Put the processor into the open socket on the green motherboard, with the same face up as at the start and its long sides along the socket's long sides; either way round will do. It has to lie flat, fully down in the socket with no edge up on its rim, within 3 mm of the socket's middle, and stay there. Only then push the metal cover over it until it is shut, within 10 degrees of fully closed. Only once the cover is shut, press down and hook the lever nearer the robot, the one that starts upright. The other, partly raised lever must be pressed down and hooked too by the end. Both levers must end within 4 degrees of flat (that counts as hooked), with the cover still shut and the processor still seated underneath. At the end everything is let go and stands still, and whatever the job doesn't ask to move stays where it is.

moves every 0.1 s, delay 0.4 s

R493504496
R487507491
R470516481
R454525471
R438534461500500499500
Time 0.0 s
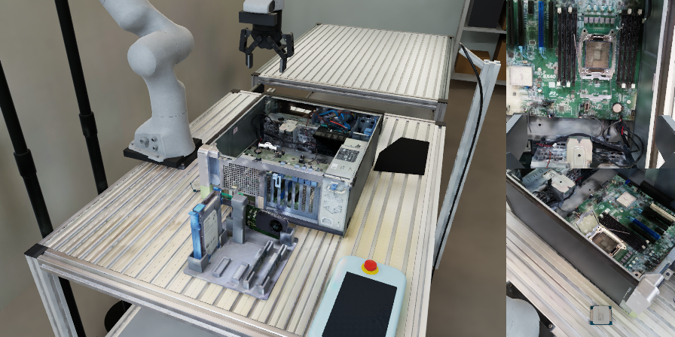C532 R509598531499600500407499537085e400519577

R429540456
R425543455499500497500
R424544456498500497500
R430542461498500497500
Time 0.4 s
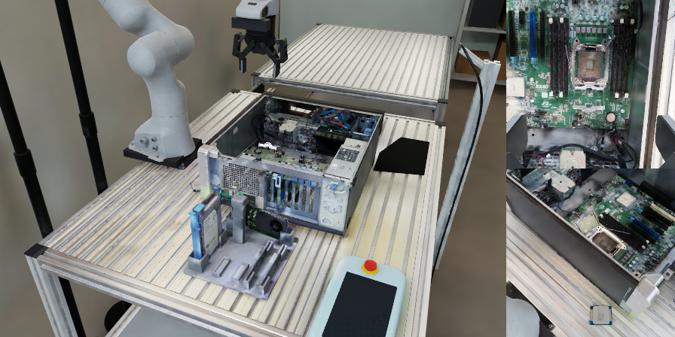C532 R503601526498600501407498538085e397521578

R436539465498499497500
R452531474499499498500
R465524480
R481516489
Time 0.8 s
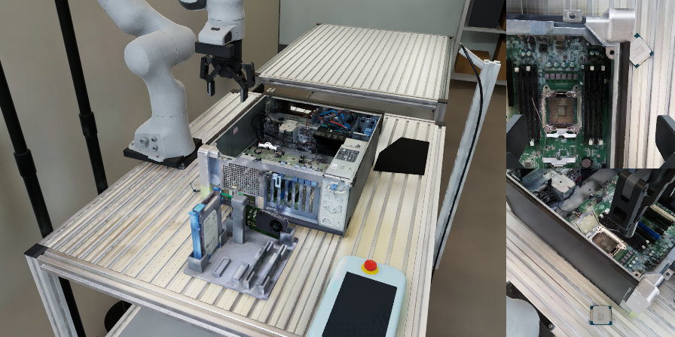C532 R481612511498600501408498540085e391526584

R491510494
R496507497
R497506498
R497506498
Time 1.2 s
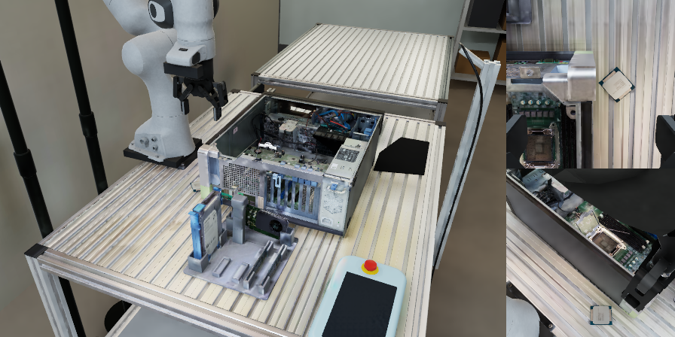C532 R466620503500600501409499541085e390528590

R497506498
R497506498
R497504499
R498503499
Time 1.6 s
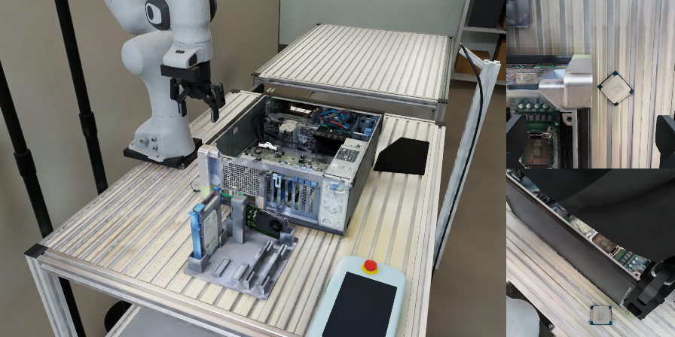C532 R465621502500600501408500540085e390528590

hold
hold
hold
hold
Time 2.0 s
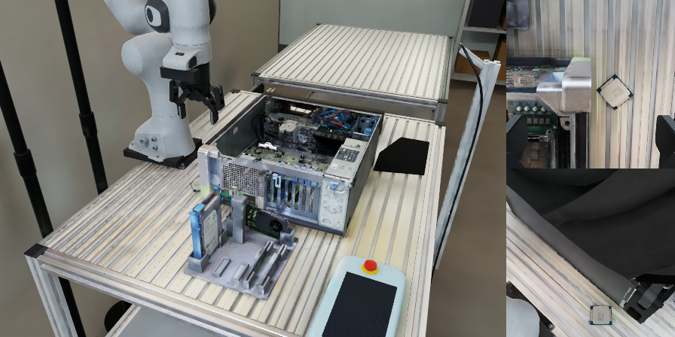C532 R465622502500600500408500539085e390529591

R498501495498498501494
R496503490496496502494
R492509477491489505490
R488514466487483507494
R484522456484474511490
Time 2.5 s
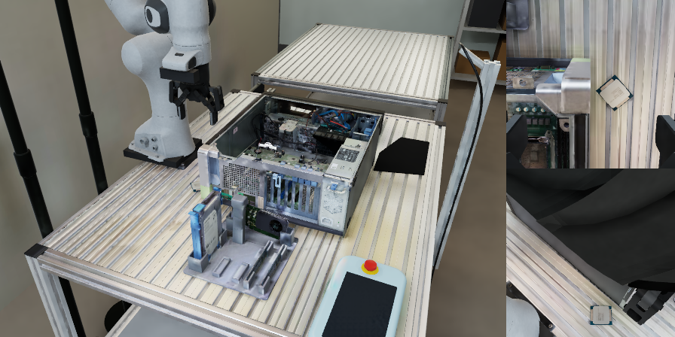C532 R465623501500600500408500539084e390528591

R480527451483469514494
R479531453485464517488
R478534456488461520494e540471464
R477532463491460520489e538474463
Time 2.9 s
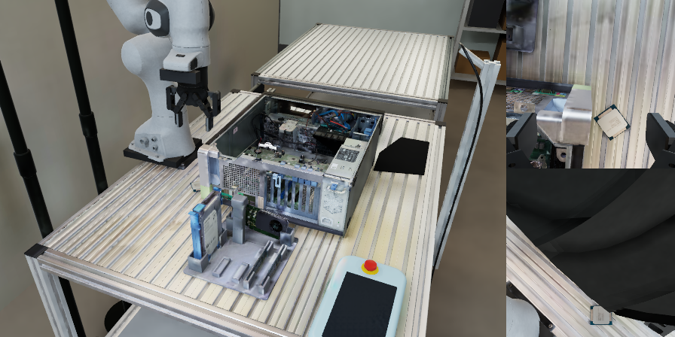C532 R462624494496599489404499527072e393527590

R477531467493459520494
R476525473494458520500
R474521477496458519500
R476519483498458519500
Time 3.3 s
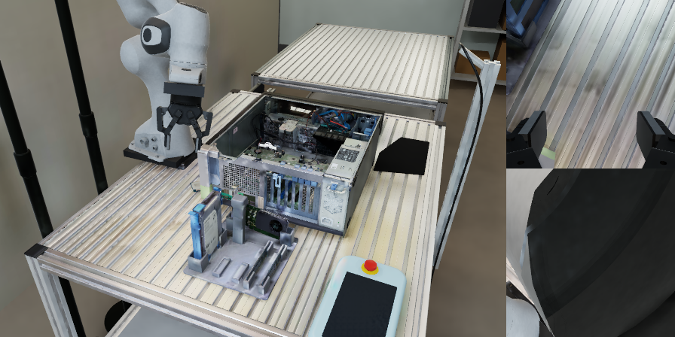C532 R456633480488594468402485491060e401520584

R478517486499458519500
R484517492501457519500
R488519498503457520500
R494520506504457520500
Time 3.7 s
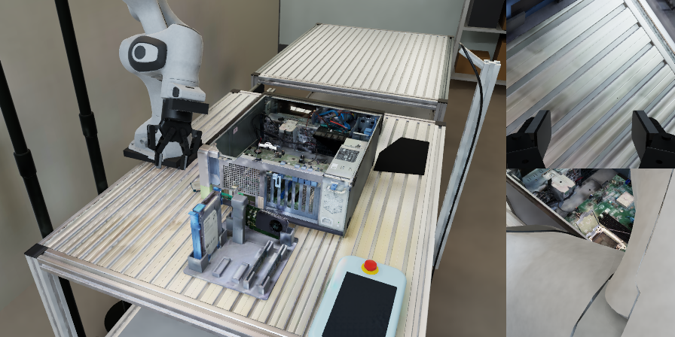C532 R449641473487588455420464452054e410515576

R498521511505457519500
R500520516505457518500
R499518518506457518500
R497515519506457517500
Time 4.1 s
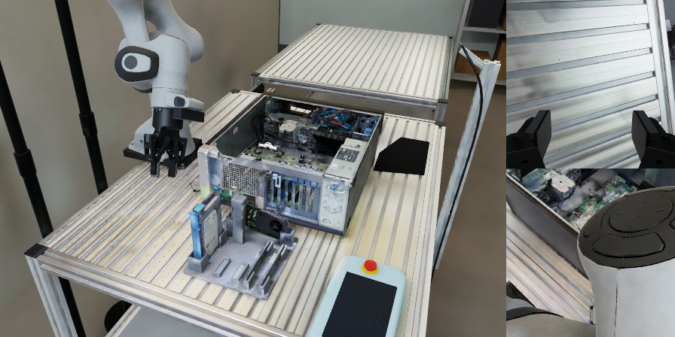C532 R444647474492587451457453423054e414513570

R495513521506457516500
R493511523506456515500
R491510525506456515500
R488509527506456515500e519497491
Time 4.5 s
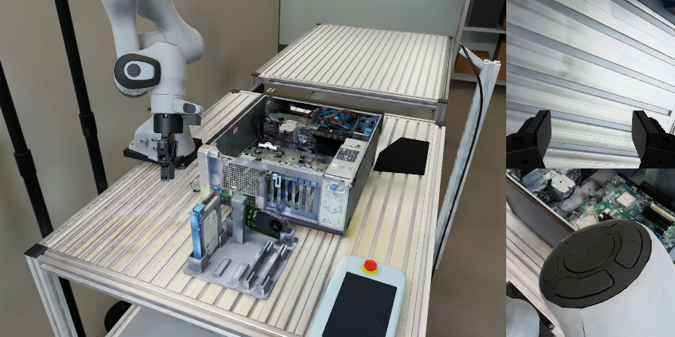C532 R445653482498589454505454411054e417512565

R486508528506456515500e521497491
R489509527506456516500
R493509523506456516500
R499512520505456516500
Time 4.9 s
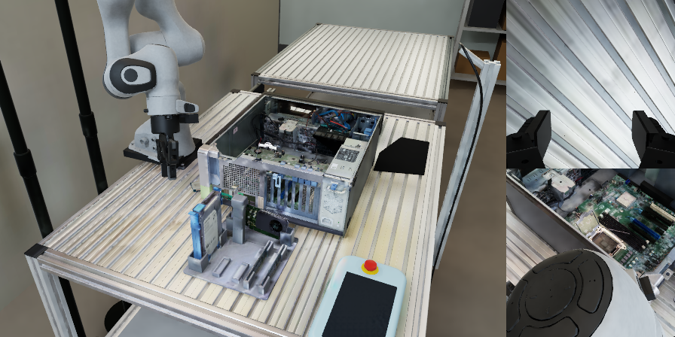C532 R443657491504592461551464421054e420512562

R503515519505455516500
R505521519505455516500
R505525521505454516500
R514529521505454514500
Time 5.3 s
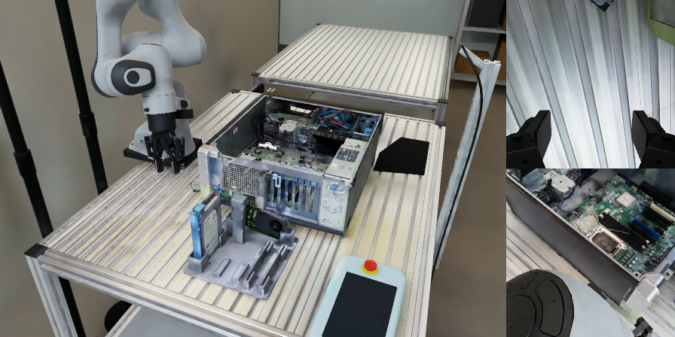C532 R441660502506595471585479451054e425511560

R523532520504455512500
R532529515503461508500
R538526511502467504500
R535519504500476502500
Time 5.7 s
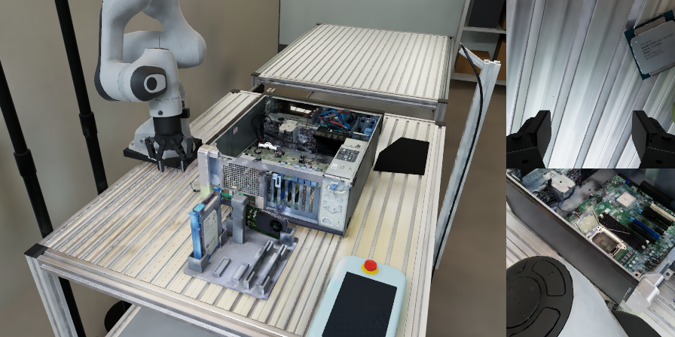C532 R443666512504598480600495495054e431511553

R530514496499484500500
R521510489497492500500
R514507485496497500500
R510505484495499500500
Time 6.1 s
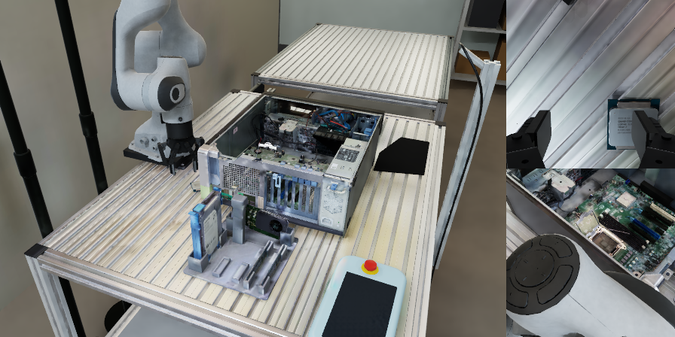C532 R450673521503599488594501534054e436513544

R509504483495500500500
R508503483495501500500
R508503483495501500500
R507503486496501500500
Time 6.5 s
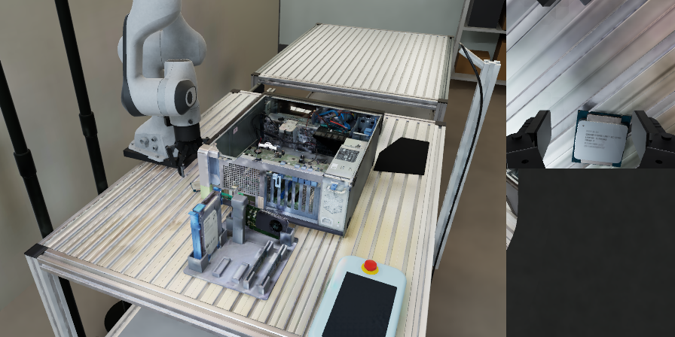C532 R454675523504600491590500544054e439514539

R505502491
R502501496
hold
hold
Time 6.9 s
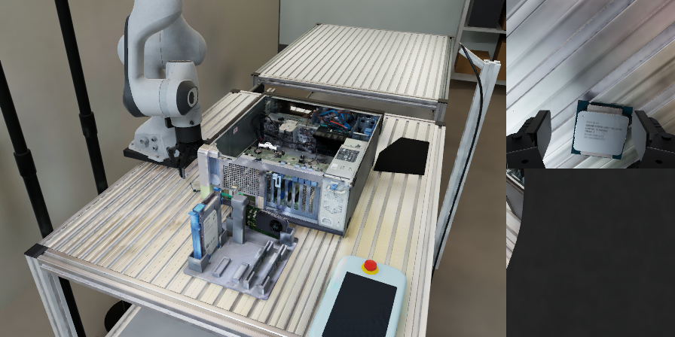C532 R455675521504599488589501545054e439514539

hold
hold
hold
R502501500498504498500
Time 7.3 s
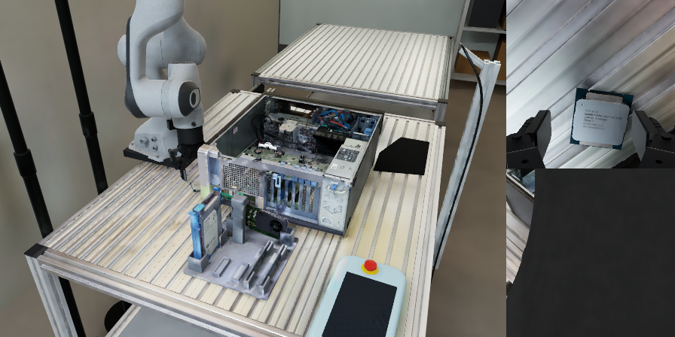C532 R456676519504599487590502544054e440515538

R505502499497508497500
R507503499495510496500
R508503499494511496500
R504505500496508497500
R500507501498505498500
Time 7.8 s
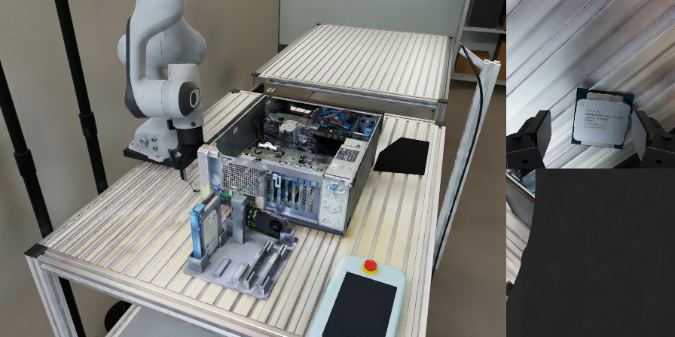C532 R456676519504599486591502542054e440515538

R497509501
R496510501
R497509502
R498507502e492504488
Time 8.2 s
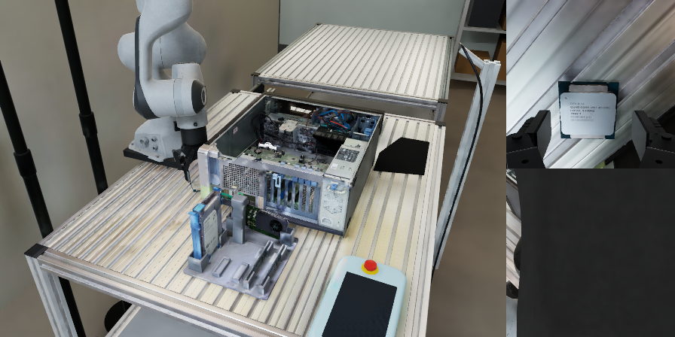C532 R460677518506598481594501533054e442515538

R499504501e492502492
R498502500
R497501499
hold
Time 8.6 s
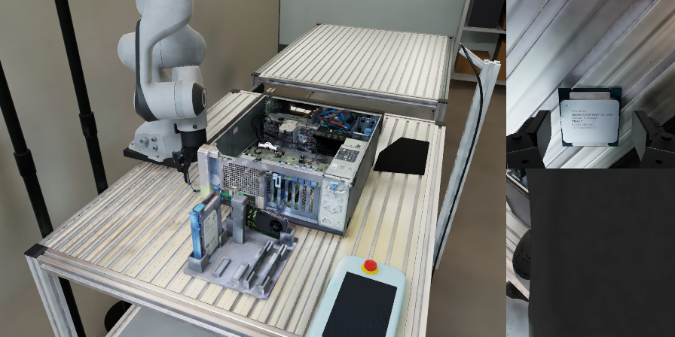C532 R459679518506598480595501531054e442516535

hold
hold
hold
R499500500500499500467
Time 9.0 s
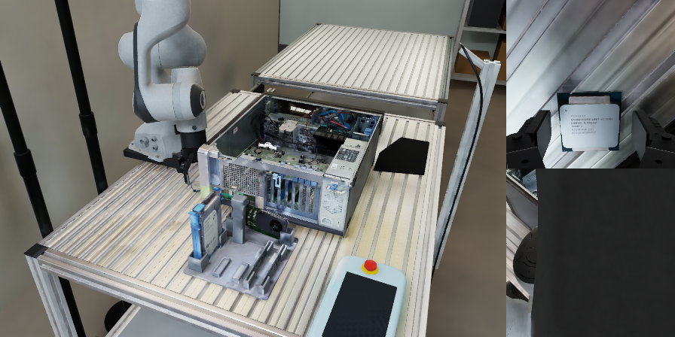C532 R459680519506598481595500530054e441516534

R500500501500499500467
R500500500500500500471
R500500500500500500480
R500500500500500500483
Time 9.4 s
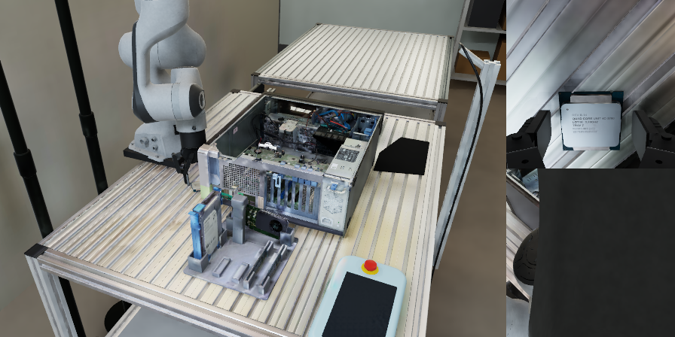C532 R459680518507598480595500531053e440516533

R500500500500500500483
R500500500500500500483
hold
hold
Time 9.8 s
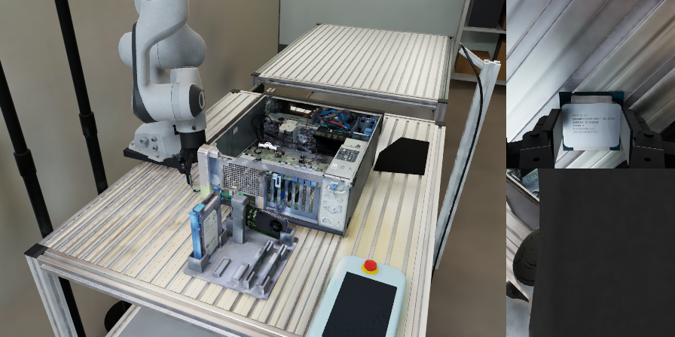C532 R459680518507598480595500532039e440516533

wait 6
R500499501500499501490
R499498501501498501490
R499495503503495502490
R498493505505492503490
R493487504506493503490
R489481500507494503490
R473474489502509502490
R459469479498522501490
R459461471494534496490
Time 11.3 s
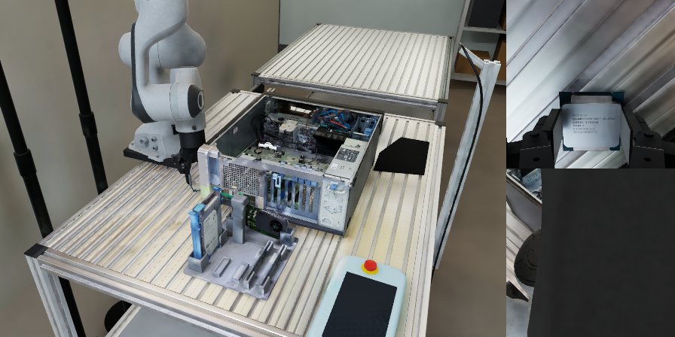C532 R458680519506598483593501537039e439516534

R463455470492541493490
R477451468491544488490
R490449465490546484490
R497452463489547482490
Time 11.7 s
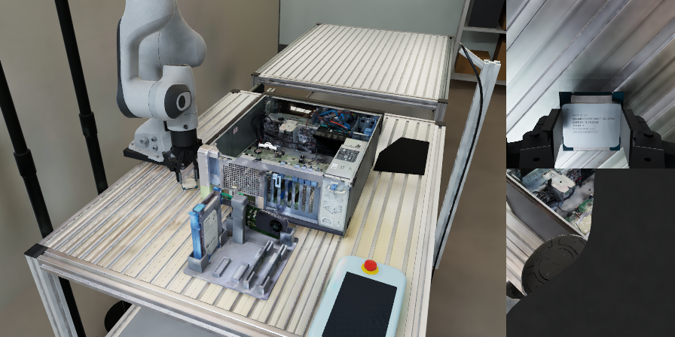C532 R449676516501599486596503529039e436515538

R501456462489547480490
R510460460488546480490
R519462458487545479490
R530463457487545479490
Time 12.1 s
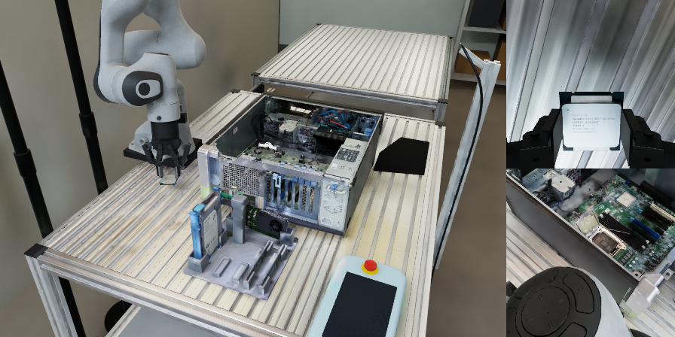C532 R439665506502598478599495487039e431511551

R535464455486545480490
R537463455486545481490
R537461456486545481490e508501531
R536458459487544480490e517502534
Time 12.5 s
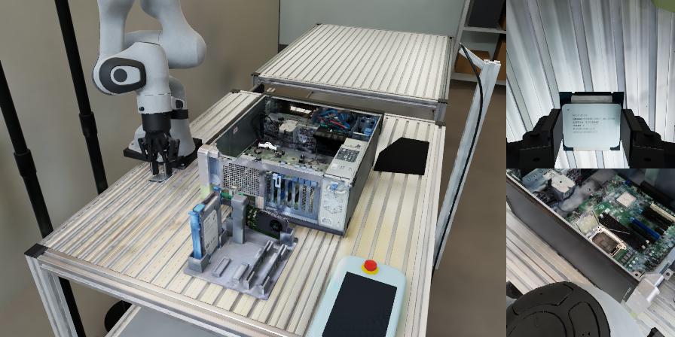C532 R438656493505594466581477446039e427511561

R534455461488543480490
R534457467491541481490
R534459475493540482490
R537464493496538483490
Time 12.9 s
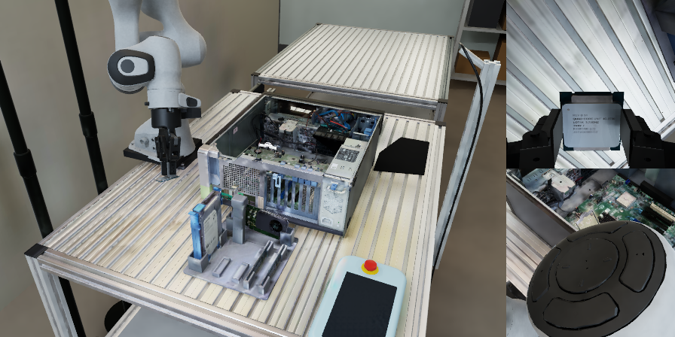C532 R447648480502589454545458421039e426511568

R542468507498536484490
R545465521499535483490
R546460528500536481490
R547456536502538480490e451518542
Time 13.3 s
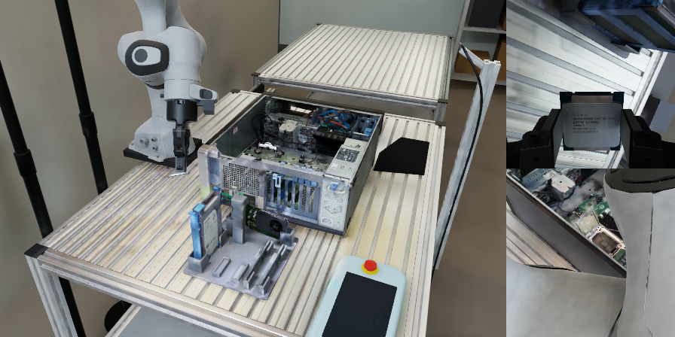C532 R457638470497586449501449414039e430511574

R548453541504540478490e450519534
R550464550507541479490
R551476556511542479490
R549496561514542481490
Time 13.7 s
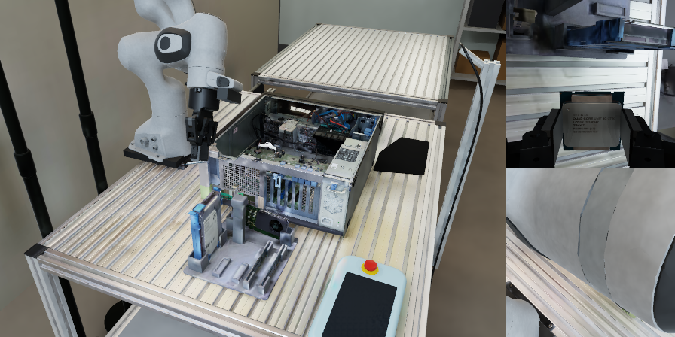C532 R470631474491588453464453419039e425513582

R548510563516541483490
R544525559517542486490
R542536556518543488490
R539545549519544491490
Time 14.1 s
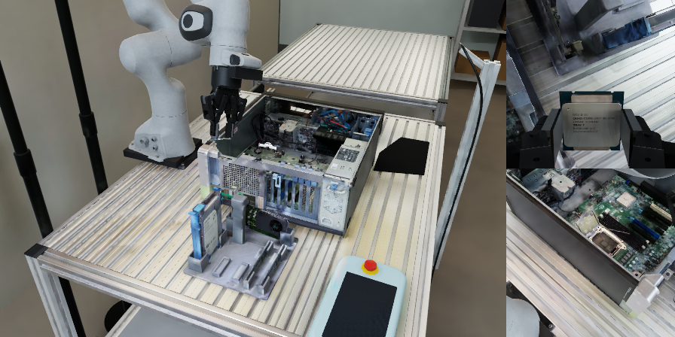C532 R483624489491594466427470438039e415516588

R538550544520545492490
R536551539518546495490
R533550537517547498490
R530549535514543498490
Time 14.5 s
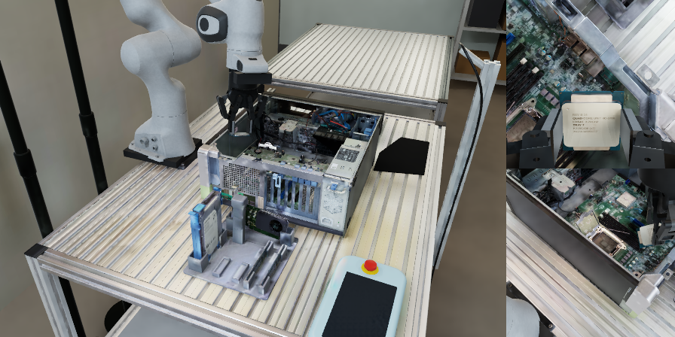C532 R493632507494599487405490469039e417515583

R530548533512538497490
R526545522506528493490
R522542513501519490490
R513534501496512490490
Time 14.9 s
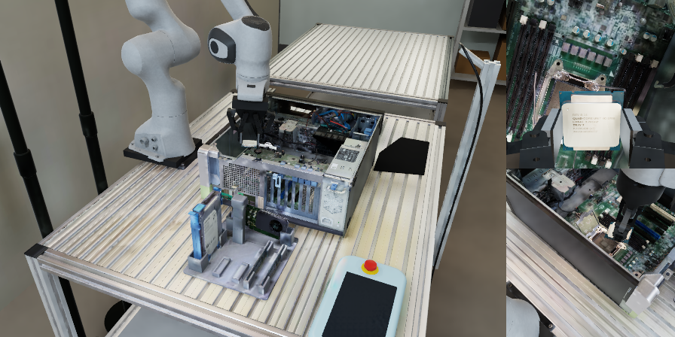C532 R499647521495599510401494512039e429511572

R505527494493506491490
R500519490492504493490
R498514488492502495490
R499507489494502496490
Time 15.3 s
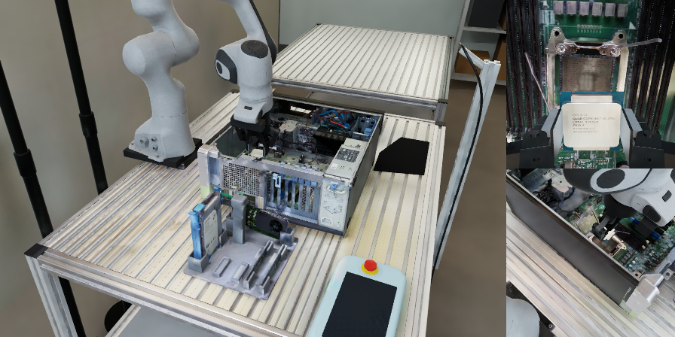C532 R504661529504598519407496537039e441511561

R502502490495501497490
R504498491496501497490
R505496491496501497490
R505496491496501497490
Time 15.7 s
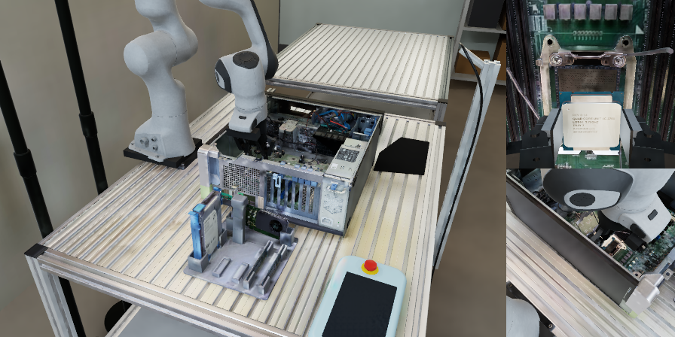C532 R503668530509598516408502540039e449512557

R505496491496501497490
R504496493497501497490
R503497496
R502498498
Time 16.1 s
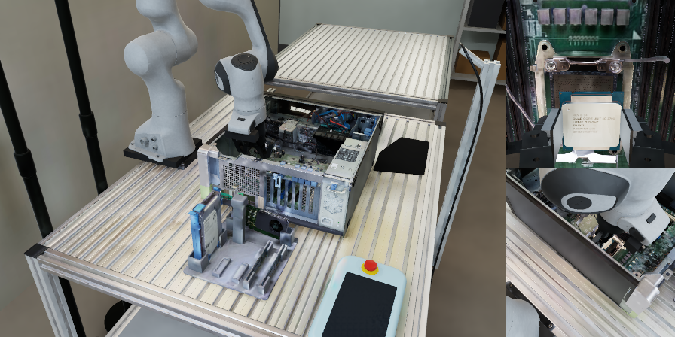C532 R503669529509598515408502540039e450512556

R501498499
hold
hold
hold
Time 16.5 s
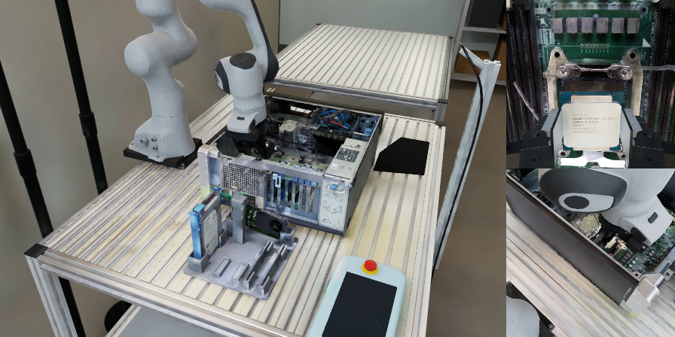C532 R504669527511599512409506541039e450512556

hold
R500503501
R500508501
R500512501
R500515501
R500515500
R501514500
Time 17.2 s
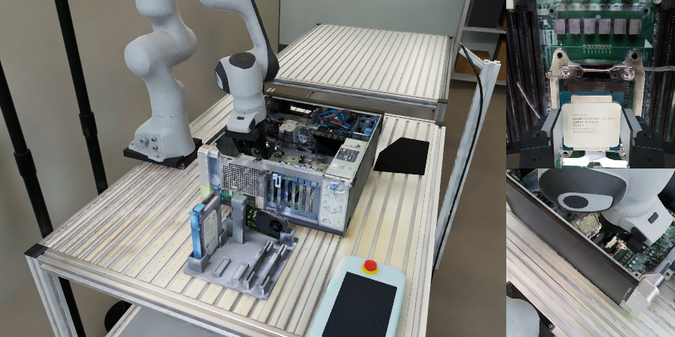C532 R504669527512599512409507541039e450512556

R503512500
R503509500
R504507501
R503506501
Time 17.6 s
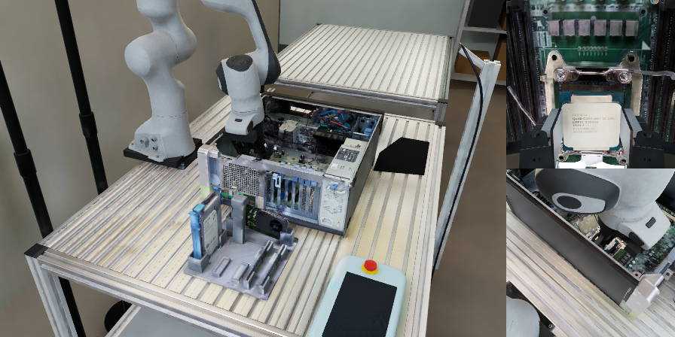C532 R503670527513598512409507541039e452513556

R503506501
R502506501
R502505501
R501503500
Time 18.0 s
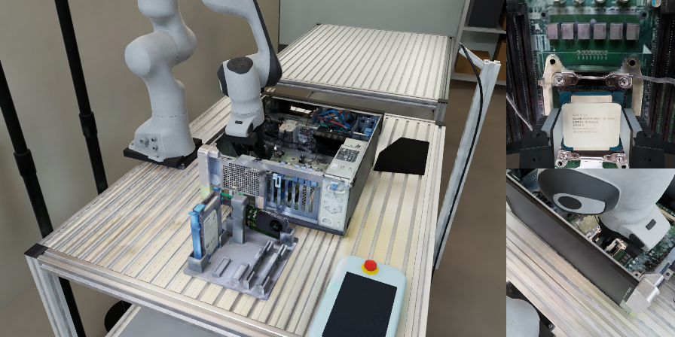C532 R503672527513598512409507541039e454514554

hold
hold
hold
R499499499
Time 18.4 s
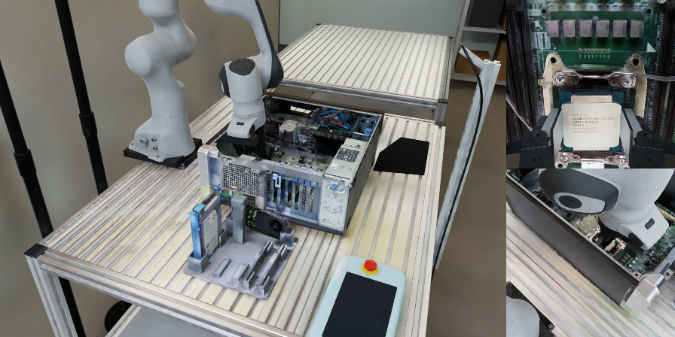C532 R504673527512599512409506541039e456514554

R499499499
R499499499
hold
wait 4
R498499502
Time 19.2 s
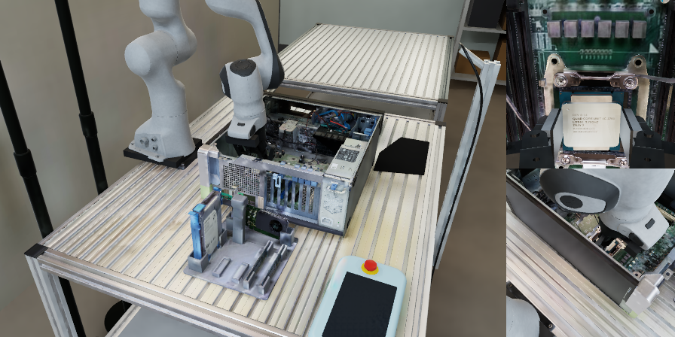C532 R504673527512599512409506541039e457515553

R496499504
R494499507
R492500510
R492500511
R493500510
R494500509
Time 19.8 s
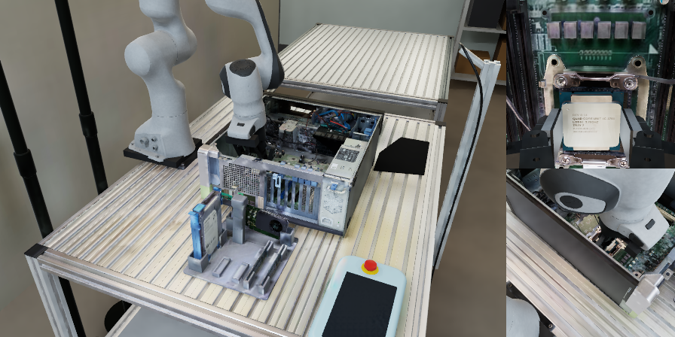C532 R504673527512599512409506541039e457515553

R495500509
R495500508
R495500507502500501490
R496501506
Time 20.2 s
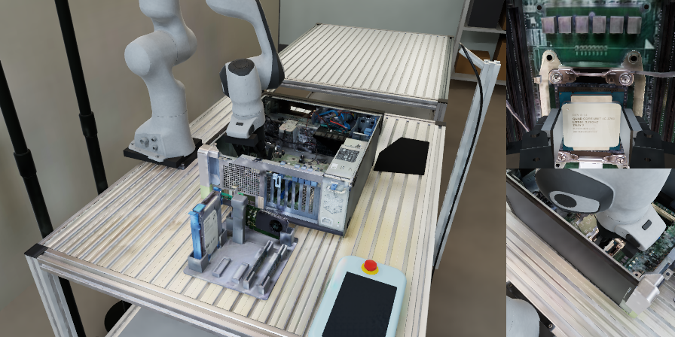C532 R504673528513599511409507541039e457514554

R497501504503500500490
R497501504503500500490
R497501504503500500490
R497501505503500500490
R497501505503500500490
R497501505503500501490
R497501505
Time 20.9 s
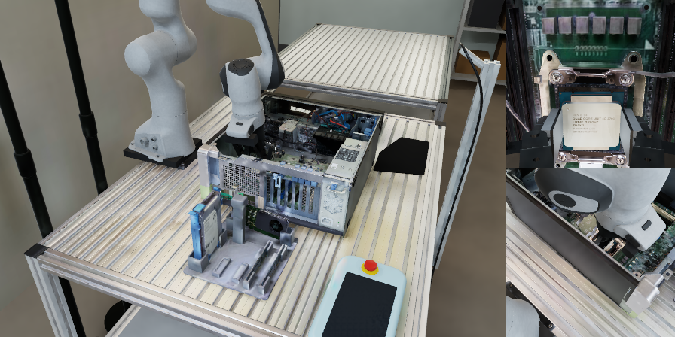C532 R504673528513599511409507541039e457514554

R497501505
R497501505
R497501505
R497501505
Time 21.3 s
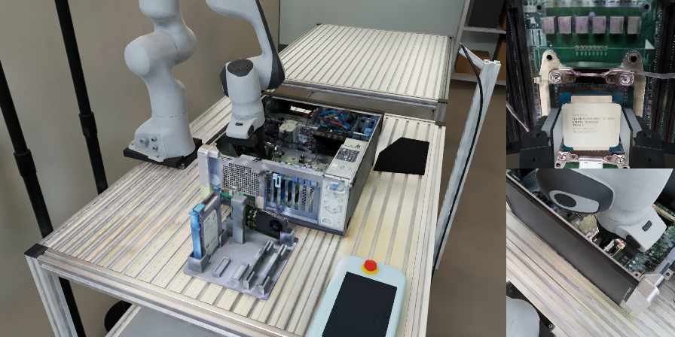C532 R504673528513598512409507542039e457514554

R497501505
R497501504
R497501504
R499500502501500501514
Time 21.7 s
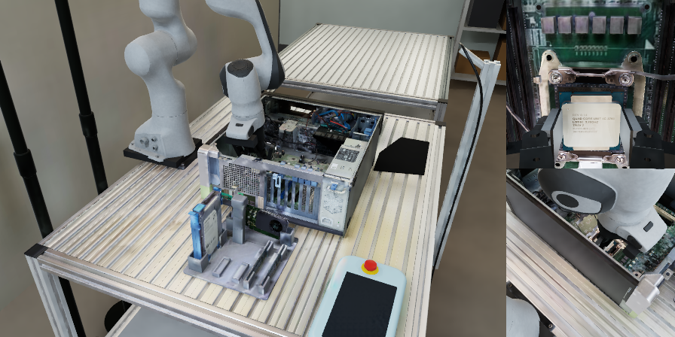C532 R504673528513598513409507541039e457514553

R500500499501500501508
R500500499501501501508
R502499495
R505497491497502499500
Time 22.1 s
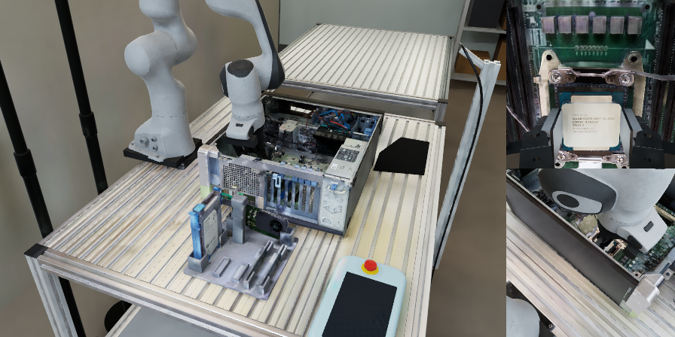C532 R504673528513598513409507541039e457514553

R507495489497501499500
R508491488497501499500
R508487488497502498500
R510475489497502498488
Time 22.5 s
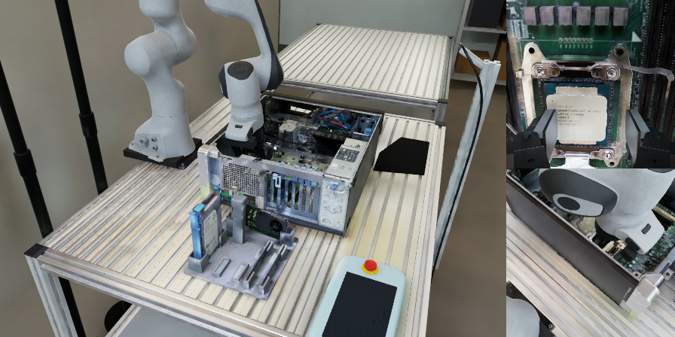C532 R502674530511598517409503540046e457514553

R513463490497502498488
R513460493495489497477
R513460496494476496485
R511467497494464496481
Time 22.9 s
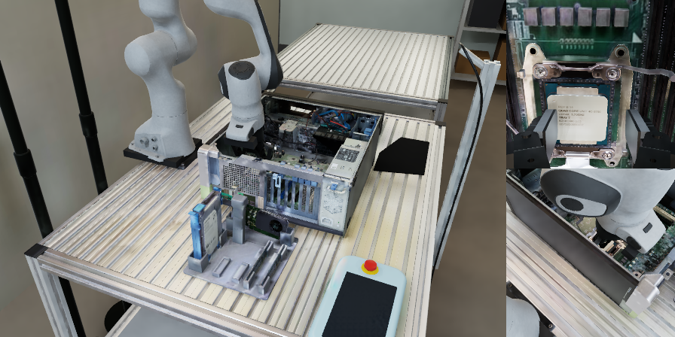C532 R502674530510598517408502540045e455514554

R509474497493458497491
R509480495493453496493
R509484494494451496500
R511485494494449496493
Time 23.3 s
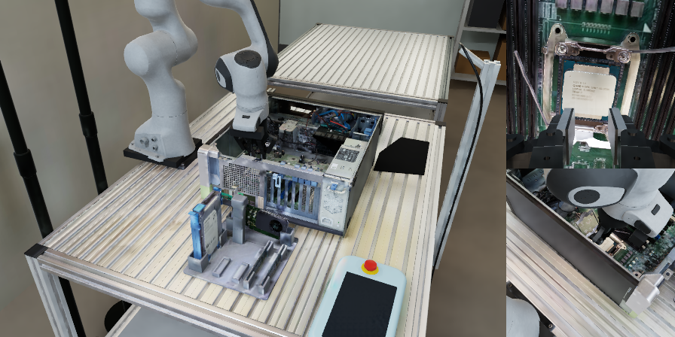C532 R504666531507598518403502526021e446512558

R513485494495449496500
R515485494495448496495
R517485495495448496500
R518485497495450496495
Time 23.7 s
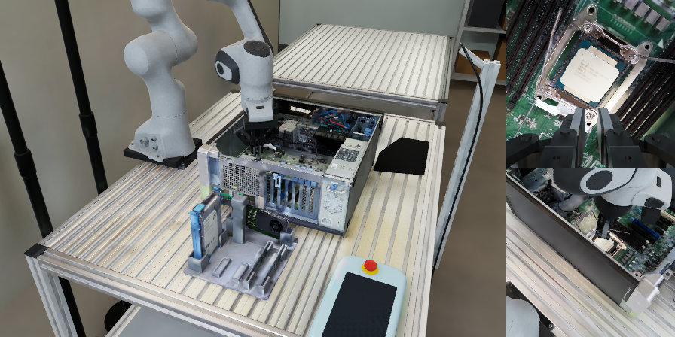C532 R503661533499599516402502480010e441511562

R519486499495452496500
R519487499496462496500
R518488499497471496500
R518489498498482495500
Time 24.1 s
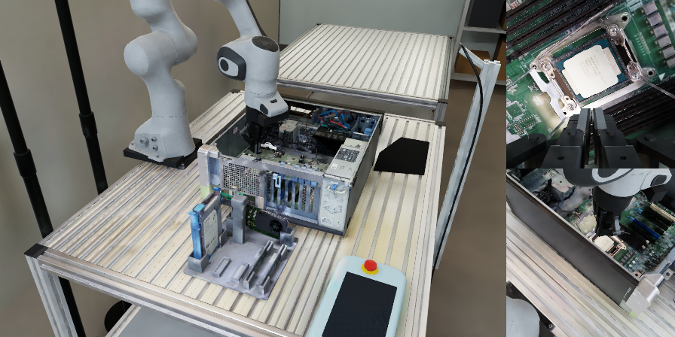C532 R502660532492599511425501434004e439511563

R518490497498489495500
R518491497498494495499
R517492497498496496499
R517492497498496496499
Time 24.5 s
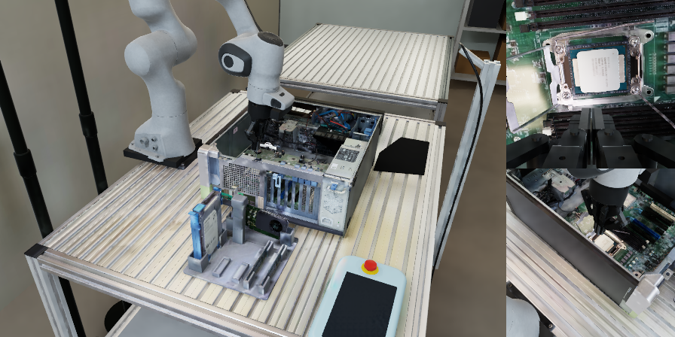C532 R502658533488599506452500412001e438511564

R517492497498497496499
R516493497498497496499
R512495498498498497499
R507498499
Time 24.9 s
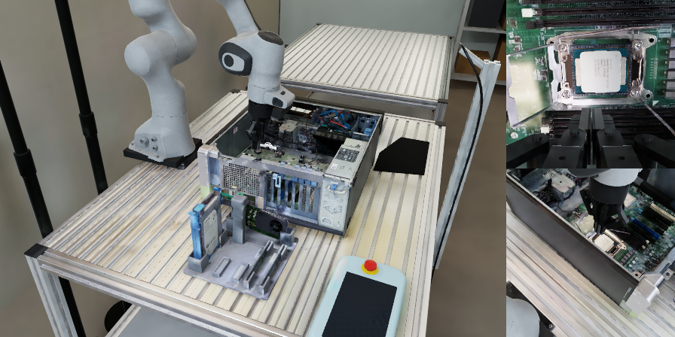C532 R502658533489599506457500410001e437510564

R503501499
R500502499
R500502499
R499503500
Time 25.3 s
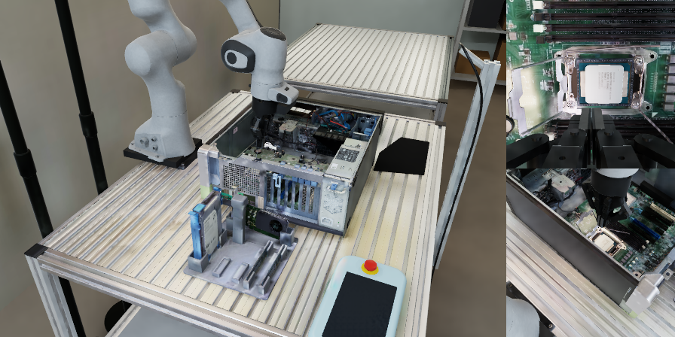C532 R506655532491600504459500409001e436510565

R498503500
R498503500
R498503500
R499502500
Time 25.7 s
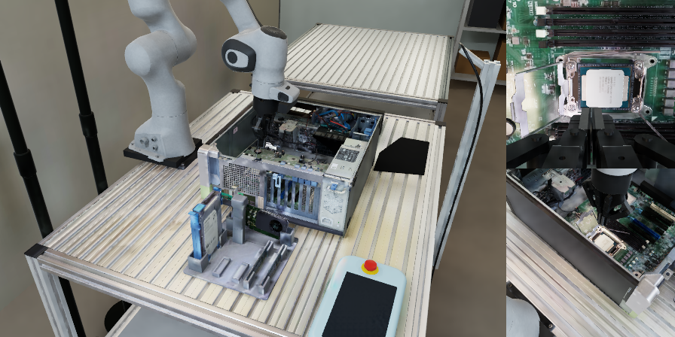C532 R507655532492600503460500408001e436510565

hold
hold
hold
hold
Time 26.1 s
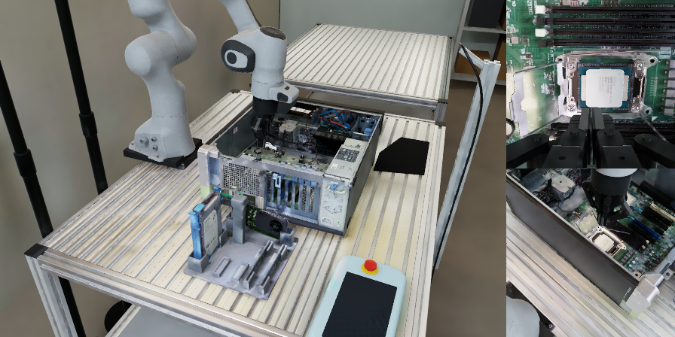C532 R506656532492600503460500408001e436510565

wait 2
R502498505497501502499
R505496510493500503499
R512494528488500505499
R518491542485499507499
R522494552488500506499
R524496555493501504499
R519508544497502503499
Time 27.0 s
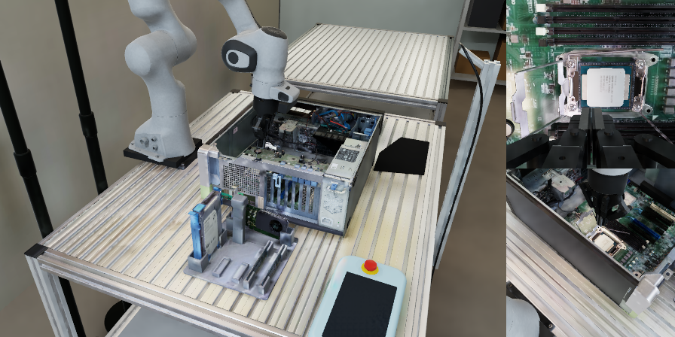C532 R507656534490600500460496408001e437511566

R513520531499502503499
R506529515500502504499
R503534505501502503499
R499526494502502502499
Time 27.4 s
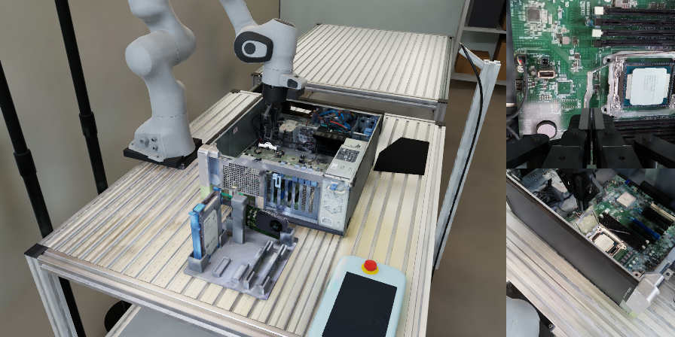C532 R513655549488599488462484409001e439511569

R497516485502502501499
R495503477
R493494471
R490488467
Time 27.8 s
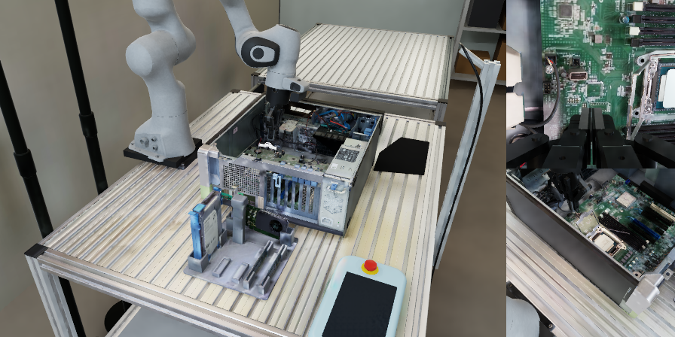C532 R515662554486598486463482409001e447512566

R486485464
R482488461
R478491458
R476499456502500500499
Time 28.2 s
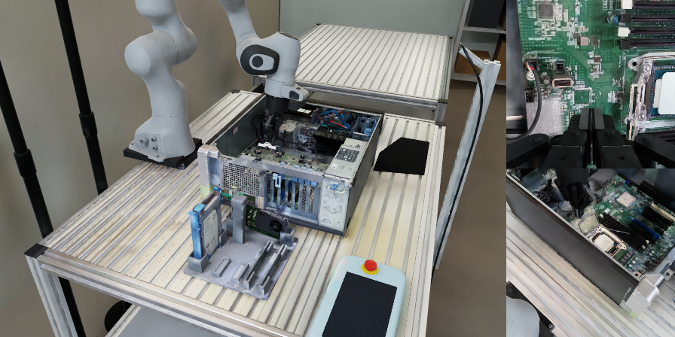C532 R513665550485598488461483410001e451512563

R475506454504500499499
R477515457509500498499
R479522460512500496499
R484525471512500497499
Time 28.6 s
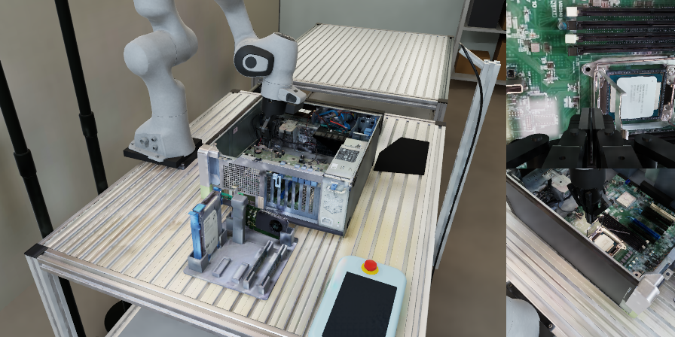C532 R510663539485598489460483410001e448512562

R489526479510500497499
R494521489507500498499
R499515494505500498499
R502510496504500499499
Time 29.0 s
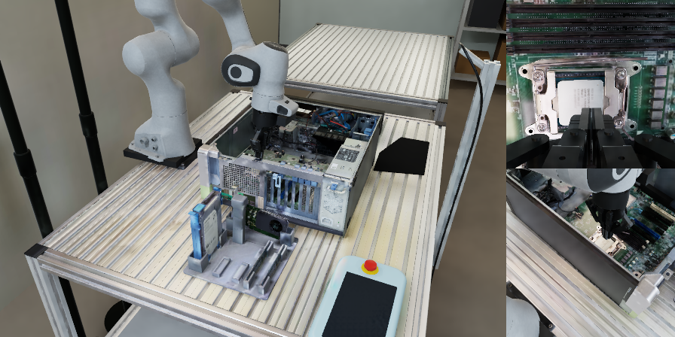C532 R504666527488599495459491409001e449512557

R503507495503500499499
R502504494
R502503494
R501502494
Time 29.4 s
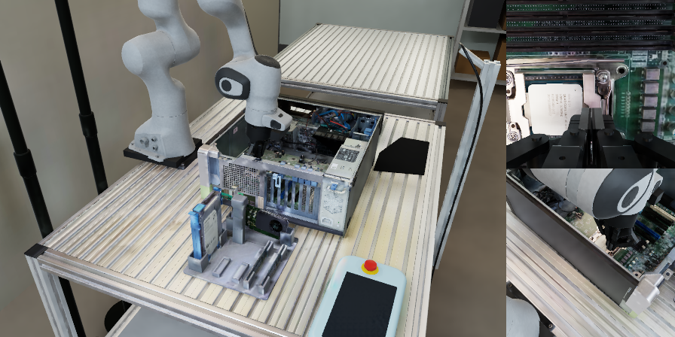C532 R501672524489599502459497409001e453514551

R501502494
R501502494
R501502494
R501502494
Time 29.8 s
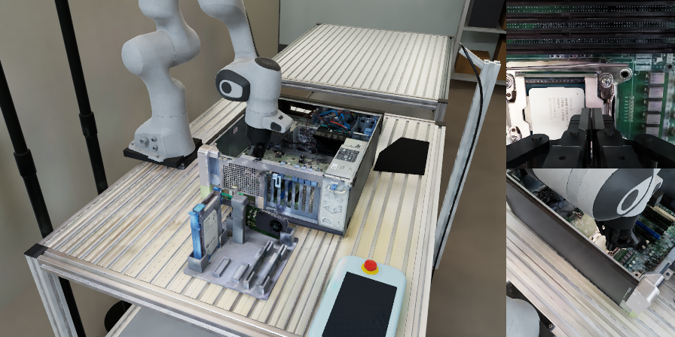C532 R501673524490599503459499409001e455514550

R501502494
R501502494
R501502494
R501502494
R501502494
R501502494
R501498494
R500493493
R496483484497499502499
R492473476494499504499
R483468464490498508499
R476466456487499511499
R468470462489500509499
R463476472493502506499
R463484488496502503499
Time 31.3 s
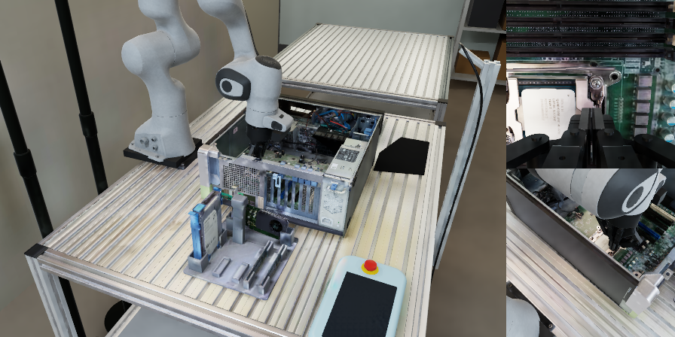C532 R501671521489599500461496408001e453514551

R463489500498502502499
R472492509
R481493513
R494493517
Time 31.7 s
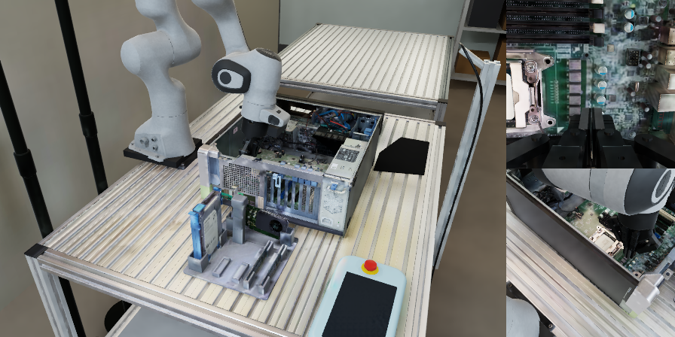C532 R495665511482598491463485408001e446512554

R503493522
R508494531
R511495538501501501499
R513496543506503499499
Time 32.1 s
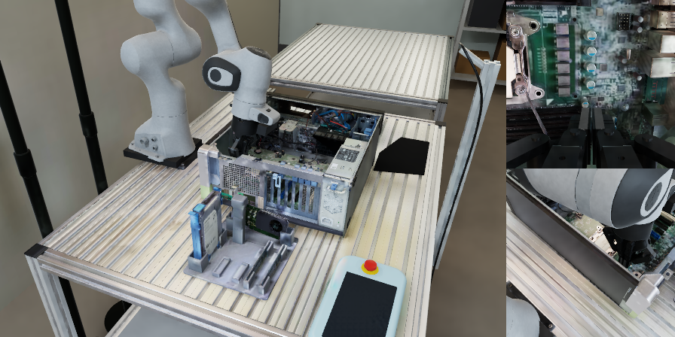C532 R488664513481598491462484409001e442511558

R513497545510504498499
R510502540512503497499
R508508535513502496499
R505512527510501497499
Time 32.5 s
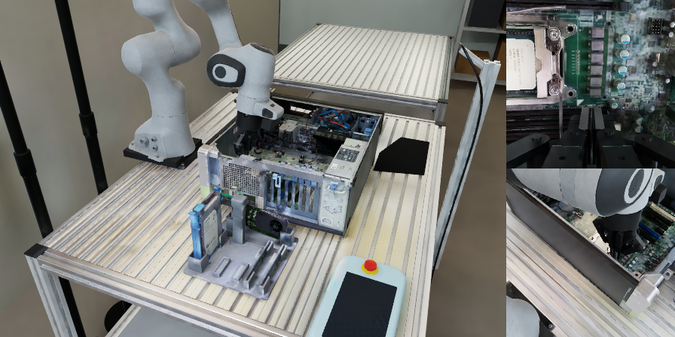C532 R492664520483598491463485408001e442511560

R504516522507500498499
R503517517504500499499
R503516514503499500499
R502513512
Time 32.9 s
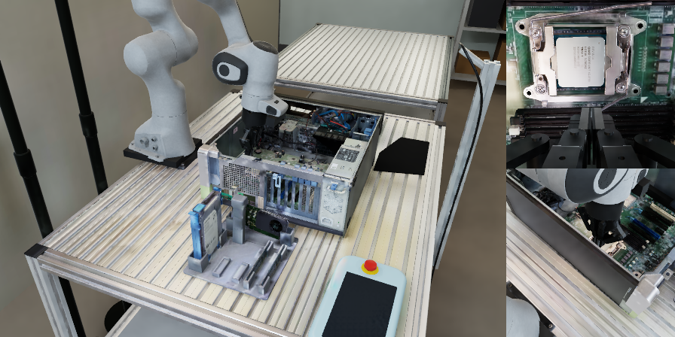C532 R497665532486599501459495409001e443511561

R502511510
R503509508
R503507506
R503506505
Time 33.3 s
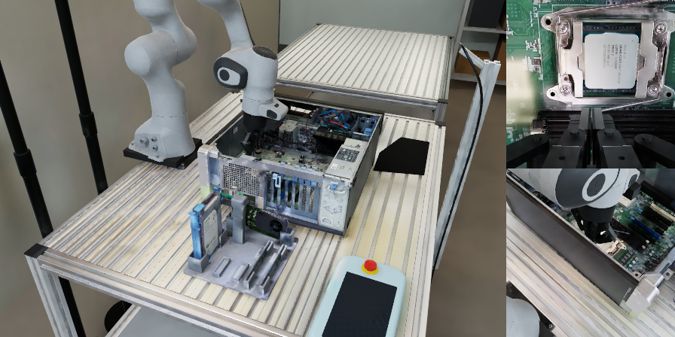C532 R497669537487599504460499408001e447512559

R503506504
R503506504
R504506503
R504504503
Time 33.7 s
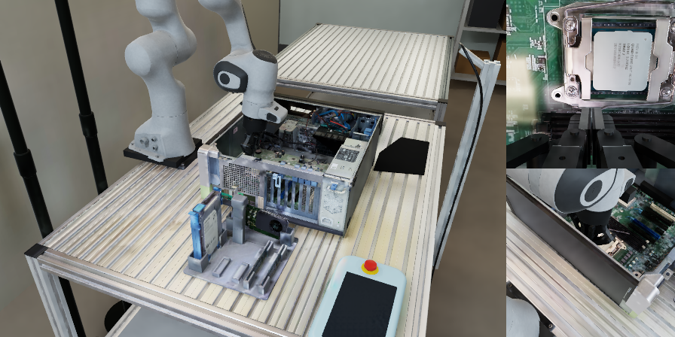C532 R497672538487599505461499408001e451512557

R504503503
R504501502
R504501502
R504501502
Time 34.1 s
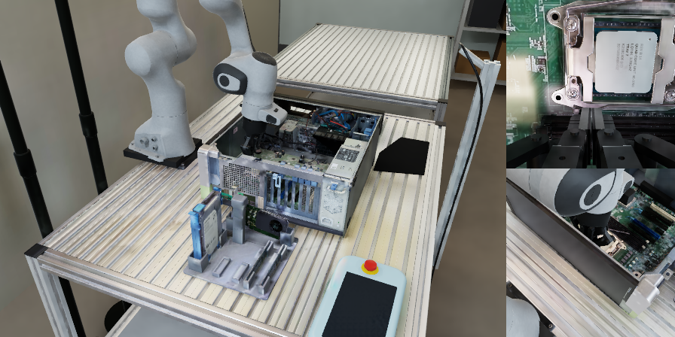C532 R497673539487599505461500408001e452513556

R504501502
R504501502
R503501502
R502501502
R502501501
R502501501
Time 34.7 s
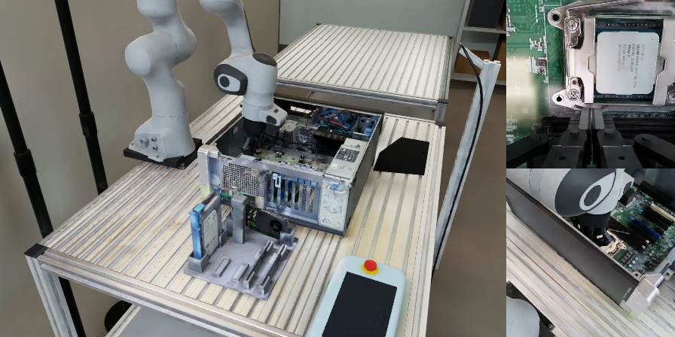C532 R497674539487599505460500408001e453513556

R502501501
R502501501
R502501501
R502501501
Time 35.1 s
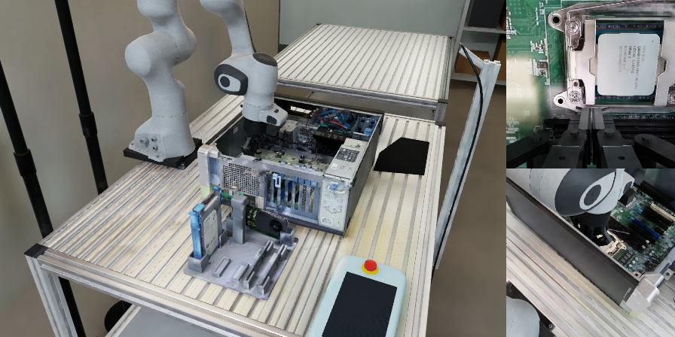C532 R498674539487599506459500409001e453513556

R502501501
R502501501
R502501501
R502497501
R502493500500500499499
R506483493499500498499
R510473486499499496499
R522467472497499494499
R534462458496498492499
R545465446495498489499
R548471439494498487499
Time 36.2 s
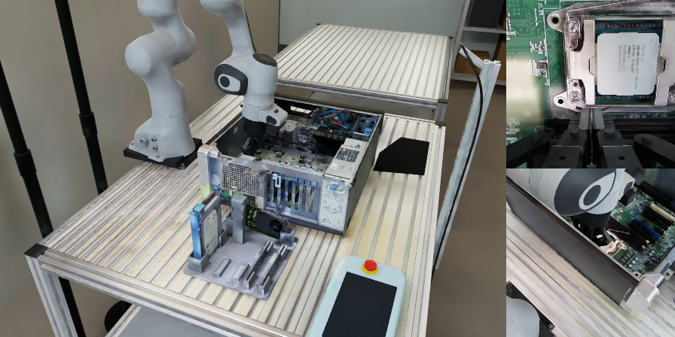C532 R498674539487599506458500409001e453513556

R522490446496498493499
R502507454497497497499
R488521464499497499499
R483528471499496500499
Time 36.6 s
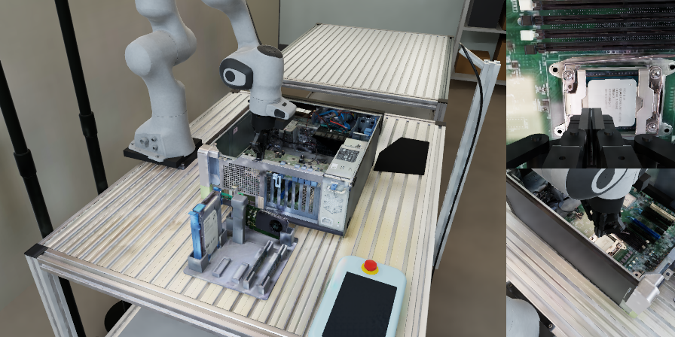C532 R508667531495600503457501410001e450512557

R484526478500496501499
R486521483500496501499
R491514486499496501499
R493508488499497500499
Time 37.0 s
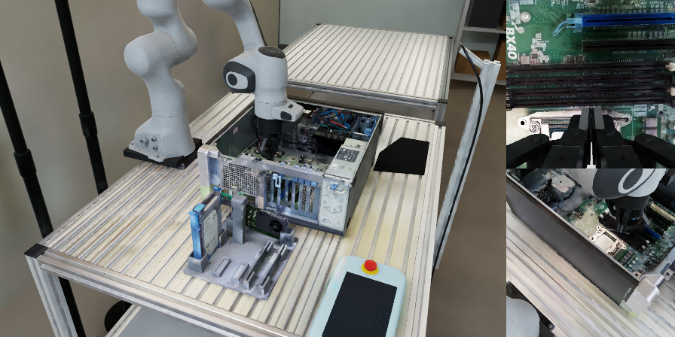C532 R512667520501600501456501410001e453513553

R494505489499497500499
R494506490
R495506490
R495506490
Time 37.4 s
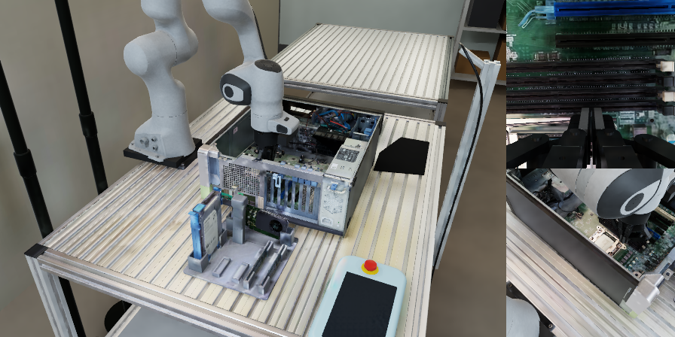C532 R510674518500600501457501410001e459516547

R495506490
R495506490
R495506490
R494506490
R495506490
R495506490
R495506490
R495506490
R495506490
R495506490
R495506490
R495503491
R496500493
R498490497
R499480501
R496464508500498501518
R491448516500498502518
R485430523501498503540
R479417527501499503535
R476415528500500503540
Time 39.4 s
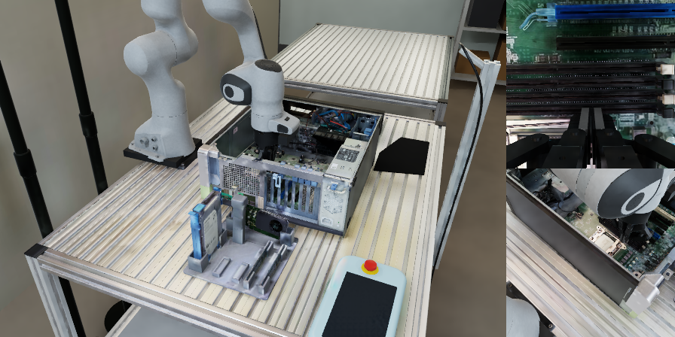C532 R510673518500600501458501409003e457516549

R474418526500500503540
R475436520499500502540
R477454514499500501536
R480474509500501501528
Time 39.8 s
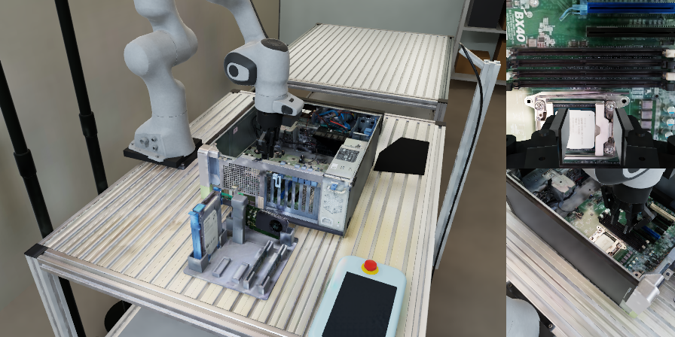C532 R511658523496600503459501409035e444512559

R482488506500501502519
R484496504500501502510
R485498503
R486498503
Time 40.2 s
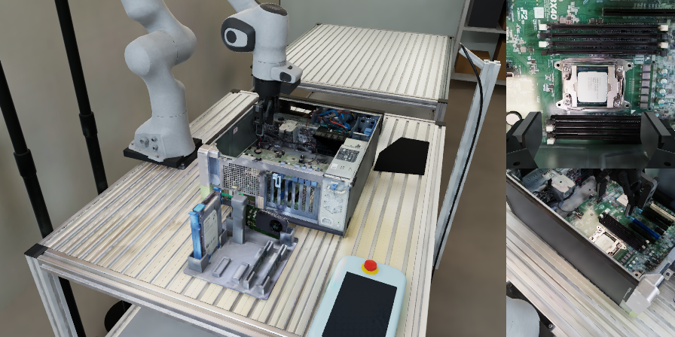C532 R509639528495600503460501408070e424511571

R486498502
R488497502
R491497500
R494497499
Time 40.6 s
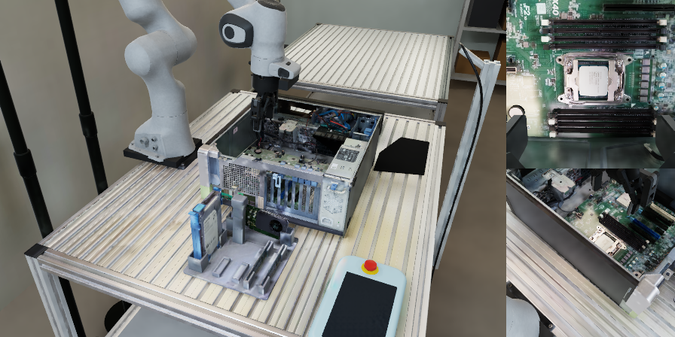C532 R508638529495600503459501409085e421512573

R497498498
R499499497
R500500497
R501501498
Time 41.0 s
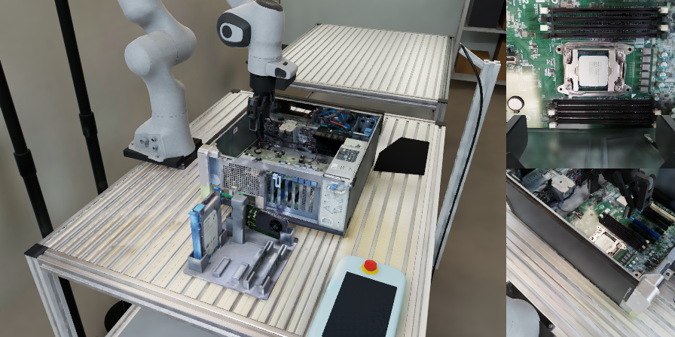C532 R505637530494600504459501409085e419512574

R501502499
R501502499
R501502499
R501502499
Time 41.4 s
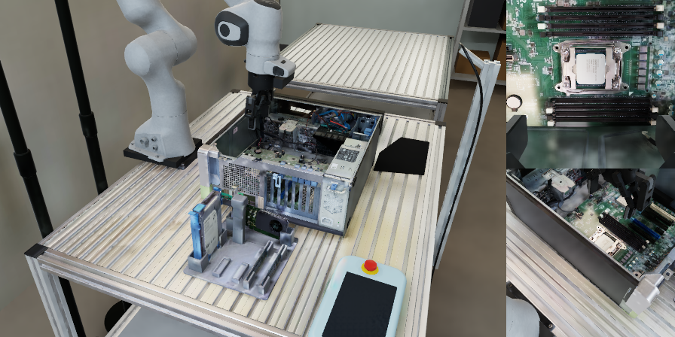C532 R504637529494600503459500409085e417513575

R501501499
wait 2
R502500499
R502499499
R502499499
R502499499
hold
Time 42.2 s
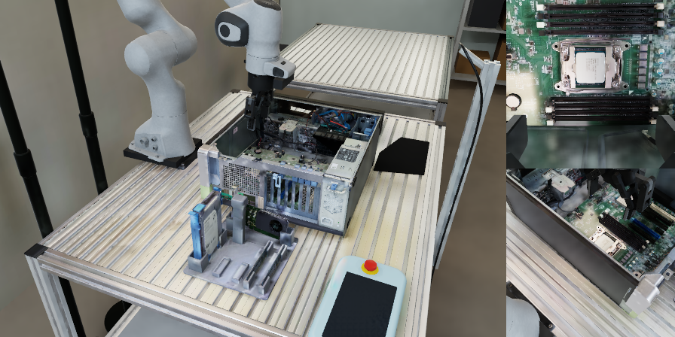C532 R504637529493600503458500409085e418513575

hold
hold
hold
hold
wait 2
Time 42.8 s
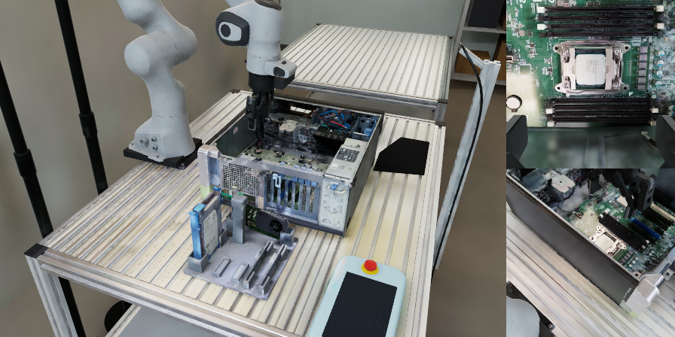C532 R504637529494600503459500409085e418513575

hold
hold
hold
hold
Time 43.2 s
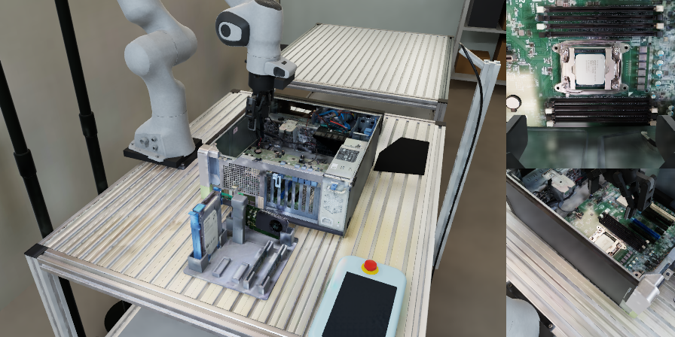C532 R504637529493600503459500409085e418513575

hold
hold
hold
hold
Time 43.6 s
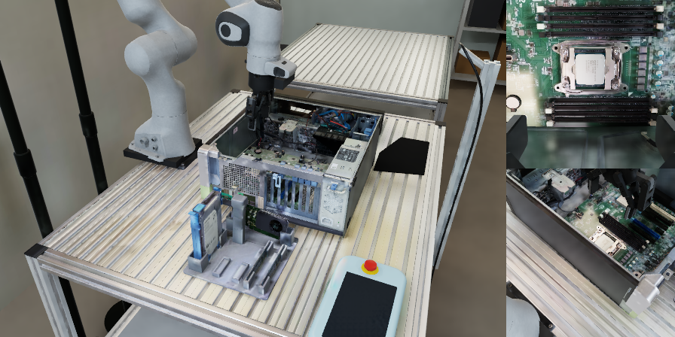C532 R504637529493600503459500409085e418513575

done
